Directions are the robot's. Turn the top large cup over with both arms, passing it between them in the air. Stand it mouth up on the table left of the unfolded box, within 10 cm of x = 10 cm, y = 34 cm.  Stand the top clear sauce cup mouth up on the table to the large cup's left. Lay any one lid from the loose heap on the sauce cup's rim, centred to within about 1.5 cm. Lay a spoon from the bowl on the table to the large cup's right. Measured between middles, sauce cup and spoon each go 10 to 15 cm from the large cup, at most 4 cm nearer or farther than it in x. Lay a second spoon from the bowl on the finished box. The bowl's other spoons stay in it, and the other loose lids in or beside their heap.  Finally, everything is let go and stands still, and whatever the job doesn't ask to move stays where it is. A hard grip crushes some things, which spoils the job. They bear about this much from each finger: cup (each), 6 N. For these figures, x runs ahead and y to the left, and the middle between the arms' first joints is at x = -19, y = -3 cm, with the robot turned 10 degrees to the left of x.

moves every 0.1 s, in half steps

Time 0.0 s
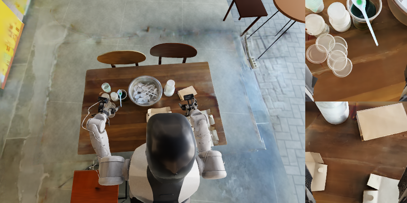C569 R567784353484560578598498522121e591776234 L420781345515561578598499482120e430770225

R489498515500500500463
R478496531500500500463
R454490564502500502476
R437486589504500502494
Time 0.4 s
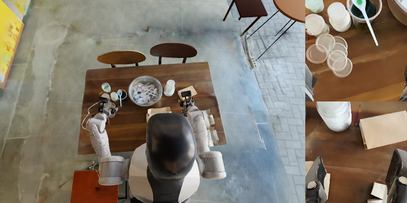C569 R561784362484560578598498521085e588776243 L420781345515561578598499482120e430770225

R424480604
R422478610504498502500
R424478608
R428480602502500502500
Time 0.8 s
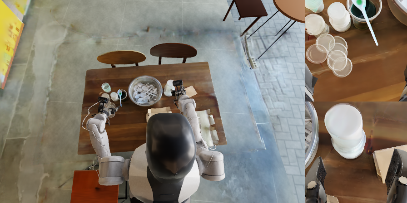C569 R546781383483558579598499521085e579774262 L420781345515561578598499482120e430770225

R446484575
R463488550
R483494525
R493496510
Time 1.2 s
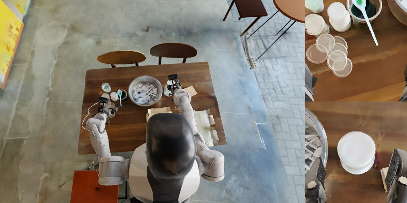C569 R540779392483558580598499522085e573770272 L420781345515561578598499482120e430770225

hold
hold
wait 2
R498508504502500502500
R497518510
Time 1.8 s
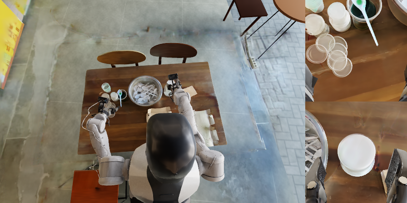C569 R540779393483557580598500521085e573770272 L420781345515561578598499482120e430770225

R495540514
R493552522
R493552522500498500485
R493544518500498500485
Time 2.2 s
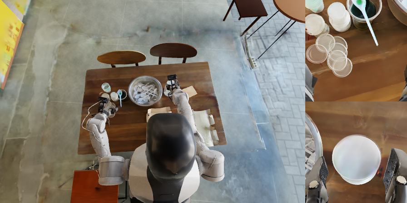C569 R539789397482556581598500522076e572769273 L420781345515561578598499482120e430770225

R495530510498500500491
R496516506
R498506504
hold
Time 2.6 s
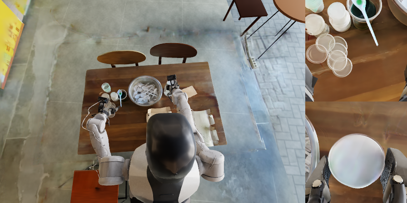C569 R538792398482557580598500522071e572769273 L420781345515561578598499482120e430770225

hold
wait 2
R498502502
R498506504
R498512506
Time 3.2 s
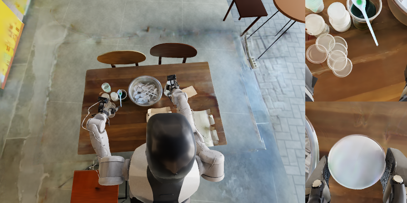C569 R538793399482557580598500522071e571769274 L420781345515561578598499482120e430770225

R498516506
R498516506
R500512504
R500506502
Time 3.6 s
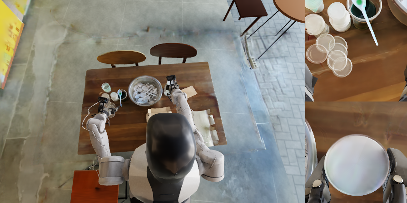C569 R538795399482557580598500522071e571769274 L420781345515561578598499482120e430770225

hold
hold
hold
R500500500500498500495
R500500500500498500495
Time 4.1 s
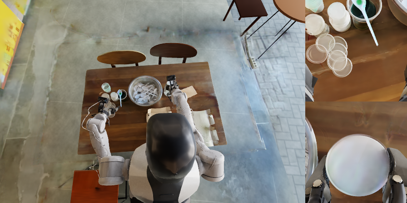C569 R538796399482557580597500523068e571768274 L420781345515561578598499482120e430770225

R502500502500500500495
R502500502500500500495
R502500500500500500495
R502500500500500500495
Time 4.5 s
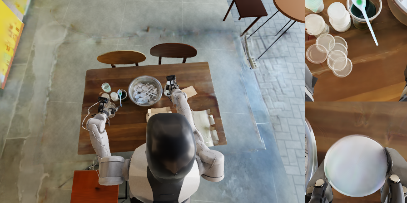C569 R538796400482557580597500522062e571768274 L420781345515561578598499482120e430770225

hold
hold
hold
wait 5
R500488500 L510498501498500492486
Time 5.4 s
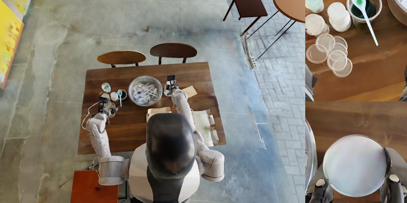C569 R538795400482557580597500523061e571768275 L420781345516561578598497482118e431770226

R500478500 L518498501499500486486
R500442502 L534492506498498472491
R500414502 L548492505494496460500
R492388498504502508500 L554488507495496454500
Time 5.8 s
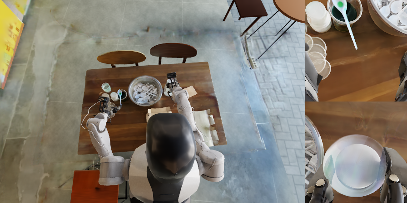C569 R538784399481558579597501522061e571767276 L429780345529558576595474484107e434771228

R485384487501502514500 L556488507495496452500e507502510
R464408468500500534500 L558488509495496452500e502500506
R449434451501500550500 L558492505493498454500
R445480437497502560500 L560492505493498452500
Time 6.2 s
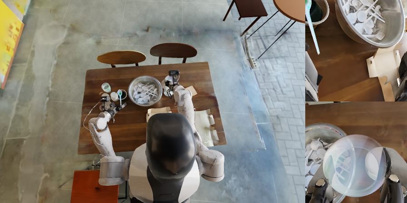C569 R530767392466550580593527523061e566769272 L441777347546548574580442488107e437772230

R444502433494502566500 L560490507495498452500
R446516433492502568500 L560490507495498452500e518504499
R445518435494502568500 L560490507493498452500e514502495
R446518433494500566500 L560496503491498453500
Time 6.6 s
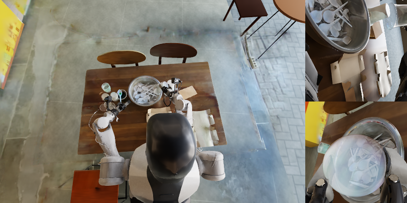C569 R517767379446530578569569521061e557774256 L453774348560532574555417492107e442773231

R446520433492500566500e477512411 L562494503493498452500
R470516460494502538500e511512451 L538496502496498472500e524502495
R468520458494500536500 L536498502496498470500e524502495
R476504471498500528500e504504466 L526498499497500478500e520502499
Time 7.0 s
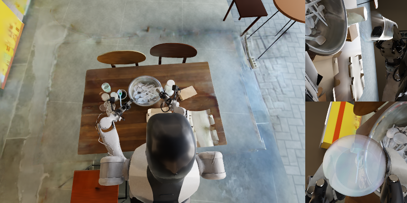C569 R510768370439512578542588519061e554775244 L462772349565519574533406495107e449773230

R489516485495500510500e525508487 L512506499496500492500e512500501
R476508471496500528500 L526496503497498480500
R473506473496498528500e504502470 L526496503497498480500e524500501
R466520462494498534500e502500460 L536496502495500474500
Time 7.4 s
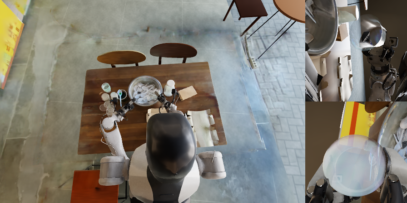C569 R506768365438501578525595518061e555776238 L466772349566512574521402497107e454773231

R477508475499500524500e511502477 L522496501497500480500e522500501
R464520462494500534500 L534498502495498474500
R468510466496500534500 L532496502495498474500
R468520466492498528500e505500476 L528500502495500478500
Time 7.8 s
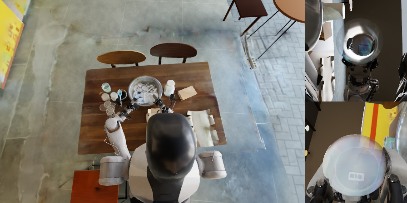C569 R501769359439488578503599517061e554775232 L472770350567502574504400500107e459773231

R485508483497500514500e517504491 L512500501499500488500
R490510491 L506500500
R496502498
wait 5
L508500502
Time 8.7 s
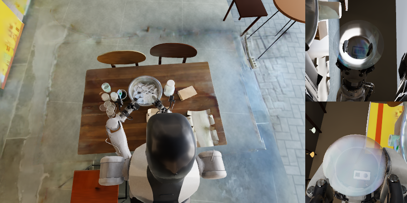C569 R499770357439487578499599516061e556776231 L473770350567500574500400500107e461773231

L514500505
L529500512
L541498518e492502500
L551494521e488502501
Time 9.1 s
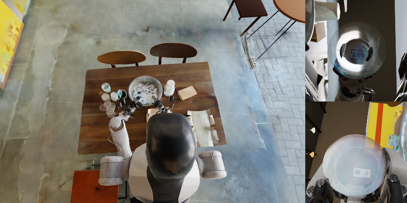C569 R499770357439487578499599516061e556776231 L479770353566499575499400500107e462773231

L551500517
L543500514
L535496514498502502500
L524496509e484502503
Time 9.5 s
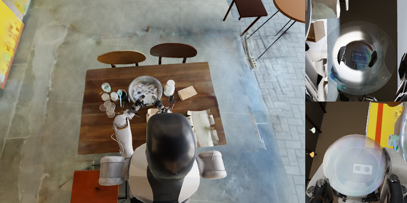C569 R499770357439487578499599516061e556776231 L487770356567501574500400501107e462773232

L514496507e478502499
L506502500
hold
hold
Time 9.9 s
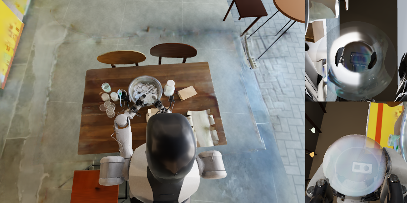C569 R499770357439487578499599516061e556776231 L489770356567501574500400501107e460773232

hold
L500500500500500500495
L500500500500500500495
L500500500500500500495
L500500500500500500495
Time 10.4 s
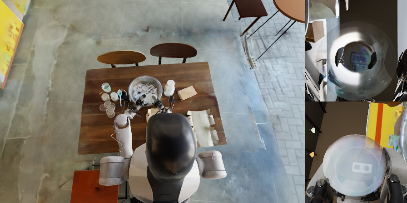C569 R499770357439487578499599516061e556776231 L488770356567501574500400501101e460773232

L500500500500500500495
L500500500500500500495
hold
hold
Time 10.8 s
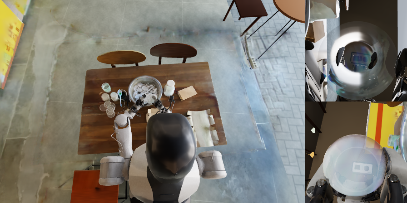C569 R499770357439487578499599516061e556776231 L488770356567501574500400501097e460773232

hold
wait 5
R500500500500500500524
R502500500500500500524
R508500498500500500515e526506503 L482500499
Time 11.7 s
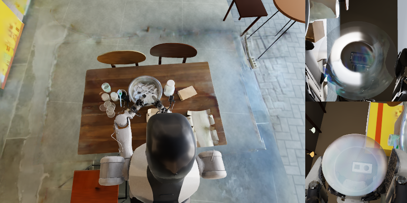C569 R499771357439487578499599516082e557776231 L488770356568501574500400501097e459773232

R516500499e534508502 L464500498
R532498494 L432508490501500514500e446502493
R547494489 L417514479503502526500e431502488
R559498485 L418522463504504544500
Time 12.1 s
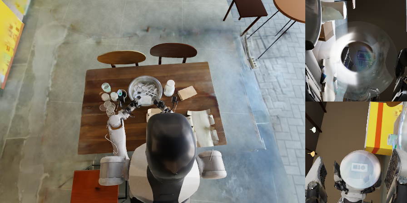C569 R506770355439487578499599516083e563777229 L476771353568509572513401499097e450773230

R561500485 L426530454505506558500
R549500491 L433530446506508564500
R532500494 L435530444504506566500
R516496497 L439528443504506566500
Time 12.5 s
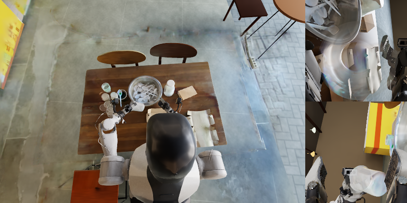C569 R514771353439487578499599515084e566777226 L463777342561537570556418494097e435770222

R508496498 L439528443506508564500
R504498500 L439528443504510564500
R504498500 L437530442504508566500
R504498502 L439532445506508564500
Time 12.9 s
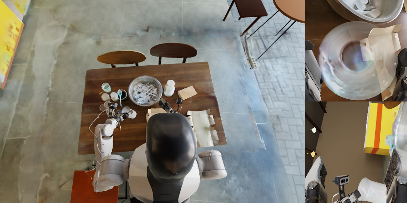C569 R514771353439487578499599516084e567777226 L450783331542559569588454486097e424764211

R504498502 L441540445505508562500
L441562447503508556500
L447580451501508550500
L460594458498504538500e507478454
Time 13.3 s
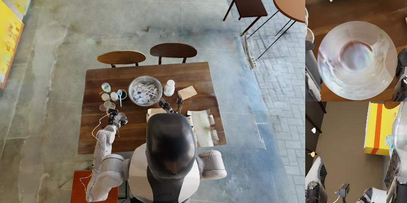C569 R514771353439487578499599516084e567777226 L438796323519568570598493480097e420757200

L472598468499504526500e514490469
L487584481499502510500
L497570490
L498544494
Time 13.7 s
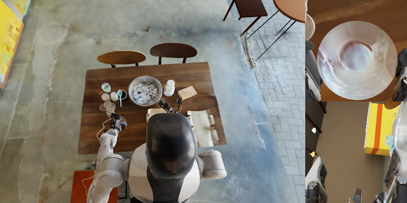C569 R514771353439487578499599516084e567777226 L435811319515570570598500479097e422756197

L498524498
L498510502
L498504500
hold
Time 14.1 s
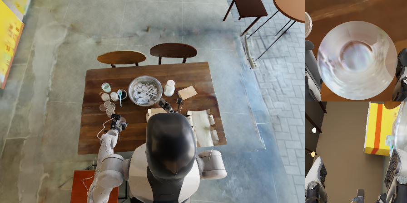C569 R514771353439487578499599516084e567777226 L435813319515570570598500479097e422757197

hold
L498500500500500502519
L498500500500500502519
L500490498500498500513
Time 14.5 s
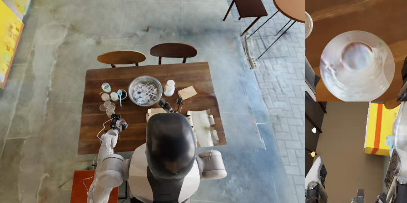C569 R514771353439487578499599516084e567777226 L435812319515570570598501479114e422756197

L498480496
L496456492
L493438490500502502500
L485428509498506504500
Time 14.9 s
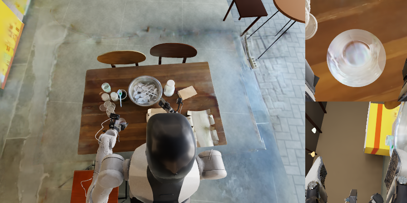C569 R514771353439487578499599516084e567777226 L435804318515571569598500478116e420755197

L479428527496510506500
L464432566497518510500
L457444592495522512500
L446472609493522514460
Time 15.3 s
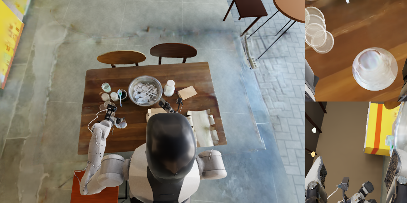C569 R514771353439487578499599516084e567777226 L430793327520575563594503467116e410755210

L450494611493524514460
L448518611491524512473
L448530613491522512492
L448536611491522512500
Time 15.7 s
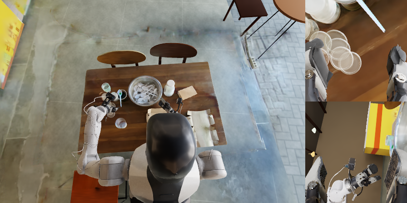C569 R514771353439487578499599516084e567777226 L419798352525581553585508448077e403752240

L448534611491522510500
L452530606491520510500
L456528600492518508500
L470518572494512506500
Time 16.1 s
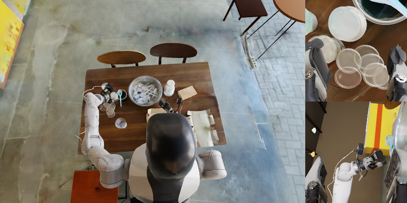C569 R514771353439487578499599516084e567777226 L410805371527586544575510435077e407746265

L479510549496506504500
L491504526e500470534
L498500508e493482510
L490500499
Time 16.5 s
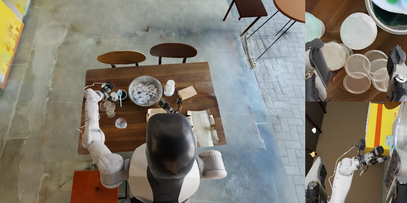C569 R514771353439487578499599516084e567777226 L409806376527586542574510433077e409741273

L494500500
L496498500
L496498500
hold
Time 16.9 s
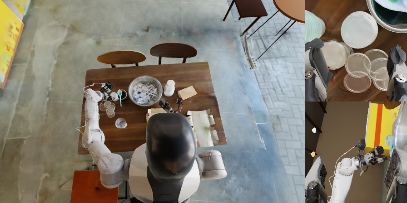C569 R514771353439487578499599516084e567777226 L409806376527587542574510433077e409741273

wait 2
L502508504
L504516506
L511530511500500498500
L515540517
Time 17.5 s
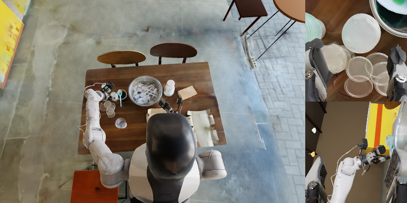C569 R514771353439487578499599516084e567777226 L409810378527586543574510433077e411741276

L515542515498500498484e520482535
L513536515498500498484e520478535
L504524508498500500490
L506514504
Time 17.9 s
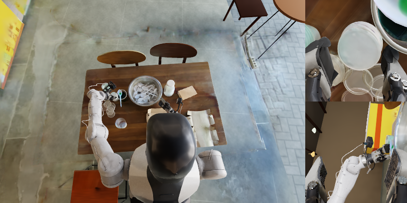C569 R514771353439487578499599516084e567777226 L411816380528586543574509434062e415738281

L504506502
L504502500
hold
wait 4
L502502500500502500495
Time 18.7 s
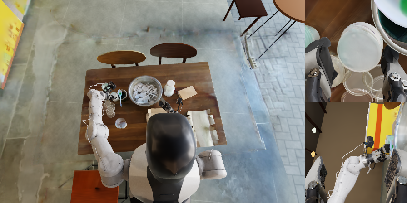C569 R514771353439487578499599516084e567777226 L411817380528586542574509433062e415737282

L502502500500500500495
L500500500500500500495
L500500500500500500495
L496502498500500500495
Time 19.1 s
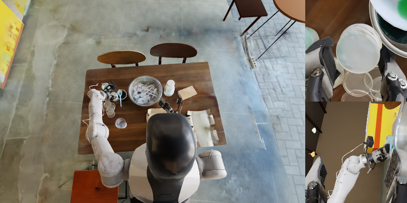C569 R514771353439487578499599516084e567777226 L412817380528586542574509433054e415737282

L498502500500500500495
L498500498500500500495
hold
hold
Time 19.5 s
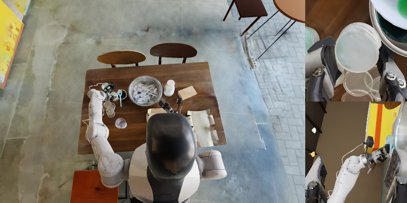C569 R514771353439487578499599516084e567777226 L412817380528586542574509433051e415737282

hold
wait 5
R496500498498498500508 L500492502
R492502498496496502508 L498486500
R484502497492492502505 L496470500
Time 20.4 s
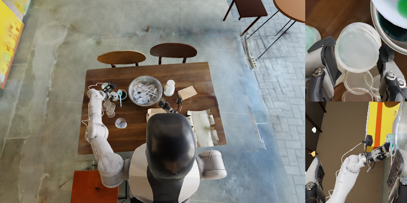C569 R513771353438489577499599513090e567777226 L411814380528586542574509433051e414737281

R476504497490488501500 L496460498
R474500495490486501500 L496456502
R472504494488486501500 L494460500
R472504494488486501500 L492468500e476482491
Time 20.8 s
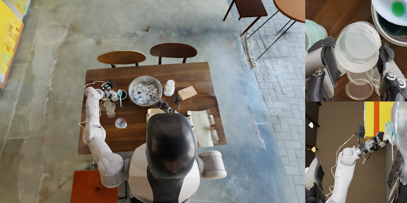C569 R508772352430494572497600504091e567777229 L410806380529586543574508433051e410737278

R472502496488484501500 L488476499e476480493
R472504496486484501500 L482478495
R472504496486486501500 L486472497
R472504494488486501500 L494454494504500494500
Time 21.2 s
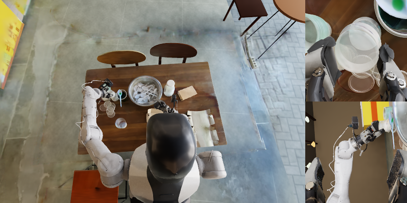C569 R503773351423500564495600494091e568778234 L408801379529585543574508433051e406734276

R472504494488486503500 L501436490507498486500
R472506496488486503500 L523436475511496475500
R472506496488486501500 L546440462516494465500e444502419
R472504494486486501500 L573462444518494457500e445508401
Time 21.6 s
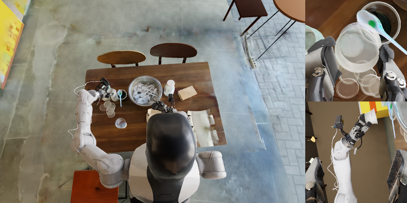C569 R498774349417505556495599484091e568778238 L415786375546571553578497437051e398735263

R472504494486484501500 L590480435519494453500
R472504494488484501500 L606490428519496451500
R472504496488486501500 L606486428519494449500
R472506496488486501500 L608488426519494447500
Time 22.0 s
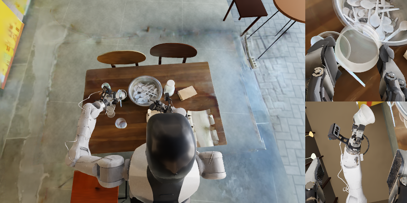C569 R492775348412509546496597474091e567778244 L436781362564540566576478439051e393740244

R472504494488486501500 L608490426519494449500
R472504494486486501500 L610488428519494447500
R470504494486486503500 L612486430519494445500e552568429
R472502496488486503500 L604486434517494449500e566574435
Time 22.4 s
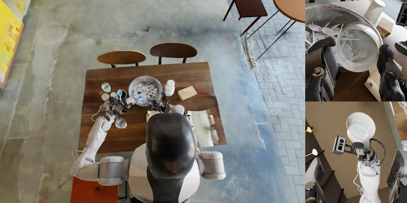C569 R487776347407511536498594465091e567777249 L458776349569503572567460438051e399749230

R472504496488486501500 L597482439517492451500
R480502497492490502500 L570488458514494465500
R486500497494494502500 L550496469507498476500
R492502498 L523498487503500488500
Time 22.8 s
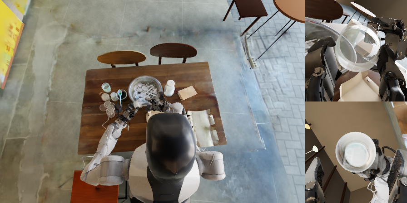C569 R484776347405512530499591460091e566776253 L470773341564482574559451436051e409758223

R494500498 L510504495
R496500498
hold
hold
hold
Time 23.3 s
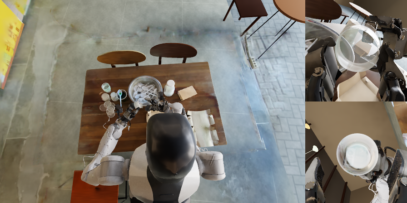C569 R484776347405512529499591459091e566776253 L471774341564481574559450436051e410758222

hold
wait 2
R492500500
R482500497
R466500496
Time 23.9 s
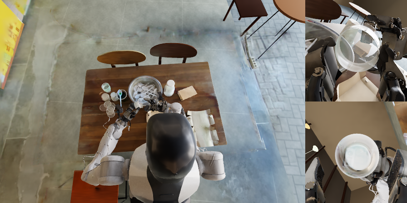C569 R481776346405512529499591459091e564776254 L471774341565481574559450436051e410759223

R456500496502498498500
R456498496502498500495
R462498498502500500495
R474500497500500500495
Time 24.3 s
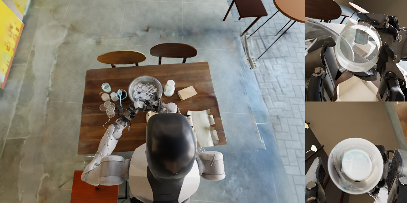C569 R473776345405512528499591459087e560775254 L471774341565481574559450436051e410759223

R484498497
R494500502
hold
hold
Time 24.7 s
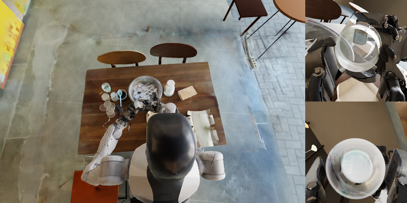C569 R471776345405512528499591459085e559775254 L471774341565481574559450436051e410759223

hold
R502500502502500498495
R502500500500500500495
R502500500500500500495
R500500500500500500495
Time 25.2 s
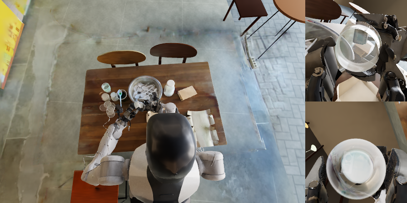C569 R471776345405512528500591460080e559775255 L471774341565481574559450436051e410759223

R500500500500500500495
R502502500500500500495
R500502500
hold
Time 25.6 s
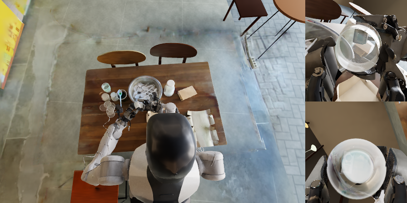C569 R471776345405512528500592460075e560775255 L471774341565481574559450436051e410759223

hold
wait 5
R500500500 L500498500500500500520
L498498500500500500520
R510502505 L488496493500500500513
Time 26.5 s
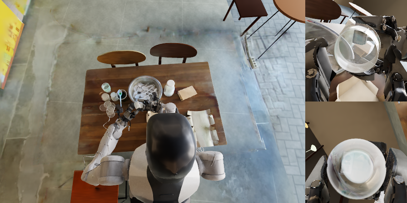C569 R472776345405512528500591460075e560775255 L471773341565481574559450436069e409758222

R518504509502500498500 L479494489
R522512507513496489500 L461498484496498508521
R520514503521494483500 L449500481491498514521
R505520488534488472500 L449514489484500527513
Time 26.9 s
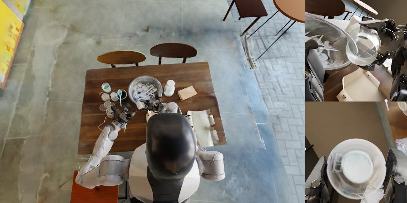C569 R475780346406519527510595470075e565775257 L463774338565489575563452439089e403752220

R491520475542484464500 L452526499476500541500
R484518467546482460500 L455530510471500549500
R482520467548482461500 L459530512471502553500
R480520467548480461500 L461532516469502552500
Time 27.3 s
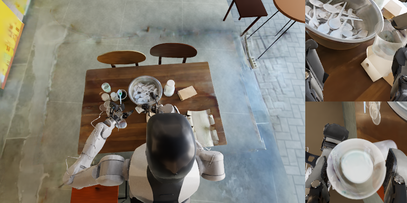C569 R473786340411538525540592504075e572775260 L454782340562529573578464448090e393740222

R480520467546482460500 L461528520471500553500e474464537
R480518467546482460500 L465524518473500551500e484480541
R480520463546480460500 L469522516473502547500
R482528467548480461500 L477512515482502533500
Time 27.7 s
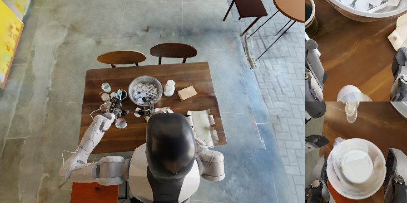C569 R470792334421554530562569538075e577773264 L446789343546563563587483454090e389735230

R484538469546482460500 L485504513491502522500
R488554471546482460500 L494504506495500510500
R488564471546480460500
R491574473544482458500
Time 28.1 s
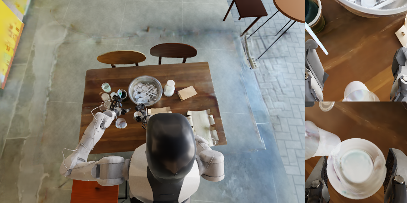C569 R468804329434563542570531564075e579772268 L445789344541567561588487454090e389735233

R493576476542482460500
R493576480534486470500
R495574484525490477500
R497564490513494487500
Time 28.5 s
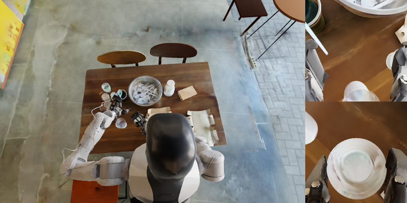C569 R467819326443565551568501574075e577771269 L445789344541567561588487454090e389735233

R498556492504496494500
R500536496
R500522496e493506486
R496506498e493504490
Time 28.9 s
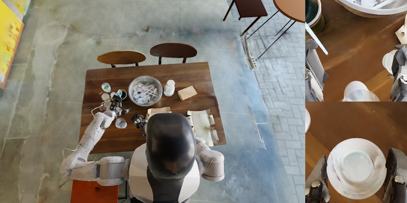C569 R467825326444565552567498574075e575772267 L445789344541567561588487454090e389735233

R498502498
hold
hold
R498498498498500500519
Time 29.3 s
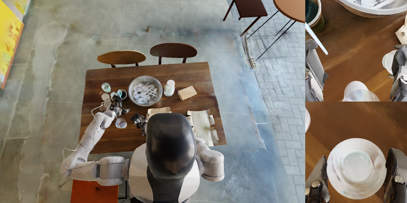C569 R467825326444565551567499574078e575772266 L445789344541567561588487454090e389735233

R498498498498500500519
R502484496500500500513
R504468494
R518446493500502500500 L504504492498500502500
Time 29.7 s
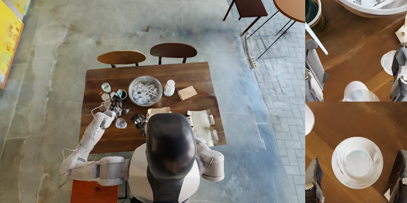C569 R468821324445566551567499574094e577772267 L445789344541568561588488455090e389735233

R531428492 L511508487498500504500
R560422499498508500476 L534518464493502510500
R586426507496512498476 L551530445489502515500
R607432514496516496485 L572538428487504517500
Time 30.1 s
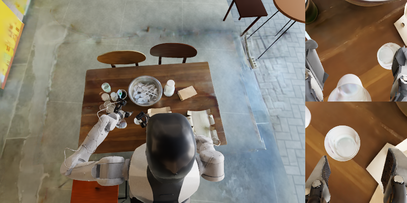C569 R482808324449568552572500569072e588770267 L451794336534574558589494456090e390737233

R617436516496518496500e577484486 L582544420487502519500
R621438515494518496500e577482482 L580550430489502513500
R623442513492518496500 L573558444491504510500
R623442513494518496500 L550568467494502506500
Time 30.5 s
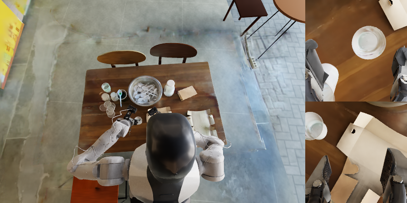C569 R507796327459573555580501560071e604765265 L465805324526581553589501455090e395744233

R623440515494520496500 L541570480
R617444512494518496500 L521556491
R613444514496518496500 L514540493e522524493
R586460509496514496500 L506520496e514516495
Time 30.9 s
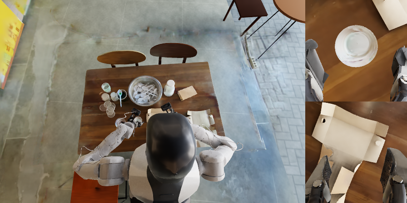C569 R530785329468576556587501549071e618758263 L469815323526582552589500455090e399750233

R556472507498508498500 L502508496
R526488501
R510496501
hold
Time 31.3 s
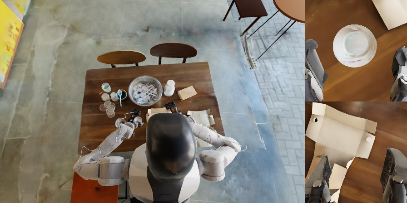C569 R535782330470577557588500547071e621755261 L469816323526582552589500455090e400751233

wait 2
L500508502
L500516504
L502530508500502502500
L501542510
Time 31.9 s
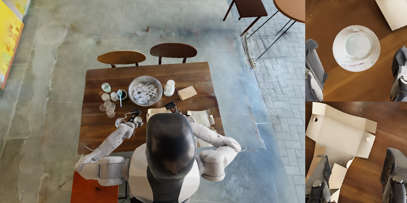C569 R535782330470577557588500547071e622755261 L469820324526582551589501455090e401752233

L501542512498500500495
L501536510498500500495
L502522508
L502514504
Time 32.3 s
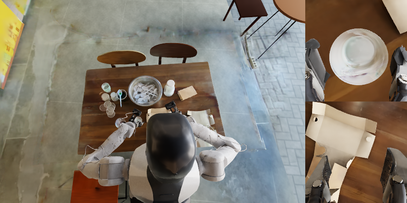C569 R535782330470577557588500547071e622755261 L469826325526582551589500455086e404754234

L502506504
hold
hold
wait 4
L500498500500500500495
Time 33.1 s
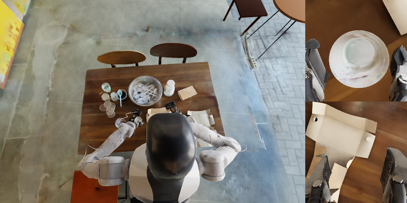C569 R535782330470577557588500547071e622755261 L469827326526582551589500454085e404755235

L500498500500500500495
L500500500500500500495
L500500500500500500495
L500500500500500500495
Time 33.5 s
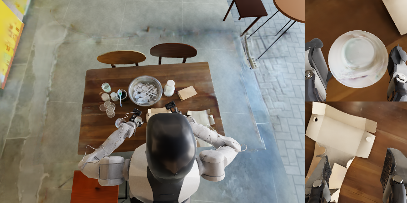C569 R535782330470577557588500547071e622755261 L469827326526582551589500454078e404755235

L500500500500500500495
hold
hold
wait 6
L500486500
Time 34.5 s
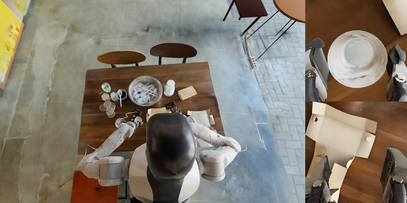C569 R535782330470577557588500547071e622755261 L469826326526582551589500454076e404754235

L498472500
L486440507502494500500
L471416512502488500500
L455396516502480500500
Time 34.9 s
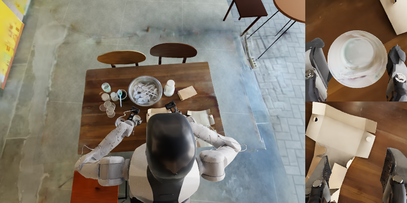C569 R535782330470577556588500547071e622755261 L466814326522583552592500460076e400751234

L441390519502476500500
L425404518502474500500
L411424517502472500500e473468479
L391458510502472502500e476466463
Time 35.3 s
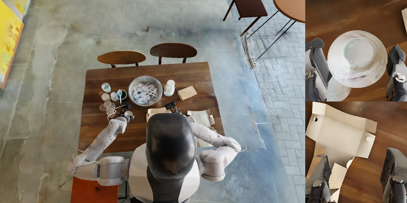C569 R535782330470577556588500547071e622755261 L450797330512582556598500478076e394744232

L375482507502472500500
L366498501500470502500
L360504500498470502500
L374526489498472502500
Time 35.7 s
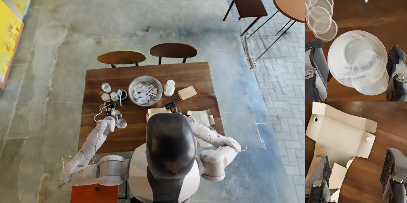C569 R535782330470577556588500547071e622755261 L424796331501582558600500498076e390737223

L383542482500470502500
L408574465498470500500e523522451
L422594458498472500500e533536454
L450600459496478498500
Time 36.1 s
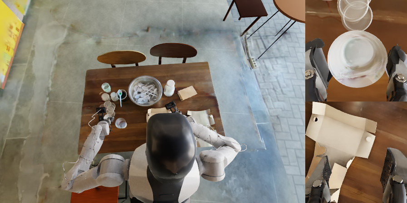C569 R535782330470577556588500547071e622755261 L407810325490581557598500517076e394740215

L462592470496484500500
L481576483498492500500
L492562494
L498538498
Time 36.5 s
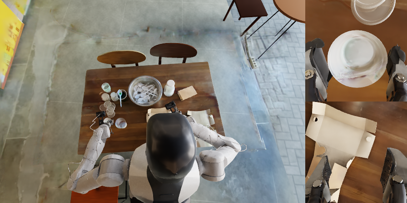C569 R535782330470577556588500547071e622755261 L403824322487582556597500523076e398745214

L500522498
L498508502
L500502500
hold
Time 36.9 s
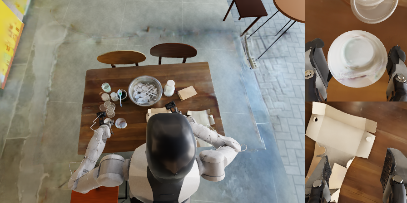C569 R535782330470577556588500547071e622755261 L403826322487582556597500523076e399746214

hold
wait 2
L498500500500500500518
L498500500500500500518
L500484498500500500512
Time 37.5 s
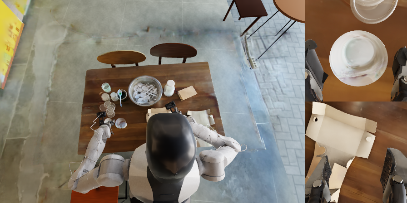C569 R535782330470577556588500547071e622755261 L403825322487582556597500523092e398745214

L500470498
L499454510496500500500
L499444520492500500500
L497456564484500497500
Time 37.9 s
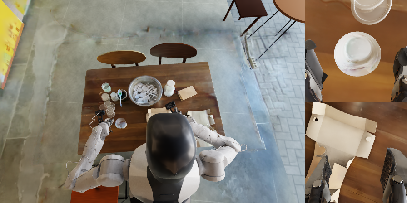C569 R535782330470577556588500547071e622755261 L404818324488586550597501523093e396743219

L497476598474500493500
L495490624470500492500
L495498632470500492500
L498498604478500495500
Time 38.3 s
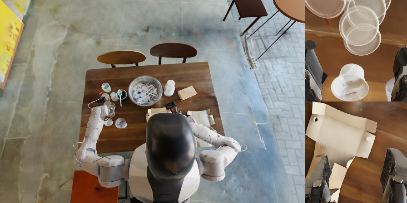C569 R535782330470577556588500547071e622755261 L403818345493595530597501522093e400748247

L498496572486498497500
L496498534494498498500
L499496514
hold
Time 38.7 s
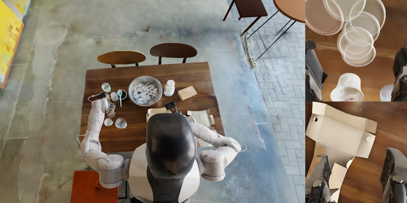C569 R535782330470577556588501547071e622755261 L403818351494596525597500523093e403747257

hold
hold
L498508498500496500511
L498516494500494500511
L499536486498486500507
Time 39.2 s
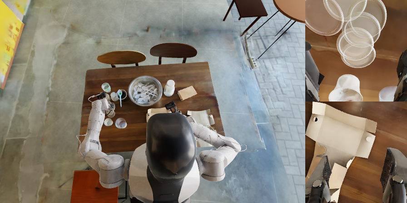C569 R535782330470577556588501547071e622755261 L403820351493596526596500527103e404748257

L497548480498480500500
L499552480498482500500
L497550482498486500500
L499540488498492500500
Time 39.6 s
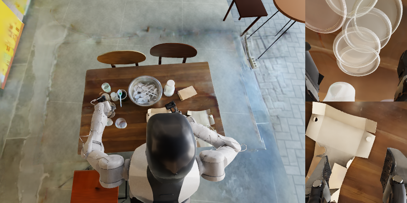C569 R535782330470577556588501547071e622755261 L402829348490597524593500538104e407752256

L498532494
L498522498
L498514498
L498506500500498500494
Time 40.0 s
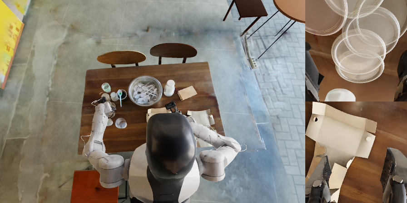C569 R535782330470577556588501547071e622755261 L402833347490597523592500539103e408753256

L500502500500500500494
L500500500500500500488
L500500500500500500488
L500500500500500500488
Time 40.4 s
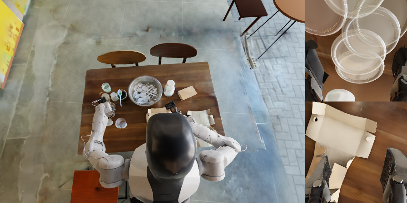C569 R535782330470577556588501547071e622755261 L402834347490597523592500539088e408753256

L500500500500500500488
L500500500500500500488
L500500500500500500488
L500500500500500500488
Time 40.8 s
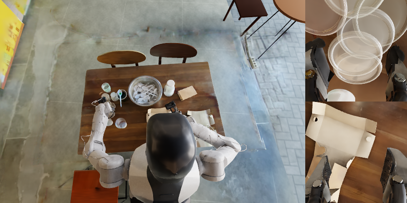C569 R535782330470577556588501547071e622755261 L402834347490597523592500539072e408753256

L500500500500500500488
L500500500500500500488
L500500500500500500488
L500500500500500500494
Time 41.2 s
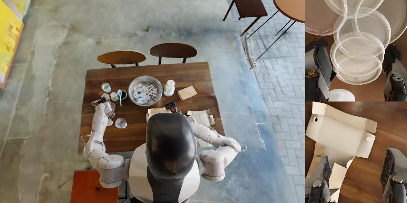C569 R535782330470577556588501547071e622755261 L402834347490597523592500539067e408753256

L500500500500500500494
L500500500500500500494
L500500500500500500504
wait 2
L500490500
L500482500
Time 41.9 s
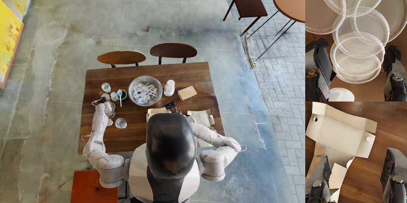C569 R535782330470577556588501547071e622755261 L403833347490597523592500539067e408752256

L496456496
L497438488502502502500
L497428474502506502500
L502428456500510500500
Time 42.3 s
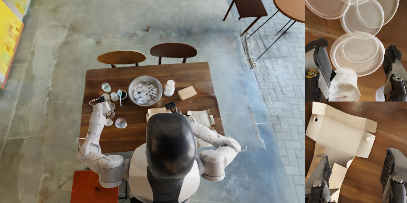C569 R535782330470577556588501547071e622755261 L403820344490597524593500536067e402749250

L502452434500510500500
L500478418500512500500
L503506408498512502500
L501516412500510502500e466462424
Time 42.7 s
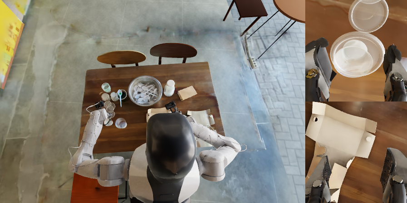C569 R535782330470577556588501547071e622755261 L404816329492596525596500529067e395744237

L504516432498508500500e475468447
L497510450498506502500
L501504478
L499502490
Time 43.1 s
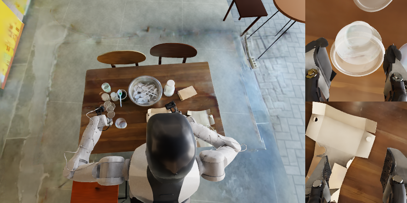C569 R535782330470577556588501547071e622755261 L404818321493597525597500526067e392740230

hold
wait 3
L500504500498500498500
L502508502496500498500
L502514504494500496500
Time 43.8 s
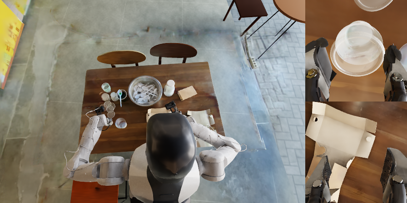C569 R535782330470577556588501547071e622755261 L404819321494597523597500526067e392740230

L502518504494500496500
L500514504
L502510502
L502504500500500500514
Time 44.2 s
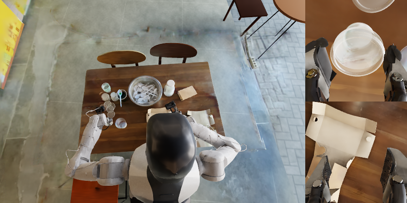C569 R535782330470577556588501547071e622755261 L404821321495598521597499526069e393742232

L502502500500500500513
L502502500500500500509
hold
hold
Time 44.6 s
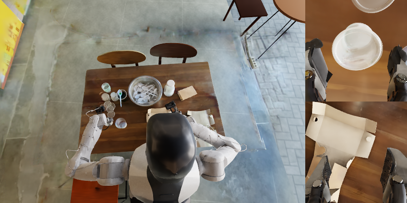C569 R535782330470577556588501547071e622755261 L404821321495598521597499526079e393742232

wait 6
L500488502
L500474502
L506448508502504500500
L511430517504506502500
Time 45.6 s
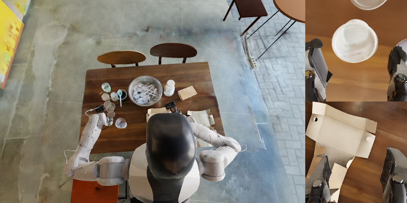C569 R535782330470577556588501547071e622755261 L405817321496598521597499525079e392740232

L538426540512516505500
L563428560518524507500
L584434571520532509500e501496548
L594438579523536511500e509502559
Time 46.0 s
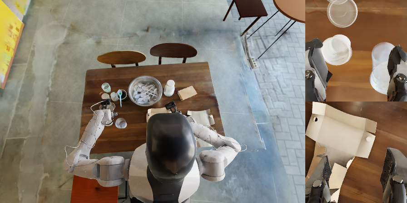C569 R535782330470577556588501547071e622755261 L417801334494594534600503507079e392739240

L597450585523538511500
L603462586524536509500
L605478586524536509500
L607490586522536509500
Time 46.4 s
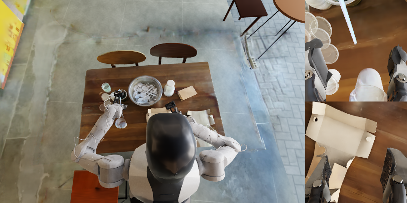C569 R535782330470577556588501547071e622755261 L438795351498586551598513482079e398744252

L607498586521536511500
L605498588521534511500
L605500586522534509500
L605500586522536509500
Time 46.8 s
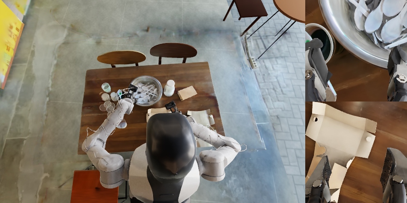C569 R535782330470577556588501547071e622755261 L460794370507576564588525461079e410749265

L602506584519534511460
L599510586521534513460
L601516586521534511469
L600522584519534511488
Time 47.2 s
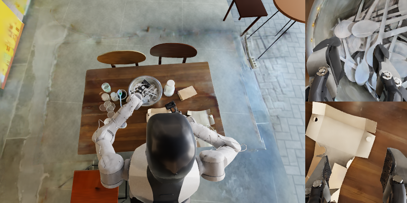C569 R535782330470577556588501547071e622755261 L479796386517567572575538447040e422749276

L592522581519532511500
L586522579519530511500
L561518557514520509500
L538512536508512506500
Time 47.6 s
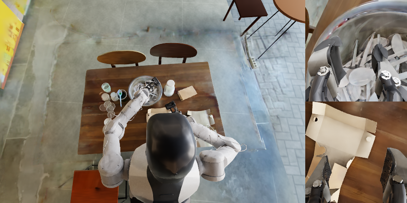C569 R535782330470577556588501547071e622755261 L498800401529558576559551438037e438746287

L513508519504506504500
L502504506
hold
hold
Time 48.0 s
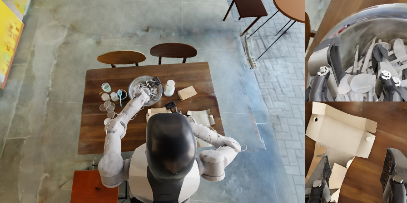C569 R535782330470577556588501547071e622755261 L499801403530557576557553437037e441745288

hold
L500510498500500500494
L502520496500500500494
L505544488498500502488
L505564482498502502488
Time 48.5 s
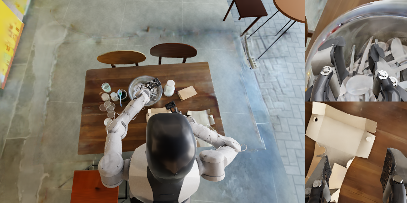C569 R535782330470577556588501547071e622755261 L500805402530557576557553437026e443745288

L503570484498502500489
L499568488498500500495
L494552496
L492538500
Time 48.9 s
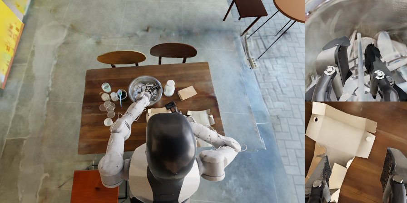C569 R535782330470577556588501547071e622755261 L500817401531558576556553437018e449747288

L492522502
L494512504
L498506504500500500494
L498502502500500502494
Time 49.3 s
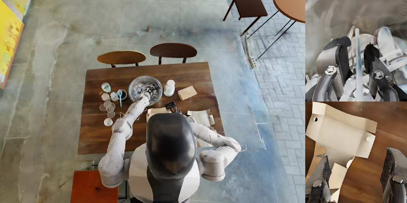C569 R535782330470577556588501547071e622755261 L499819401531558576556553437015e452746288

L500500500500500500491
L502498500500500500492
L500500500500500500494
L500500500500500500495
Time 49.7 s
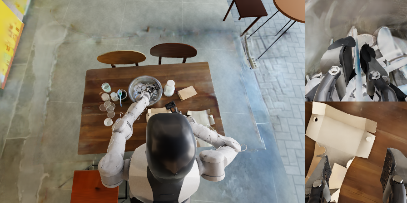C569 R535782330470577556588501547071e622755261 L499819401530558576556553437006e451746288

L500500500500500500495
L500500500500500500495
L500500500500500500504
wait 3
L500492500
L500484500
L500464500
L498446498
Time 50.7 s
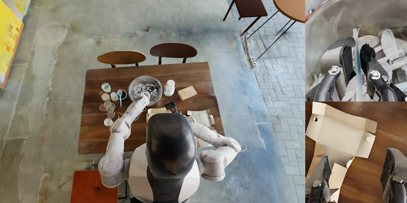C569 R535782330470577556588501547071e622755261 L499814401530558575556553437006e447746288

L498424494
L499412490500498498500
L488424463500492498500
L475442439500486498500
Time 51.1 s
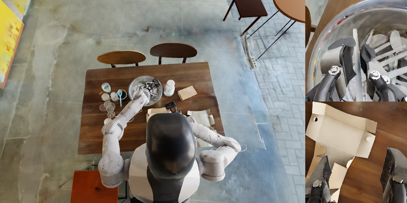C569 R535782330470577556588501547071e622755261 L496798396526559577559553439006e434747284

L463472404498480500500
L456484383498476500500
L455492373498476498500e440540417
L455492373498474498500e450536417
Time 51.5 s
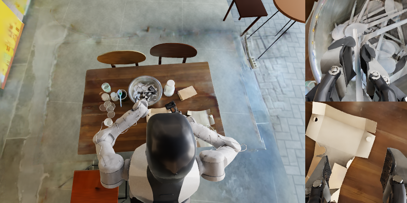C569 R535782330470577556588501547071e622755261 L486794374510559580569554451006e421753271

L455494373496474498500
L453492373496476500500
L453500377496474500500
L459508380496474500500
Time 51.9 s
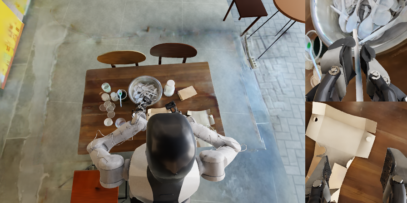C569 R535782330470577556588501547071e622755261 L475793350494560579578553466006e413756257

L466540396496474502500e496524432
L471570414496474500500e512534431
L478606427492474500500
L479622441494474502500
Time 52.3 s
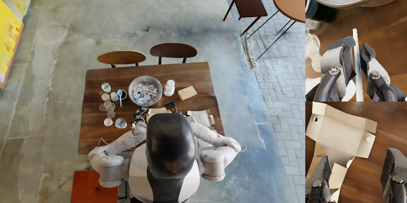C569 R535782330470577556588501547071e622755261 L469807335478561576583553481006e415761246

L486620455494480502500e549538439
L490610465494486502500e551536439
L489588477496490500500
L493568488
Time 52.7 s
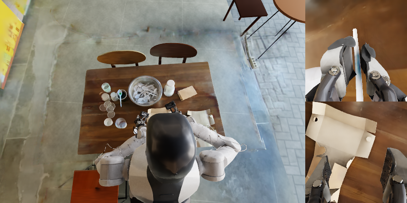C569 R535782330470577556588501547071e622755261 L467826329472562573584553487006e424767237

L494540496
L496524496e521510473
L500510496e520510473
L498508492
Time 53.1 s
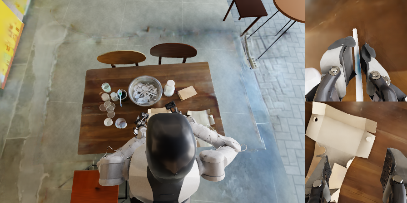C569 R535782330470577556588501547071e622755261 L467830329472562573584553487006e427769234

L496504498
hold
hold
hold
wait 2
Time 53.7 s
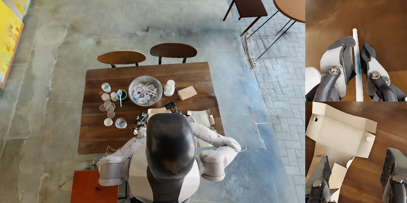C569 R535782330470577556588501547071e621755262 L467830329471563572584553487006e427769234

R491504514502496498466 L500500500500500500515
R483508525504494496466 L500498500500500500515
R463514554506488492478 L500488500500500500510
R448520575509480488494 L500476500e505502484
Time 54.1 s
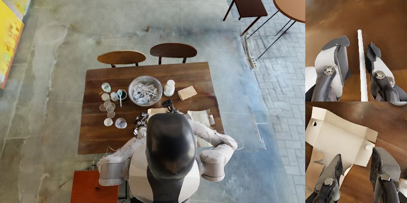C569 R530785337469576557584495553037e616756267 L467829329471563572584553487020e427769234

R439522595513478489500 L498450502500500498500e499500480
R434524601513478489500e440498569 L500432498
R434526601513476487500e436492569 L496408504499498490500
R434524603515476487500 L490398505495498484500
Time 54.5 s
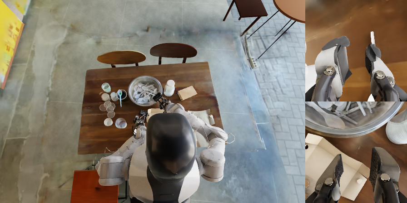C569 R516790357465574558572482567037e603757280 L467815328474567570586549486020e424768231

R434526603513478487500 L461400518495498480500
R434528601513478487500 L436410527497498476500e455478488
R436528603513476487500 L402426535497496478500e447470481
R438530601513476485500 L384444534493494478500
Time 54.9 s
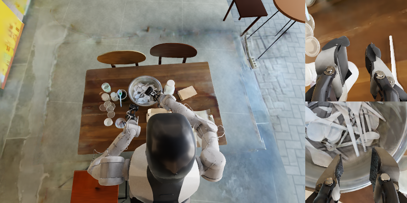C569 R502796377461571558557469576037e587753291 L454800333486574565594531484020e415762230

R443530595513480487500 L374448537493494480500
R445530587511480489500 L374446539495494480500
R462522564507486490500 L372448539495494480500
R480512543504492492500 L370450539495492482500
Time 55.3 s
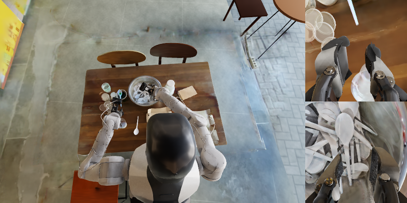C569 R492802392458570557544460581037e572746298 L430791340499580560598513485020e404755229

R491506522504496496500 L378452535495492482500
R498502508 L386454534493494482500
L414464527495496488500e467466522
L439474521498496492500e471466516
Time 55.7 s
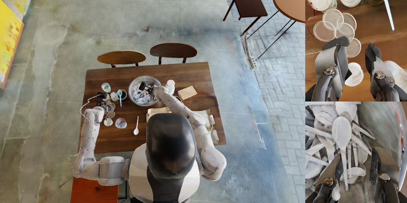C569 R492802394458570558543459581037e569744299 L412784345507582557599501487020e399749233

L471488510
L488494505
L500496502
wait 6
R500510500500500500494
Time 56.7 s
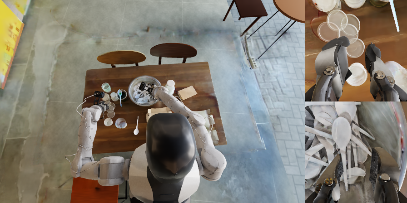C569 R491802394458570558543459580036e568744299 L409783346507582557599500488020e397747234

R500520498500500500494
R502544494498500500488
R502564492498498500488
R504572492498498498491
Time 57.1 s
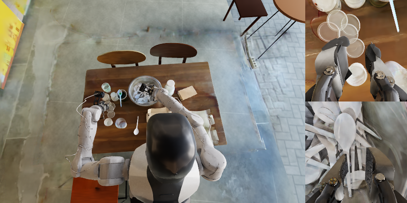C569 R491810394458569558542458580022e565745298 L409783346507582557599500488020e397747234

R504568494
R504552496
R506540498
R510532501
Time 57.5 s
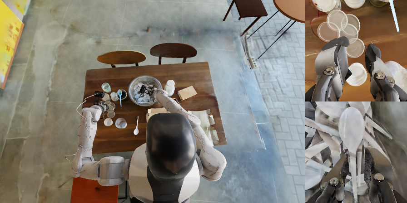C569 R491815395457569558542458581020e561745297 L409783346507582557599500488020e397747234

R500500500500500500500
R500500500500500500500
R488490505502498506500
R500504500
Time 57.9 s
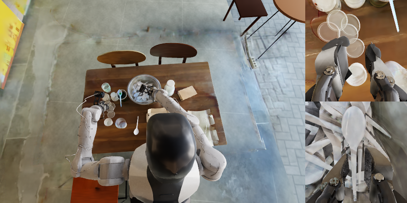C569 R490814396455567559542458580020e559744297 L409783346507582557599500488020e397747234

R506506494
R504506494
R502506496
R500504498
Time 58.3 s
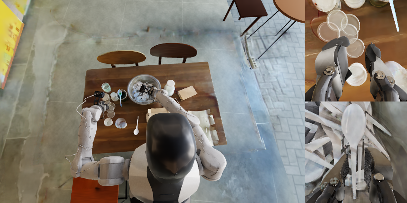C569 R490815396456568559542458580020e560744297 L409783346507582557599500488020e397747234

R500504498
R500506496
R502504496
R500504496
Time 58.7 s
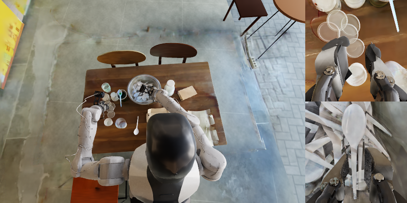C569 R490815396456568559542458580020e560744297 L409783346507582557599500488020e397747234

R500504498
R502504498
R502504498
R502504498
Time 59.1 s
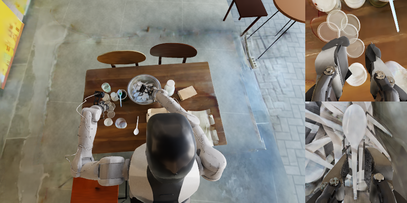C569 R490815396456568559542458580020e560744297 L409783346507582557599500488020e397747234

R502490498500500498480
R502476498500500500480
R498440502502498502492
R496414504
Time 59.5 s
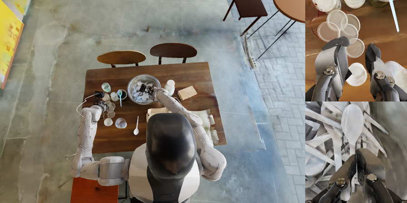C569 R491811395457569558542459581000e564745298 L409783346507582557599500488020e397747234

R493404490498504504500
R490404471496510504500
R486420433488520507500
R483436399479528511500
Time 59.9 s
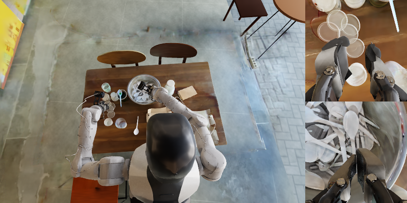C569 R491793385463573557553466578000e572747297 L409783346507582557599500488020e397747234

R475456378475532513500
R469466374475534513500e486542467
R455490373473534513500e464538466
R441506375473534513500
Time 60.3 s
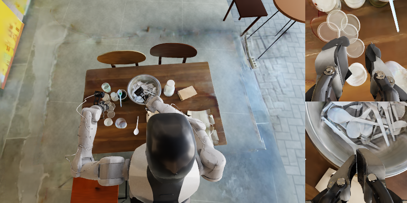C569 R487789363471580552573483566000e571754292 L409783346507582557599500488020e397747234

R437518376473534511500
R435522378471532510500
R440540391471534510536
R443554403473536511536
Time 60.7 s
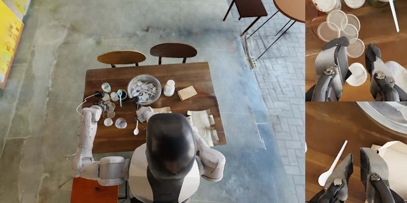C569 R474797337478589541591503542018e558759285 L409783346507582557599500488020e397747234

R454582423473534509527
R461596442473532509508
R478580463480524507500
R485554475486516505500
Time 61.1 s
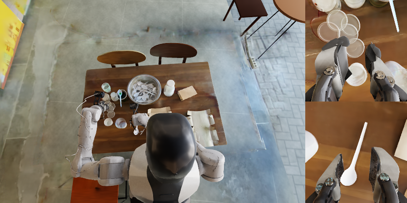C569 R467813326481593530597513523035e550763275 L409783346507582557599500488020e397747234

R493522490492508502500
R496504496e489504487
R498494504e493502490
hold
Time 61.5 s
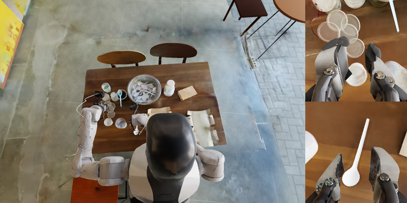C569 R467815325481594528597513520035e548764272 L409783346507582557599500488020e397747234

hold
R498496502
R498496504
R498496504
R500498502
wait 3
R500512498502500500494
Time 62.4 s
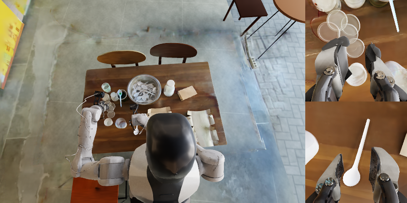C569 R466815326481594529597514520035e548764272 L409783346507582557599500488020e397747234

R500522494502500500494
R503548482498498500489
R503566476498498500492
R503568474498498500495e493520452
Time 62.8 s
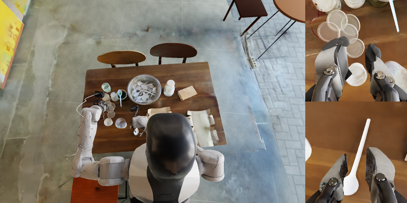C569 R467824324480593531597513522024e547766268 L409783346507582557599500488020e397747234

R503560478e488516455
R499542482
R501526490
R498510496
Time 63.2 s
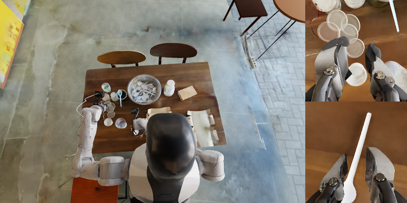C569 R467831322480593530597514522023e546768262 L409783346507582557599500488020e397747234

R500506496
R500502496
R500502496
R500502496
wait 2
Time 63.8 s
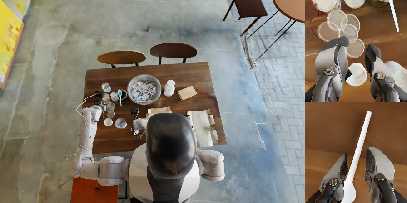C569 R467831322480593529597514522023e546768262 L409783346507582557599500488020e397747234

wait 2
R500502500
R500504500
R500506500
R500508498
R498508498
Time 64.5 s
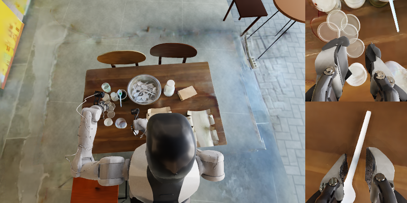C569 R467833321480593529597514522023e546768262 L409783346507582557599500488020e397747234

R498506498
R500506498
R500506500
R500506500
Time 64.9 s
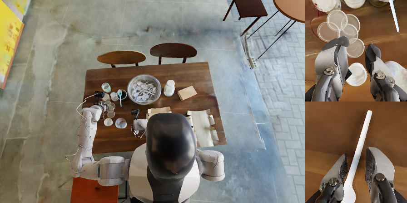C569 R467833321480593529597514522023e546768262 L409783346507582557599500488020e397747234

R500508498
R500500500
R500500500
hold
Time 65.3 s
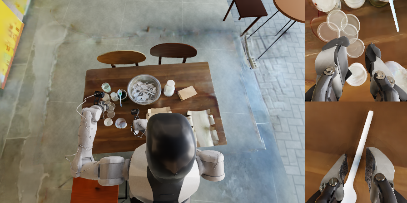C569 R466833321480593529597514522023e545768262 L409783346507582557599500488020e397747234

hold
R502500502502500500494
R502500502502500500494
R500500500500500500489
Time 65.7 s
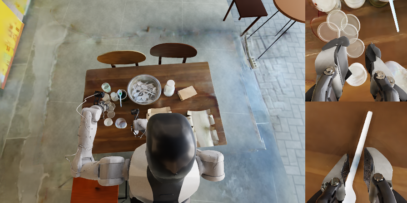C569 R467833321480593530597514522017e545768262 L409783346507582557599500488020e397747234

R498500500500500500490
R498500500500500500492
R500500502500500500494
R500500502500500500495
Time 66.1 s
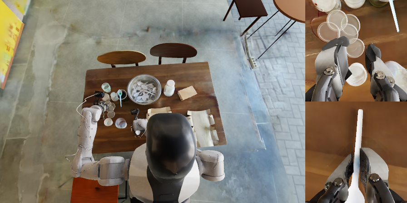C569 R466833321480593529597514522008e545768262 L409783346507582557599500488020e397747234

R500500502500500500495
R500500500500500500495
R500500500500500500495
R500500500500500500504
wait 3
R500492500
R500484500
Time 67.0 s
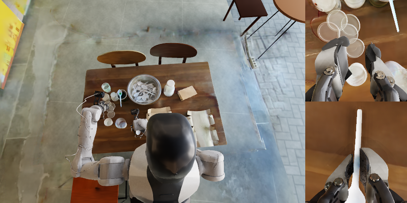C569 R466833321480594529597514522008e546768262 L409783346507582557599500488020e397747234

R500460502
R500440502
R504418506
R507406510504502502500e511498513
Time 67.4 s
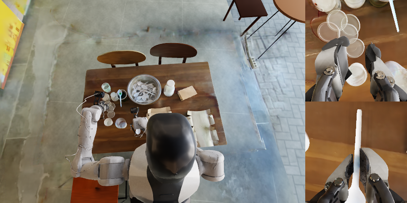C569 R468820321481594529597513522008e549768265 L409783346507582557599500488020e397747234

R537418526506510506500e524508503
R560438531501516510500
R598466543499522510500
R613474554501526512500
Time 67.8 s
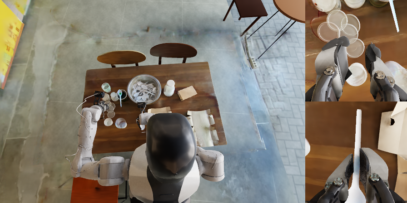C569 R482809329478592533598519510008e557771265 L409783346507582557599500488020e397747234

R623480557501528512500e543528454
R621480555501528512500e523524443
R620488549499530514500
R621488555501528512500
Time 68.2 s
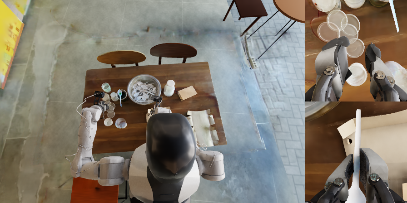C569 R506805341477590538596528491007e565775259 L409783346507582557599500488020e397747234

R621492565501528512500
R616496570501528512500e504502492
R616502574501528512500e496500500
R610508572499528514500
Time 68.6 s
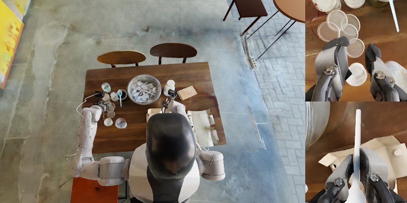C569 R530804355477587544589537474007e568775259 L409783346507582557599500488020e397747234

R612506576499528512500
R614502580501528510500
R614502580501528510500
R614504578501528512500
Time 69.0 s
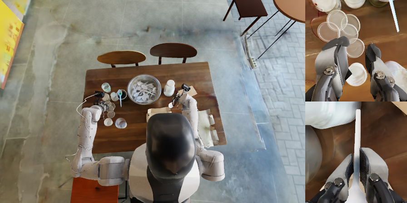C569 R552806371479585549579544458007e571772266 L409783346507582557599500488020e397747234

R614502580501528512500
R614502578501528512500
R612502578501528512500
R610504576501526510500
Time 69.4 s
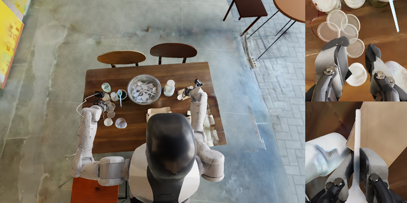C569 R575807387482583553566551444007e575767277 L409783346507582557599500488020e397747234

R585518561502520508500
R562530545500516508500
R529546520498508506500
R512548507
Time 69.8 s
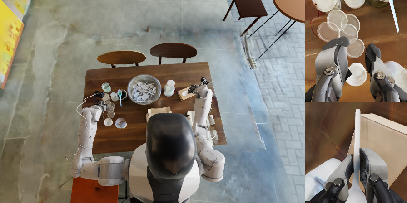C569 R586814395484582555558553439007e578761284 L409783346507582557599500488020e397747234

R500538500
R498522500
R498506502
hold
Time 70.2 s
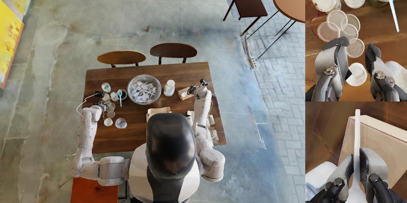C569 R586818395484582555558553438007e578761285 L409783346507582557599500488020e397747234

hold
hold
R500498500500500500515 L516502509500504502517
R500498500500500500515 L531504516498510504517
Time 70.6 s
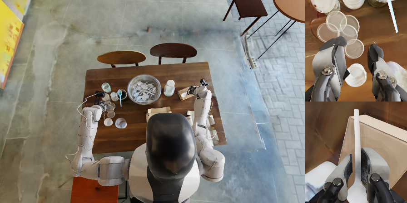C569 R586818395483582555558553438015e578761284 L411783347508582556599501486030e397747236

R500486500500500500511 L566510534496520506510
R500476500 L592514547495528510500e506494572
R500456494502498496500 L611514556495534510500e515494589
R501440488502498492500 L611512560493536512500
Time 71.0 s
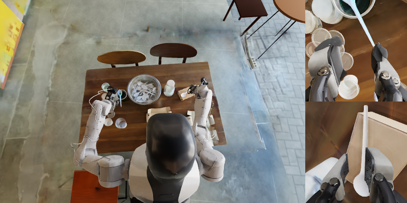C569 R585811394484582555559553439021e579762283 L429786356513585551594507466036e400747250

R502426464505490480529 L617512562493536512500
R499420444508484468529 L619512563493536512500
R496426426508480460518 L619516561493534510500
R492430419508478456500 L617520560493534510500e563478596
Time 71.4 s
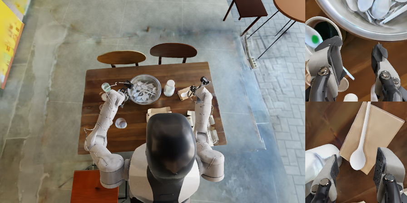C569 R585795383496581558576540449049e582768274 L453790368518589542581511442036e413748270

R496452436508484466500 L611532558493536512500e567472592
R494470458505488478500 L605542556493536514500
R499488478501494490500e527504483 L597550551493532512500
R500496492e520498493 L592552547493530510500
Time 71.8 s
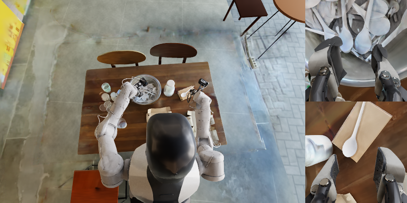C569 R585789376502580560584531456050e587771267 L474799379520592533563514423036e428743285

R502502496 L564540534496522508500
L543526522496514506500
L515512511498506504500
L506502504
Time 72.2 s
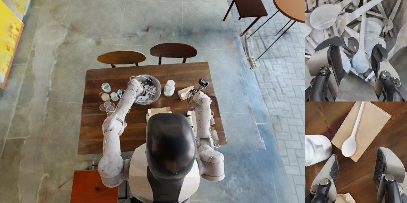C569 R585789375503580560584531456050e588771267 L482804382520593529555514418036e439739292

hold
hold
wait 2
L506502500502508504495
L512504501505518510495
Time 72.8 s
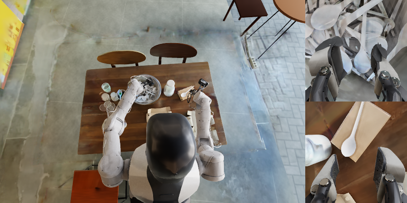C569 R585789375503580560584531456050e588771267 L482804383519594530551517416033e439738292

L522506501511536519500
L530510502513550525500
L538510502514558529500
L538512502516560531500
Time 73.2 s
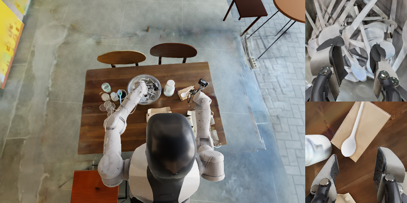C569 R585789375503580560584531456050e588771267 L488806383513593534513532406032e442736294

L536512500516560531500
L536514500516562531500
L536512502516560529500
L532510502516556529500e513460521
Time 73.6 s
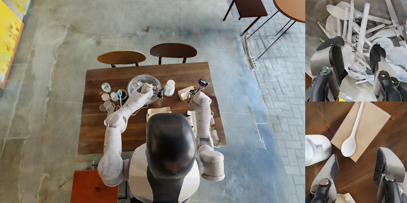C569 R585789375503580560584531456050e588771267 L496809384510591540465541416032e444732297

L520508501511540523500e509462519
L510502505509526519500
L504500502506512508500
L502502500
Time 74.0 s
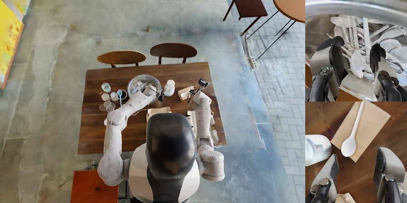C569 R585789375503580560584531456050e588771267 L498809384508590543448541425032e446728299

hold
hold
hold
hold
L500502500500500500494
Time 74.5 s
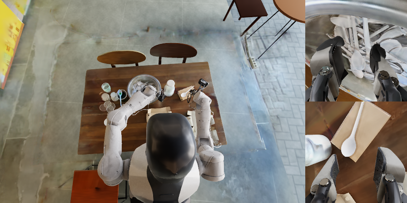C569 R585789375503580560584531456050e588771267 L498810384508590543448541425031e446728299

L500508500500500500494
L500512500500500500492
L502516498498500500494
L500516496e508490504
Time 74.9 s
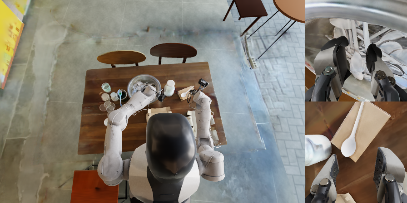C569 R585789375503580560584531456050e588771267 L498812384509590543448541425022e447728299

L500516498e506488504
L496512502
L500512500
L502514498
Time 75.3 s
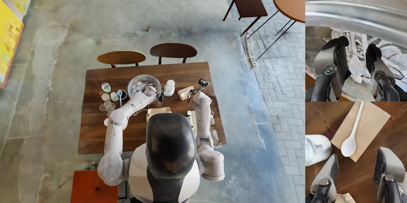C569 R585789375503580560584531456050e588771267 L498814385508590543448541425021e449727299

L500516498500502498500
L500516496
L496518496e510496503
L498518498e514494503
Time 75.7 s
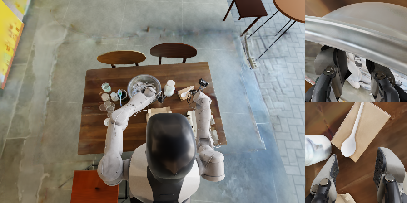C569 R585789375503580560584531456050e588771267 L498817384510590543448542426021e450727299

L498510502
L502510502
L502512502
L504516502
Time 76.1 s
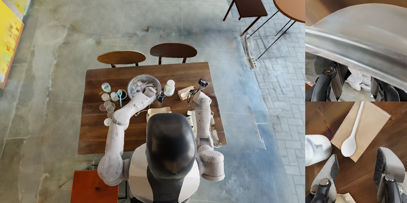C569 R585789375503580560584531456050e588771267 L499818385510589544447542426021e452727299

L502518502
L502518500
L502518500
L502514500
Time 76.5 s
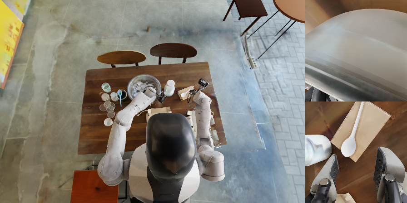C569 R585789375503580560584531456050e588771267 L499821386510590543447542426021e456728298

L502512500
L500508498498500500494
L500506496498500500494
L500504498498500500490
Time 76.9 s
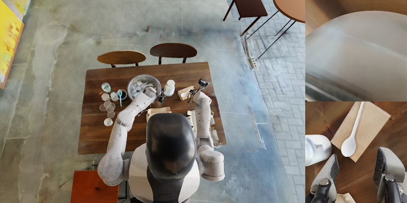C569 R585789375503580560584531456050e588771267 L499822386510590543448541426015e458729298

L500504498500500500491
L500504496500500502493
L500504496498500500495
L500502498500500500495
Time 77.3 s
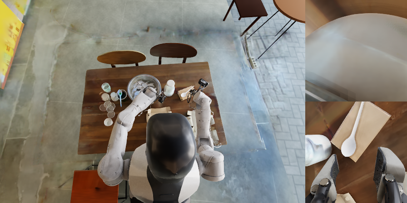C569 R585789375503580560584531456050e588771267 L499822386510590543447541426007e458729298

L500500500500500500495
L500502498500500500495
L498500500500500500504
hold
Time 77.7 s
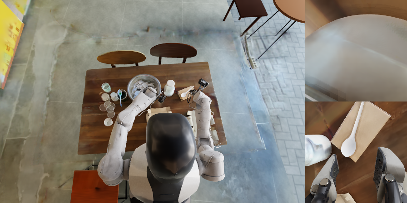C569 R585789375503580560584531456050e588771267 L499822386510590543447541426006e458729298

hold
hold
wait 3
L502492500498500494500
L502484500495500490500
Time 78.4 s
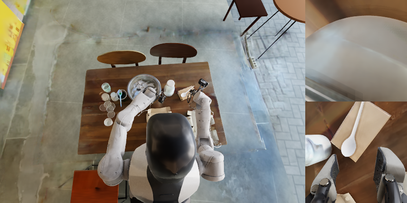C569 R585789375503580560584531456050e588771267 L500822385512590541448541425006e456728298

L504464500489498479500
L510448497486498469500
L510440497484498467500
L514440493482500469500
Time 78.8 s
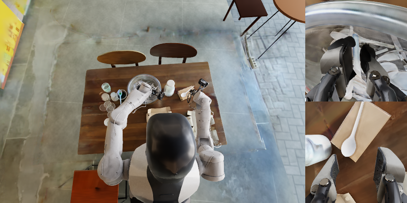C569 R585789375503580560584531456050e588771267 L502812384531590531457542420006e449724300

L525442489483500477500
L527444487485500483500
L535448482491502489500
L535454480
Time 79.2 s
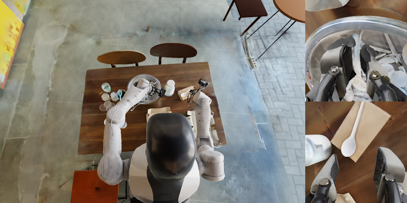C569 R585789375503580560584531456050e588771267 L507802380540589522462538416006e446720301

L539458474502502504500e486468507
L542460470506504508500e490462507
L514468457511512517500
L495476442511518519500
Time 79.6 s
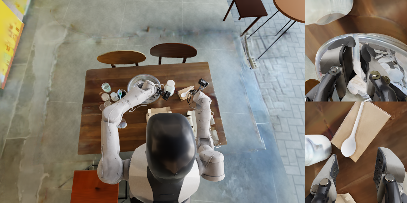C569 R585789375503580560584531456050e588771267 L512795373534591525455539420006e439713301

L464484420509526517500
L445488401507534514500
L426494396505538514500e407442473
L426494390503540514500e416436467
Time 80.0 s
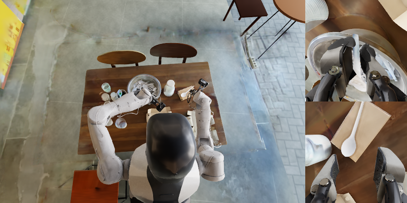C569 R585789375503580560584531456050e588771267 L501793353530593522433537436006e422706297

L420494391505540516500
L422494392505538514500
L426500390503538514500
L428504392503538514500e445450451
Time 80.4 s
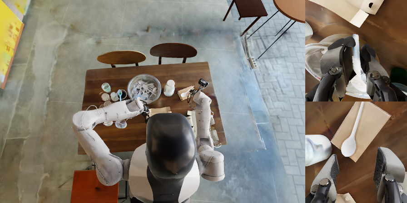C569 R585789375503580560584531456050e588771267 L485793332526595518414531459006e407697288

L433528400503538512500e462460462
L437548408503540514500
L441574409501538516500
L449588413501536514500
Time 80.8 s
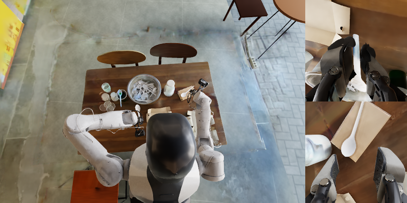C569 R585789375503580560584531456050e588771267 L475801316522596516404524484006e402693283

L451596413499536514500
L451596415499536514500
L462592432499528510500
L471588446500518508500
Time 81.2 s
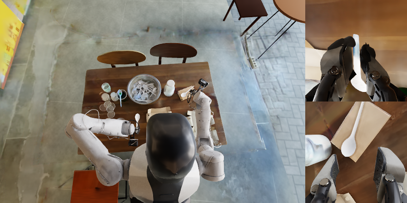C569 R585789375503580560584531456050e588771267 L465822301517598513402516509006e404699285

L483574473500508506500
L493562486
L498538498
L500522498
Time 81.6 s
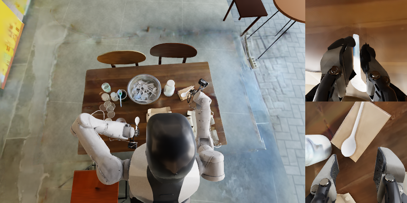C569 R585789375503580560584531456050e588771267 L463832298515598512402514511006e407706287

L502510502
L502504502
hold
hold
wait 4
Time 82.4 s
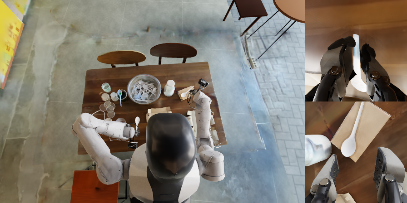C569 R585789375503580560584531456050e588771267 L463833298515598512402514511006e407707288

L500500500500502500519
L500498500500502500519
L500486500500500500513
L498472500
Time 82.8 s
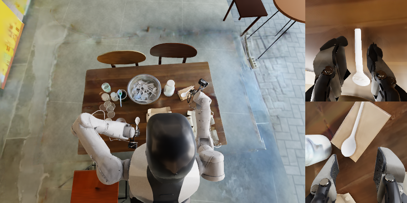C569 R585789375503580560584531456050e588771267 L464831298515598512402514512024e406705287

L500444502498494498522
L500422506496490498522
L507398520494474494514
L514382533493460490500
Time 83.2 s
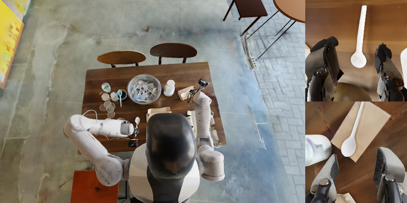C569 R585789375503580560584531456050e588771267 L464815299516598509401516497045e401696281

L520374543493450486500
L522372545491446485500
L527398556491444485500
L534426566491442485500
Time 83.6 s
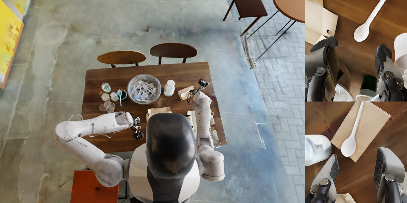C569 R585789375503580560584531456050e588771267 L469793308522597507414523455046e395691274

L538466574489440485500
L544494579489440485500e538500546
L544508579487440485500e545500555
L540512580487442487500
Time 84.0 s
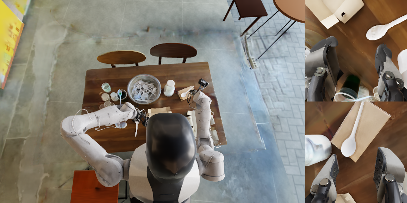C569 R585789375503580560584531456050e588771267 L478791323530595509446525420046e401692281

L542514582485440487500
L546512581485438487500
L546512581487438487500
L546512579487440485500e540542534
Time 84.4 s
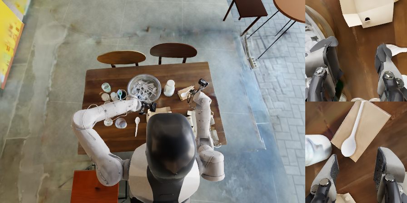C569 R585789375503580560584531456050e588771267 L487793339534593514490518402046e410696290

L546512579485440485500e540548530
L548514577485438485500
L546512575487442487500
L542512570487446487500
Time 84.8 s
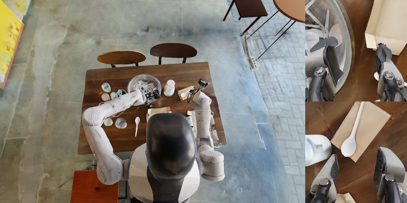C569 R585789375503580560584531456050e588771267 L497796355536591519535506406046e419704296

L529508554491460489500
L520506535492474494500
L509504517496486496500
L504500504e500512498
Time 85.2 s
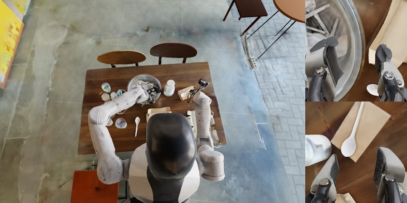C569 R585789375503580560584531456050e588771267 L501796361537590521550500413046e425708298

hold
hold
hold
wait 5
L500510500
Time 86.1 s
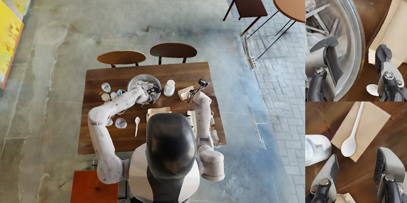C569 R585789375503580560584531456050e588771267 L500797361537590522550500413046e424709298

L500520500
L500536498500500502500
L498550494
L498548494
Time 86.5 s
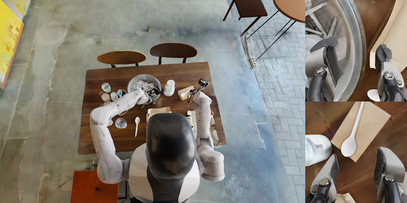C569 R585789375503580560584531456050e588771267 L500804361537590522550501413046e425712298

L498542496
L500528498
L500520498
L500508500500500502494
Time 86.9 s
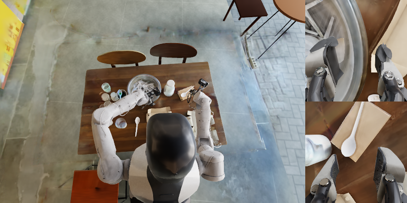C569 R585789375503580560584531456050e588771267 L500808361537590522550501414045e427715298

L502504498500500502494
L502502498500500500488
L502500498500500500488
L500502498500500500488
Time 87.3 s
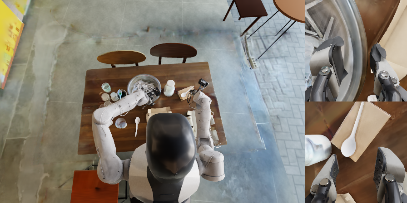C569 R585789375503580560584531456050e588771267 L500809361536591522551501414031e427715298

L500502498498500500488
L500502498498500500488
L500500500500500500488
L500500500500500500494
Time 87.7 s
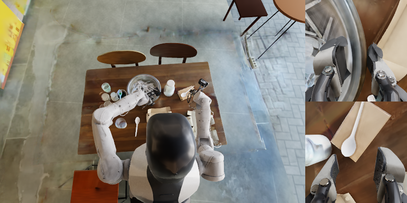C569 R585789375503580560584531456050e588771267 L500809361536591522550501414024e427715298

L500500500500500500494
L500500500500500500494
L500500500500500500504
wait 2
L500500498
L502500496
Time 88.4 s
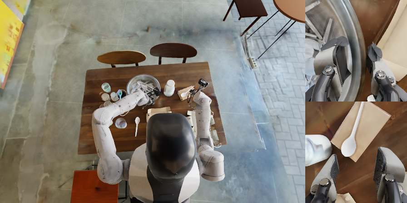C569 R585789375503580560584531456050e588771267 L500809360536591522551501414023e427715298

L506500494
L508500492
L513500489
L515500485
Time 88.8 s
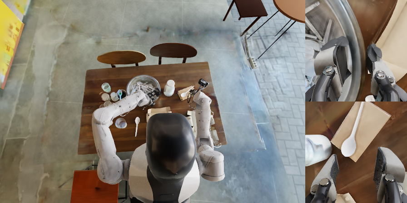C569 R585789375503580560584531456050e588771267 L501809359536591522551501414022e427715298

L517500485
L515500487
L513500489
L513500491
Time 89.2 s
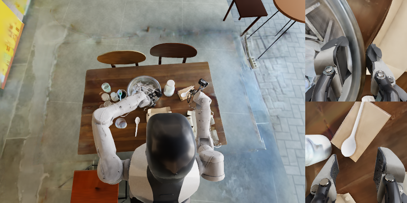C569 R585789375503580560584531456050e588771267 L503809358536591522551501414022e427715298

L510500493
L508500494
L506500494
L506500494
L506500496
L504500498
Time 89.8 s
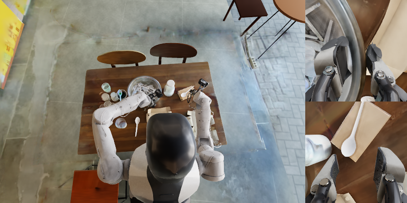C569 R585789375503580560584531456050e588771267 L504809357536591522551501414022e427715298

hold
hold
hold
L500500500500500500531
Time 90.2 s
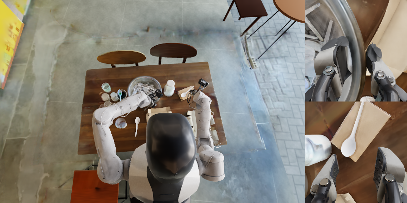C569 R585789375503580560584531456050e588771267 L504809357536591522550501414026e427715298

L500500500500500500531
L500494502500500500521
L500488502500500500505
L500466504
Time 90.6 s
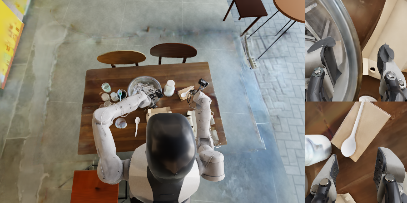C569 R585789375503580560584531456050e588771267 L504808356536591520550500413052e427714298

L498448506
L482432505504496498500
L470424498506494496500
L441426489509490490500
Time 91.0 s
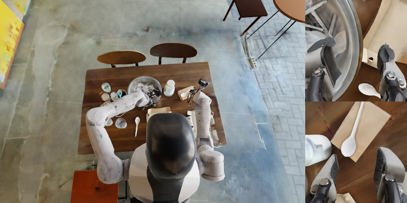C569 R585789375503580560584531456050e588771267 L500795355538589524552500415052e419709294

L419432478511488487500e393484434
L403444473511486487500e388494418
L408450469509486484500
L431464476507490488500
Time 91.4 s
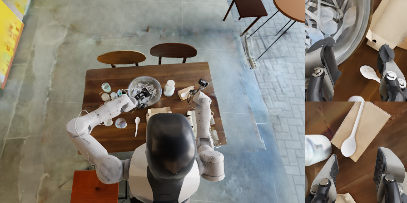C569 R585789375503580560584531456050e588771267 L483785349544584533560500420052e400706280

L453474485506492494500
L478484495504496496500
L490490503
L498494506
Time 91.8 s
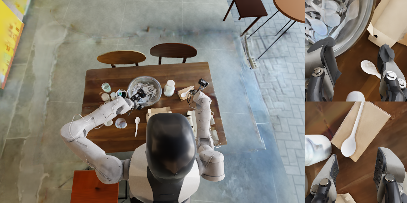C569 R585789375503580560584531456050e588771267 L479783347545582535562499421052e395705275

L498496506
L498496504
L498496504
L498496504
L498498504
hold
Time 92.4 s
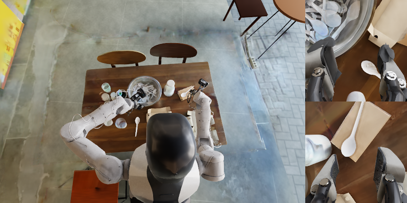C569 R585789375503580560584531456050e588771267 L479782348545582535562500421052e395705275

hold
hold
hold
hold
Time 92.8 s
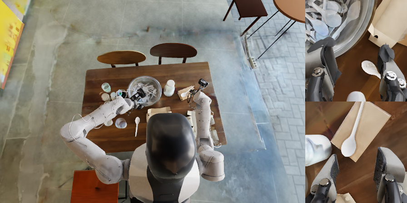C569 R585789375503580560584531456050e588771267 L479782348545582535562500422052e395705275

hold
hold
hold
hold
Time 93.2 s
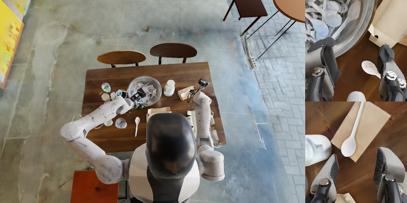C569 R585789375503580560584531456050e588771267 L479782348545582536562500422052e395705275

hold
hold
hold
hold
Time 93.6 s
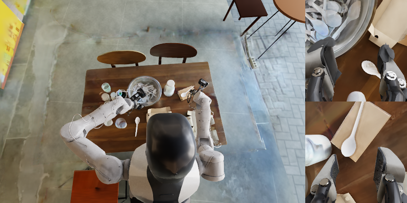C569 R585789375503580560584531456050e588771267 L479782348545582536562500422052e395705275

done
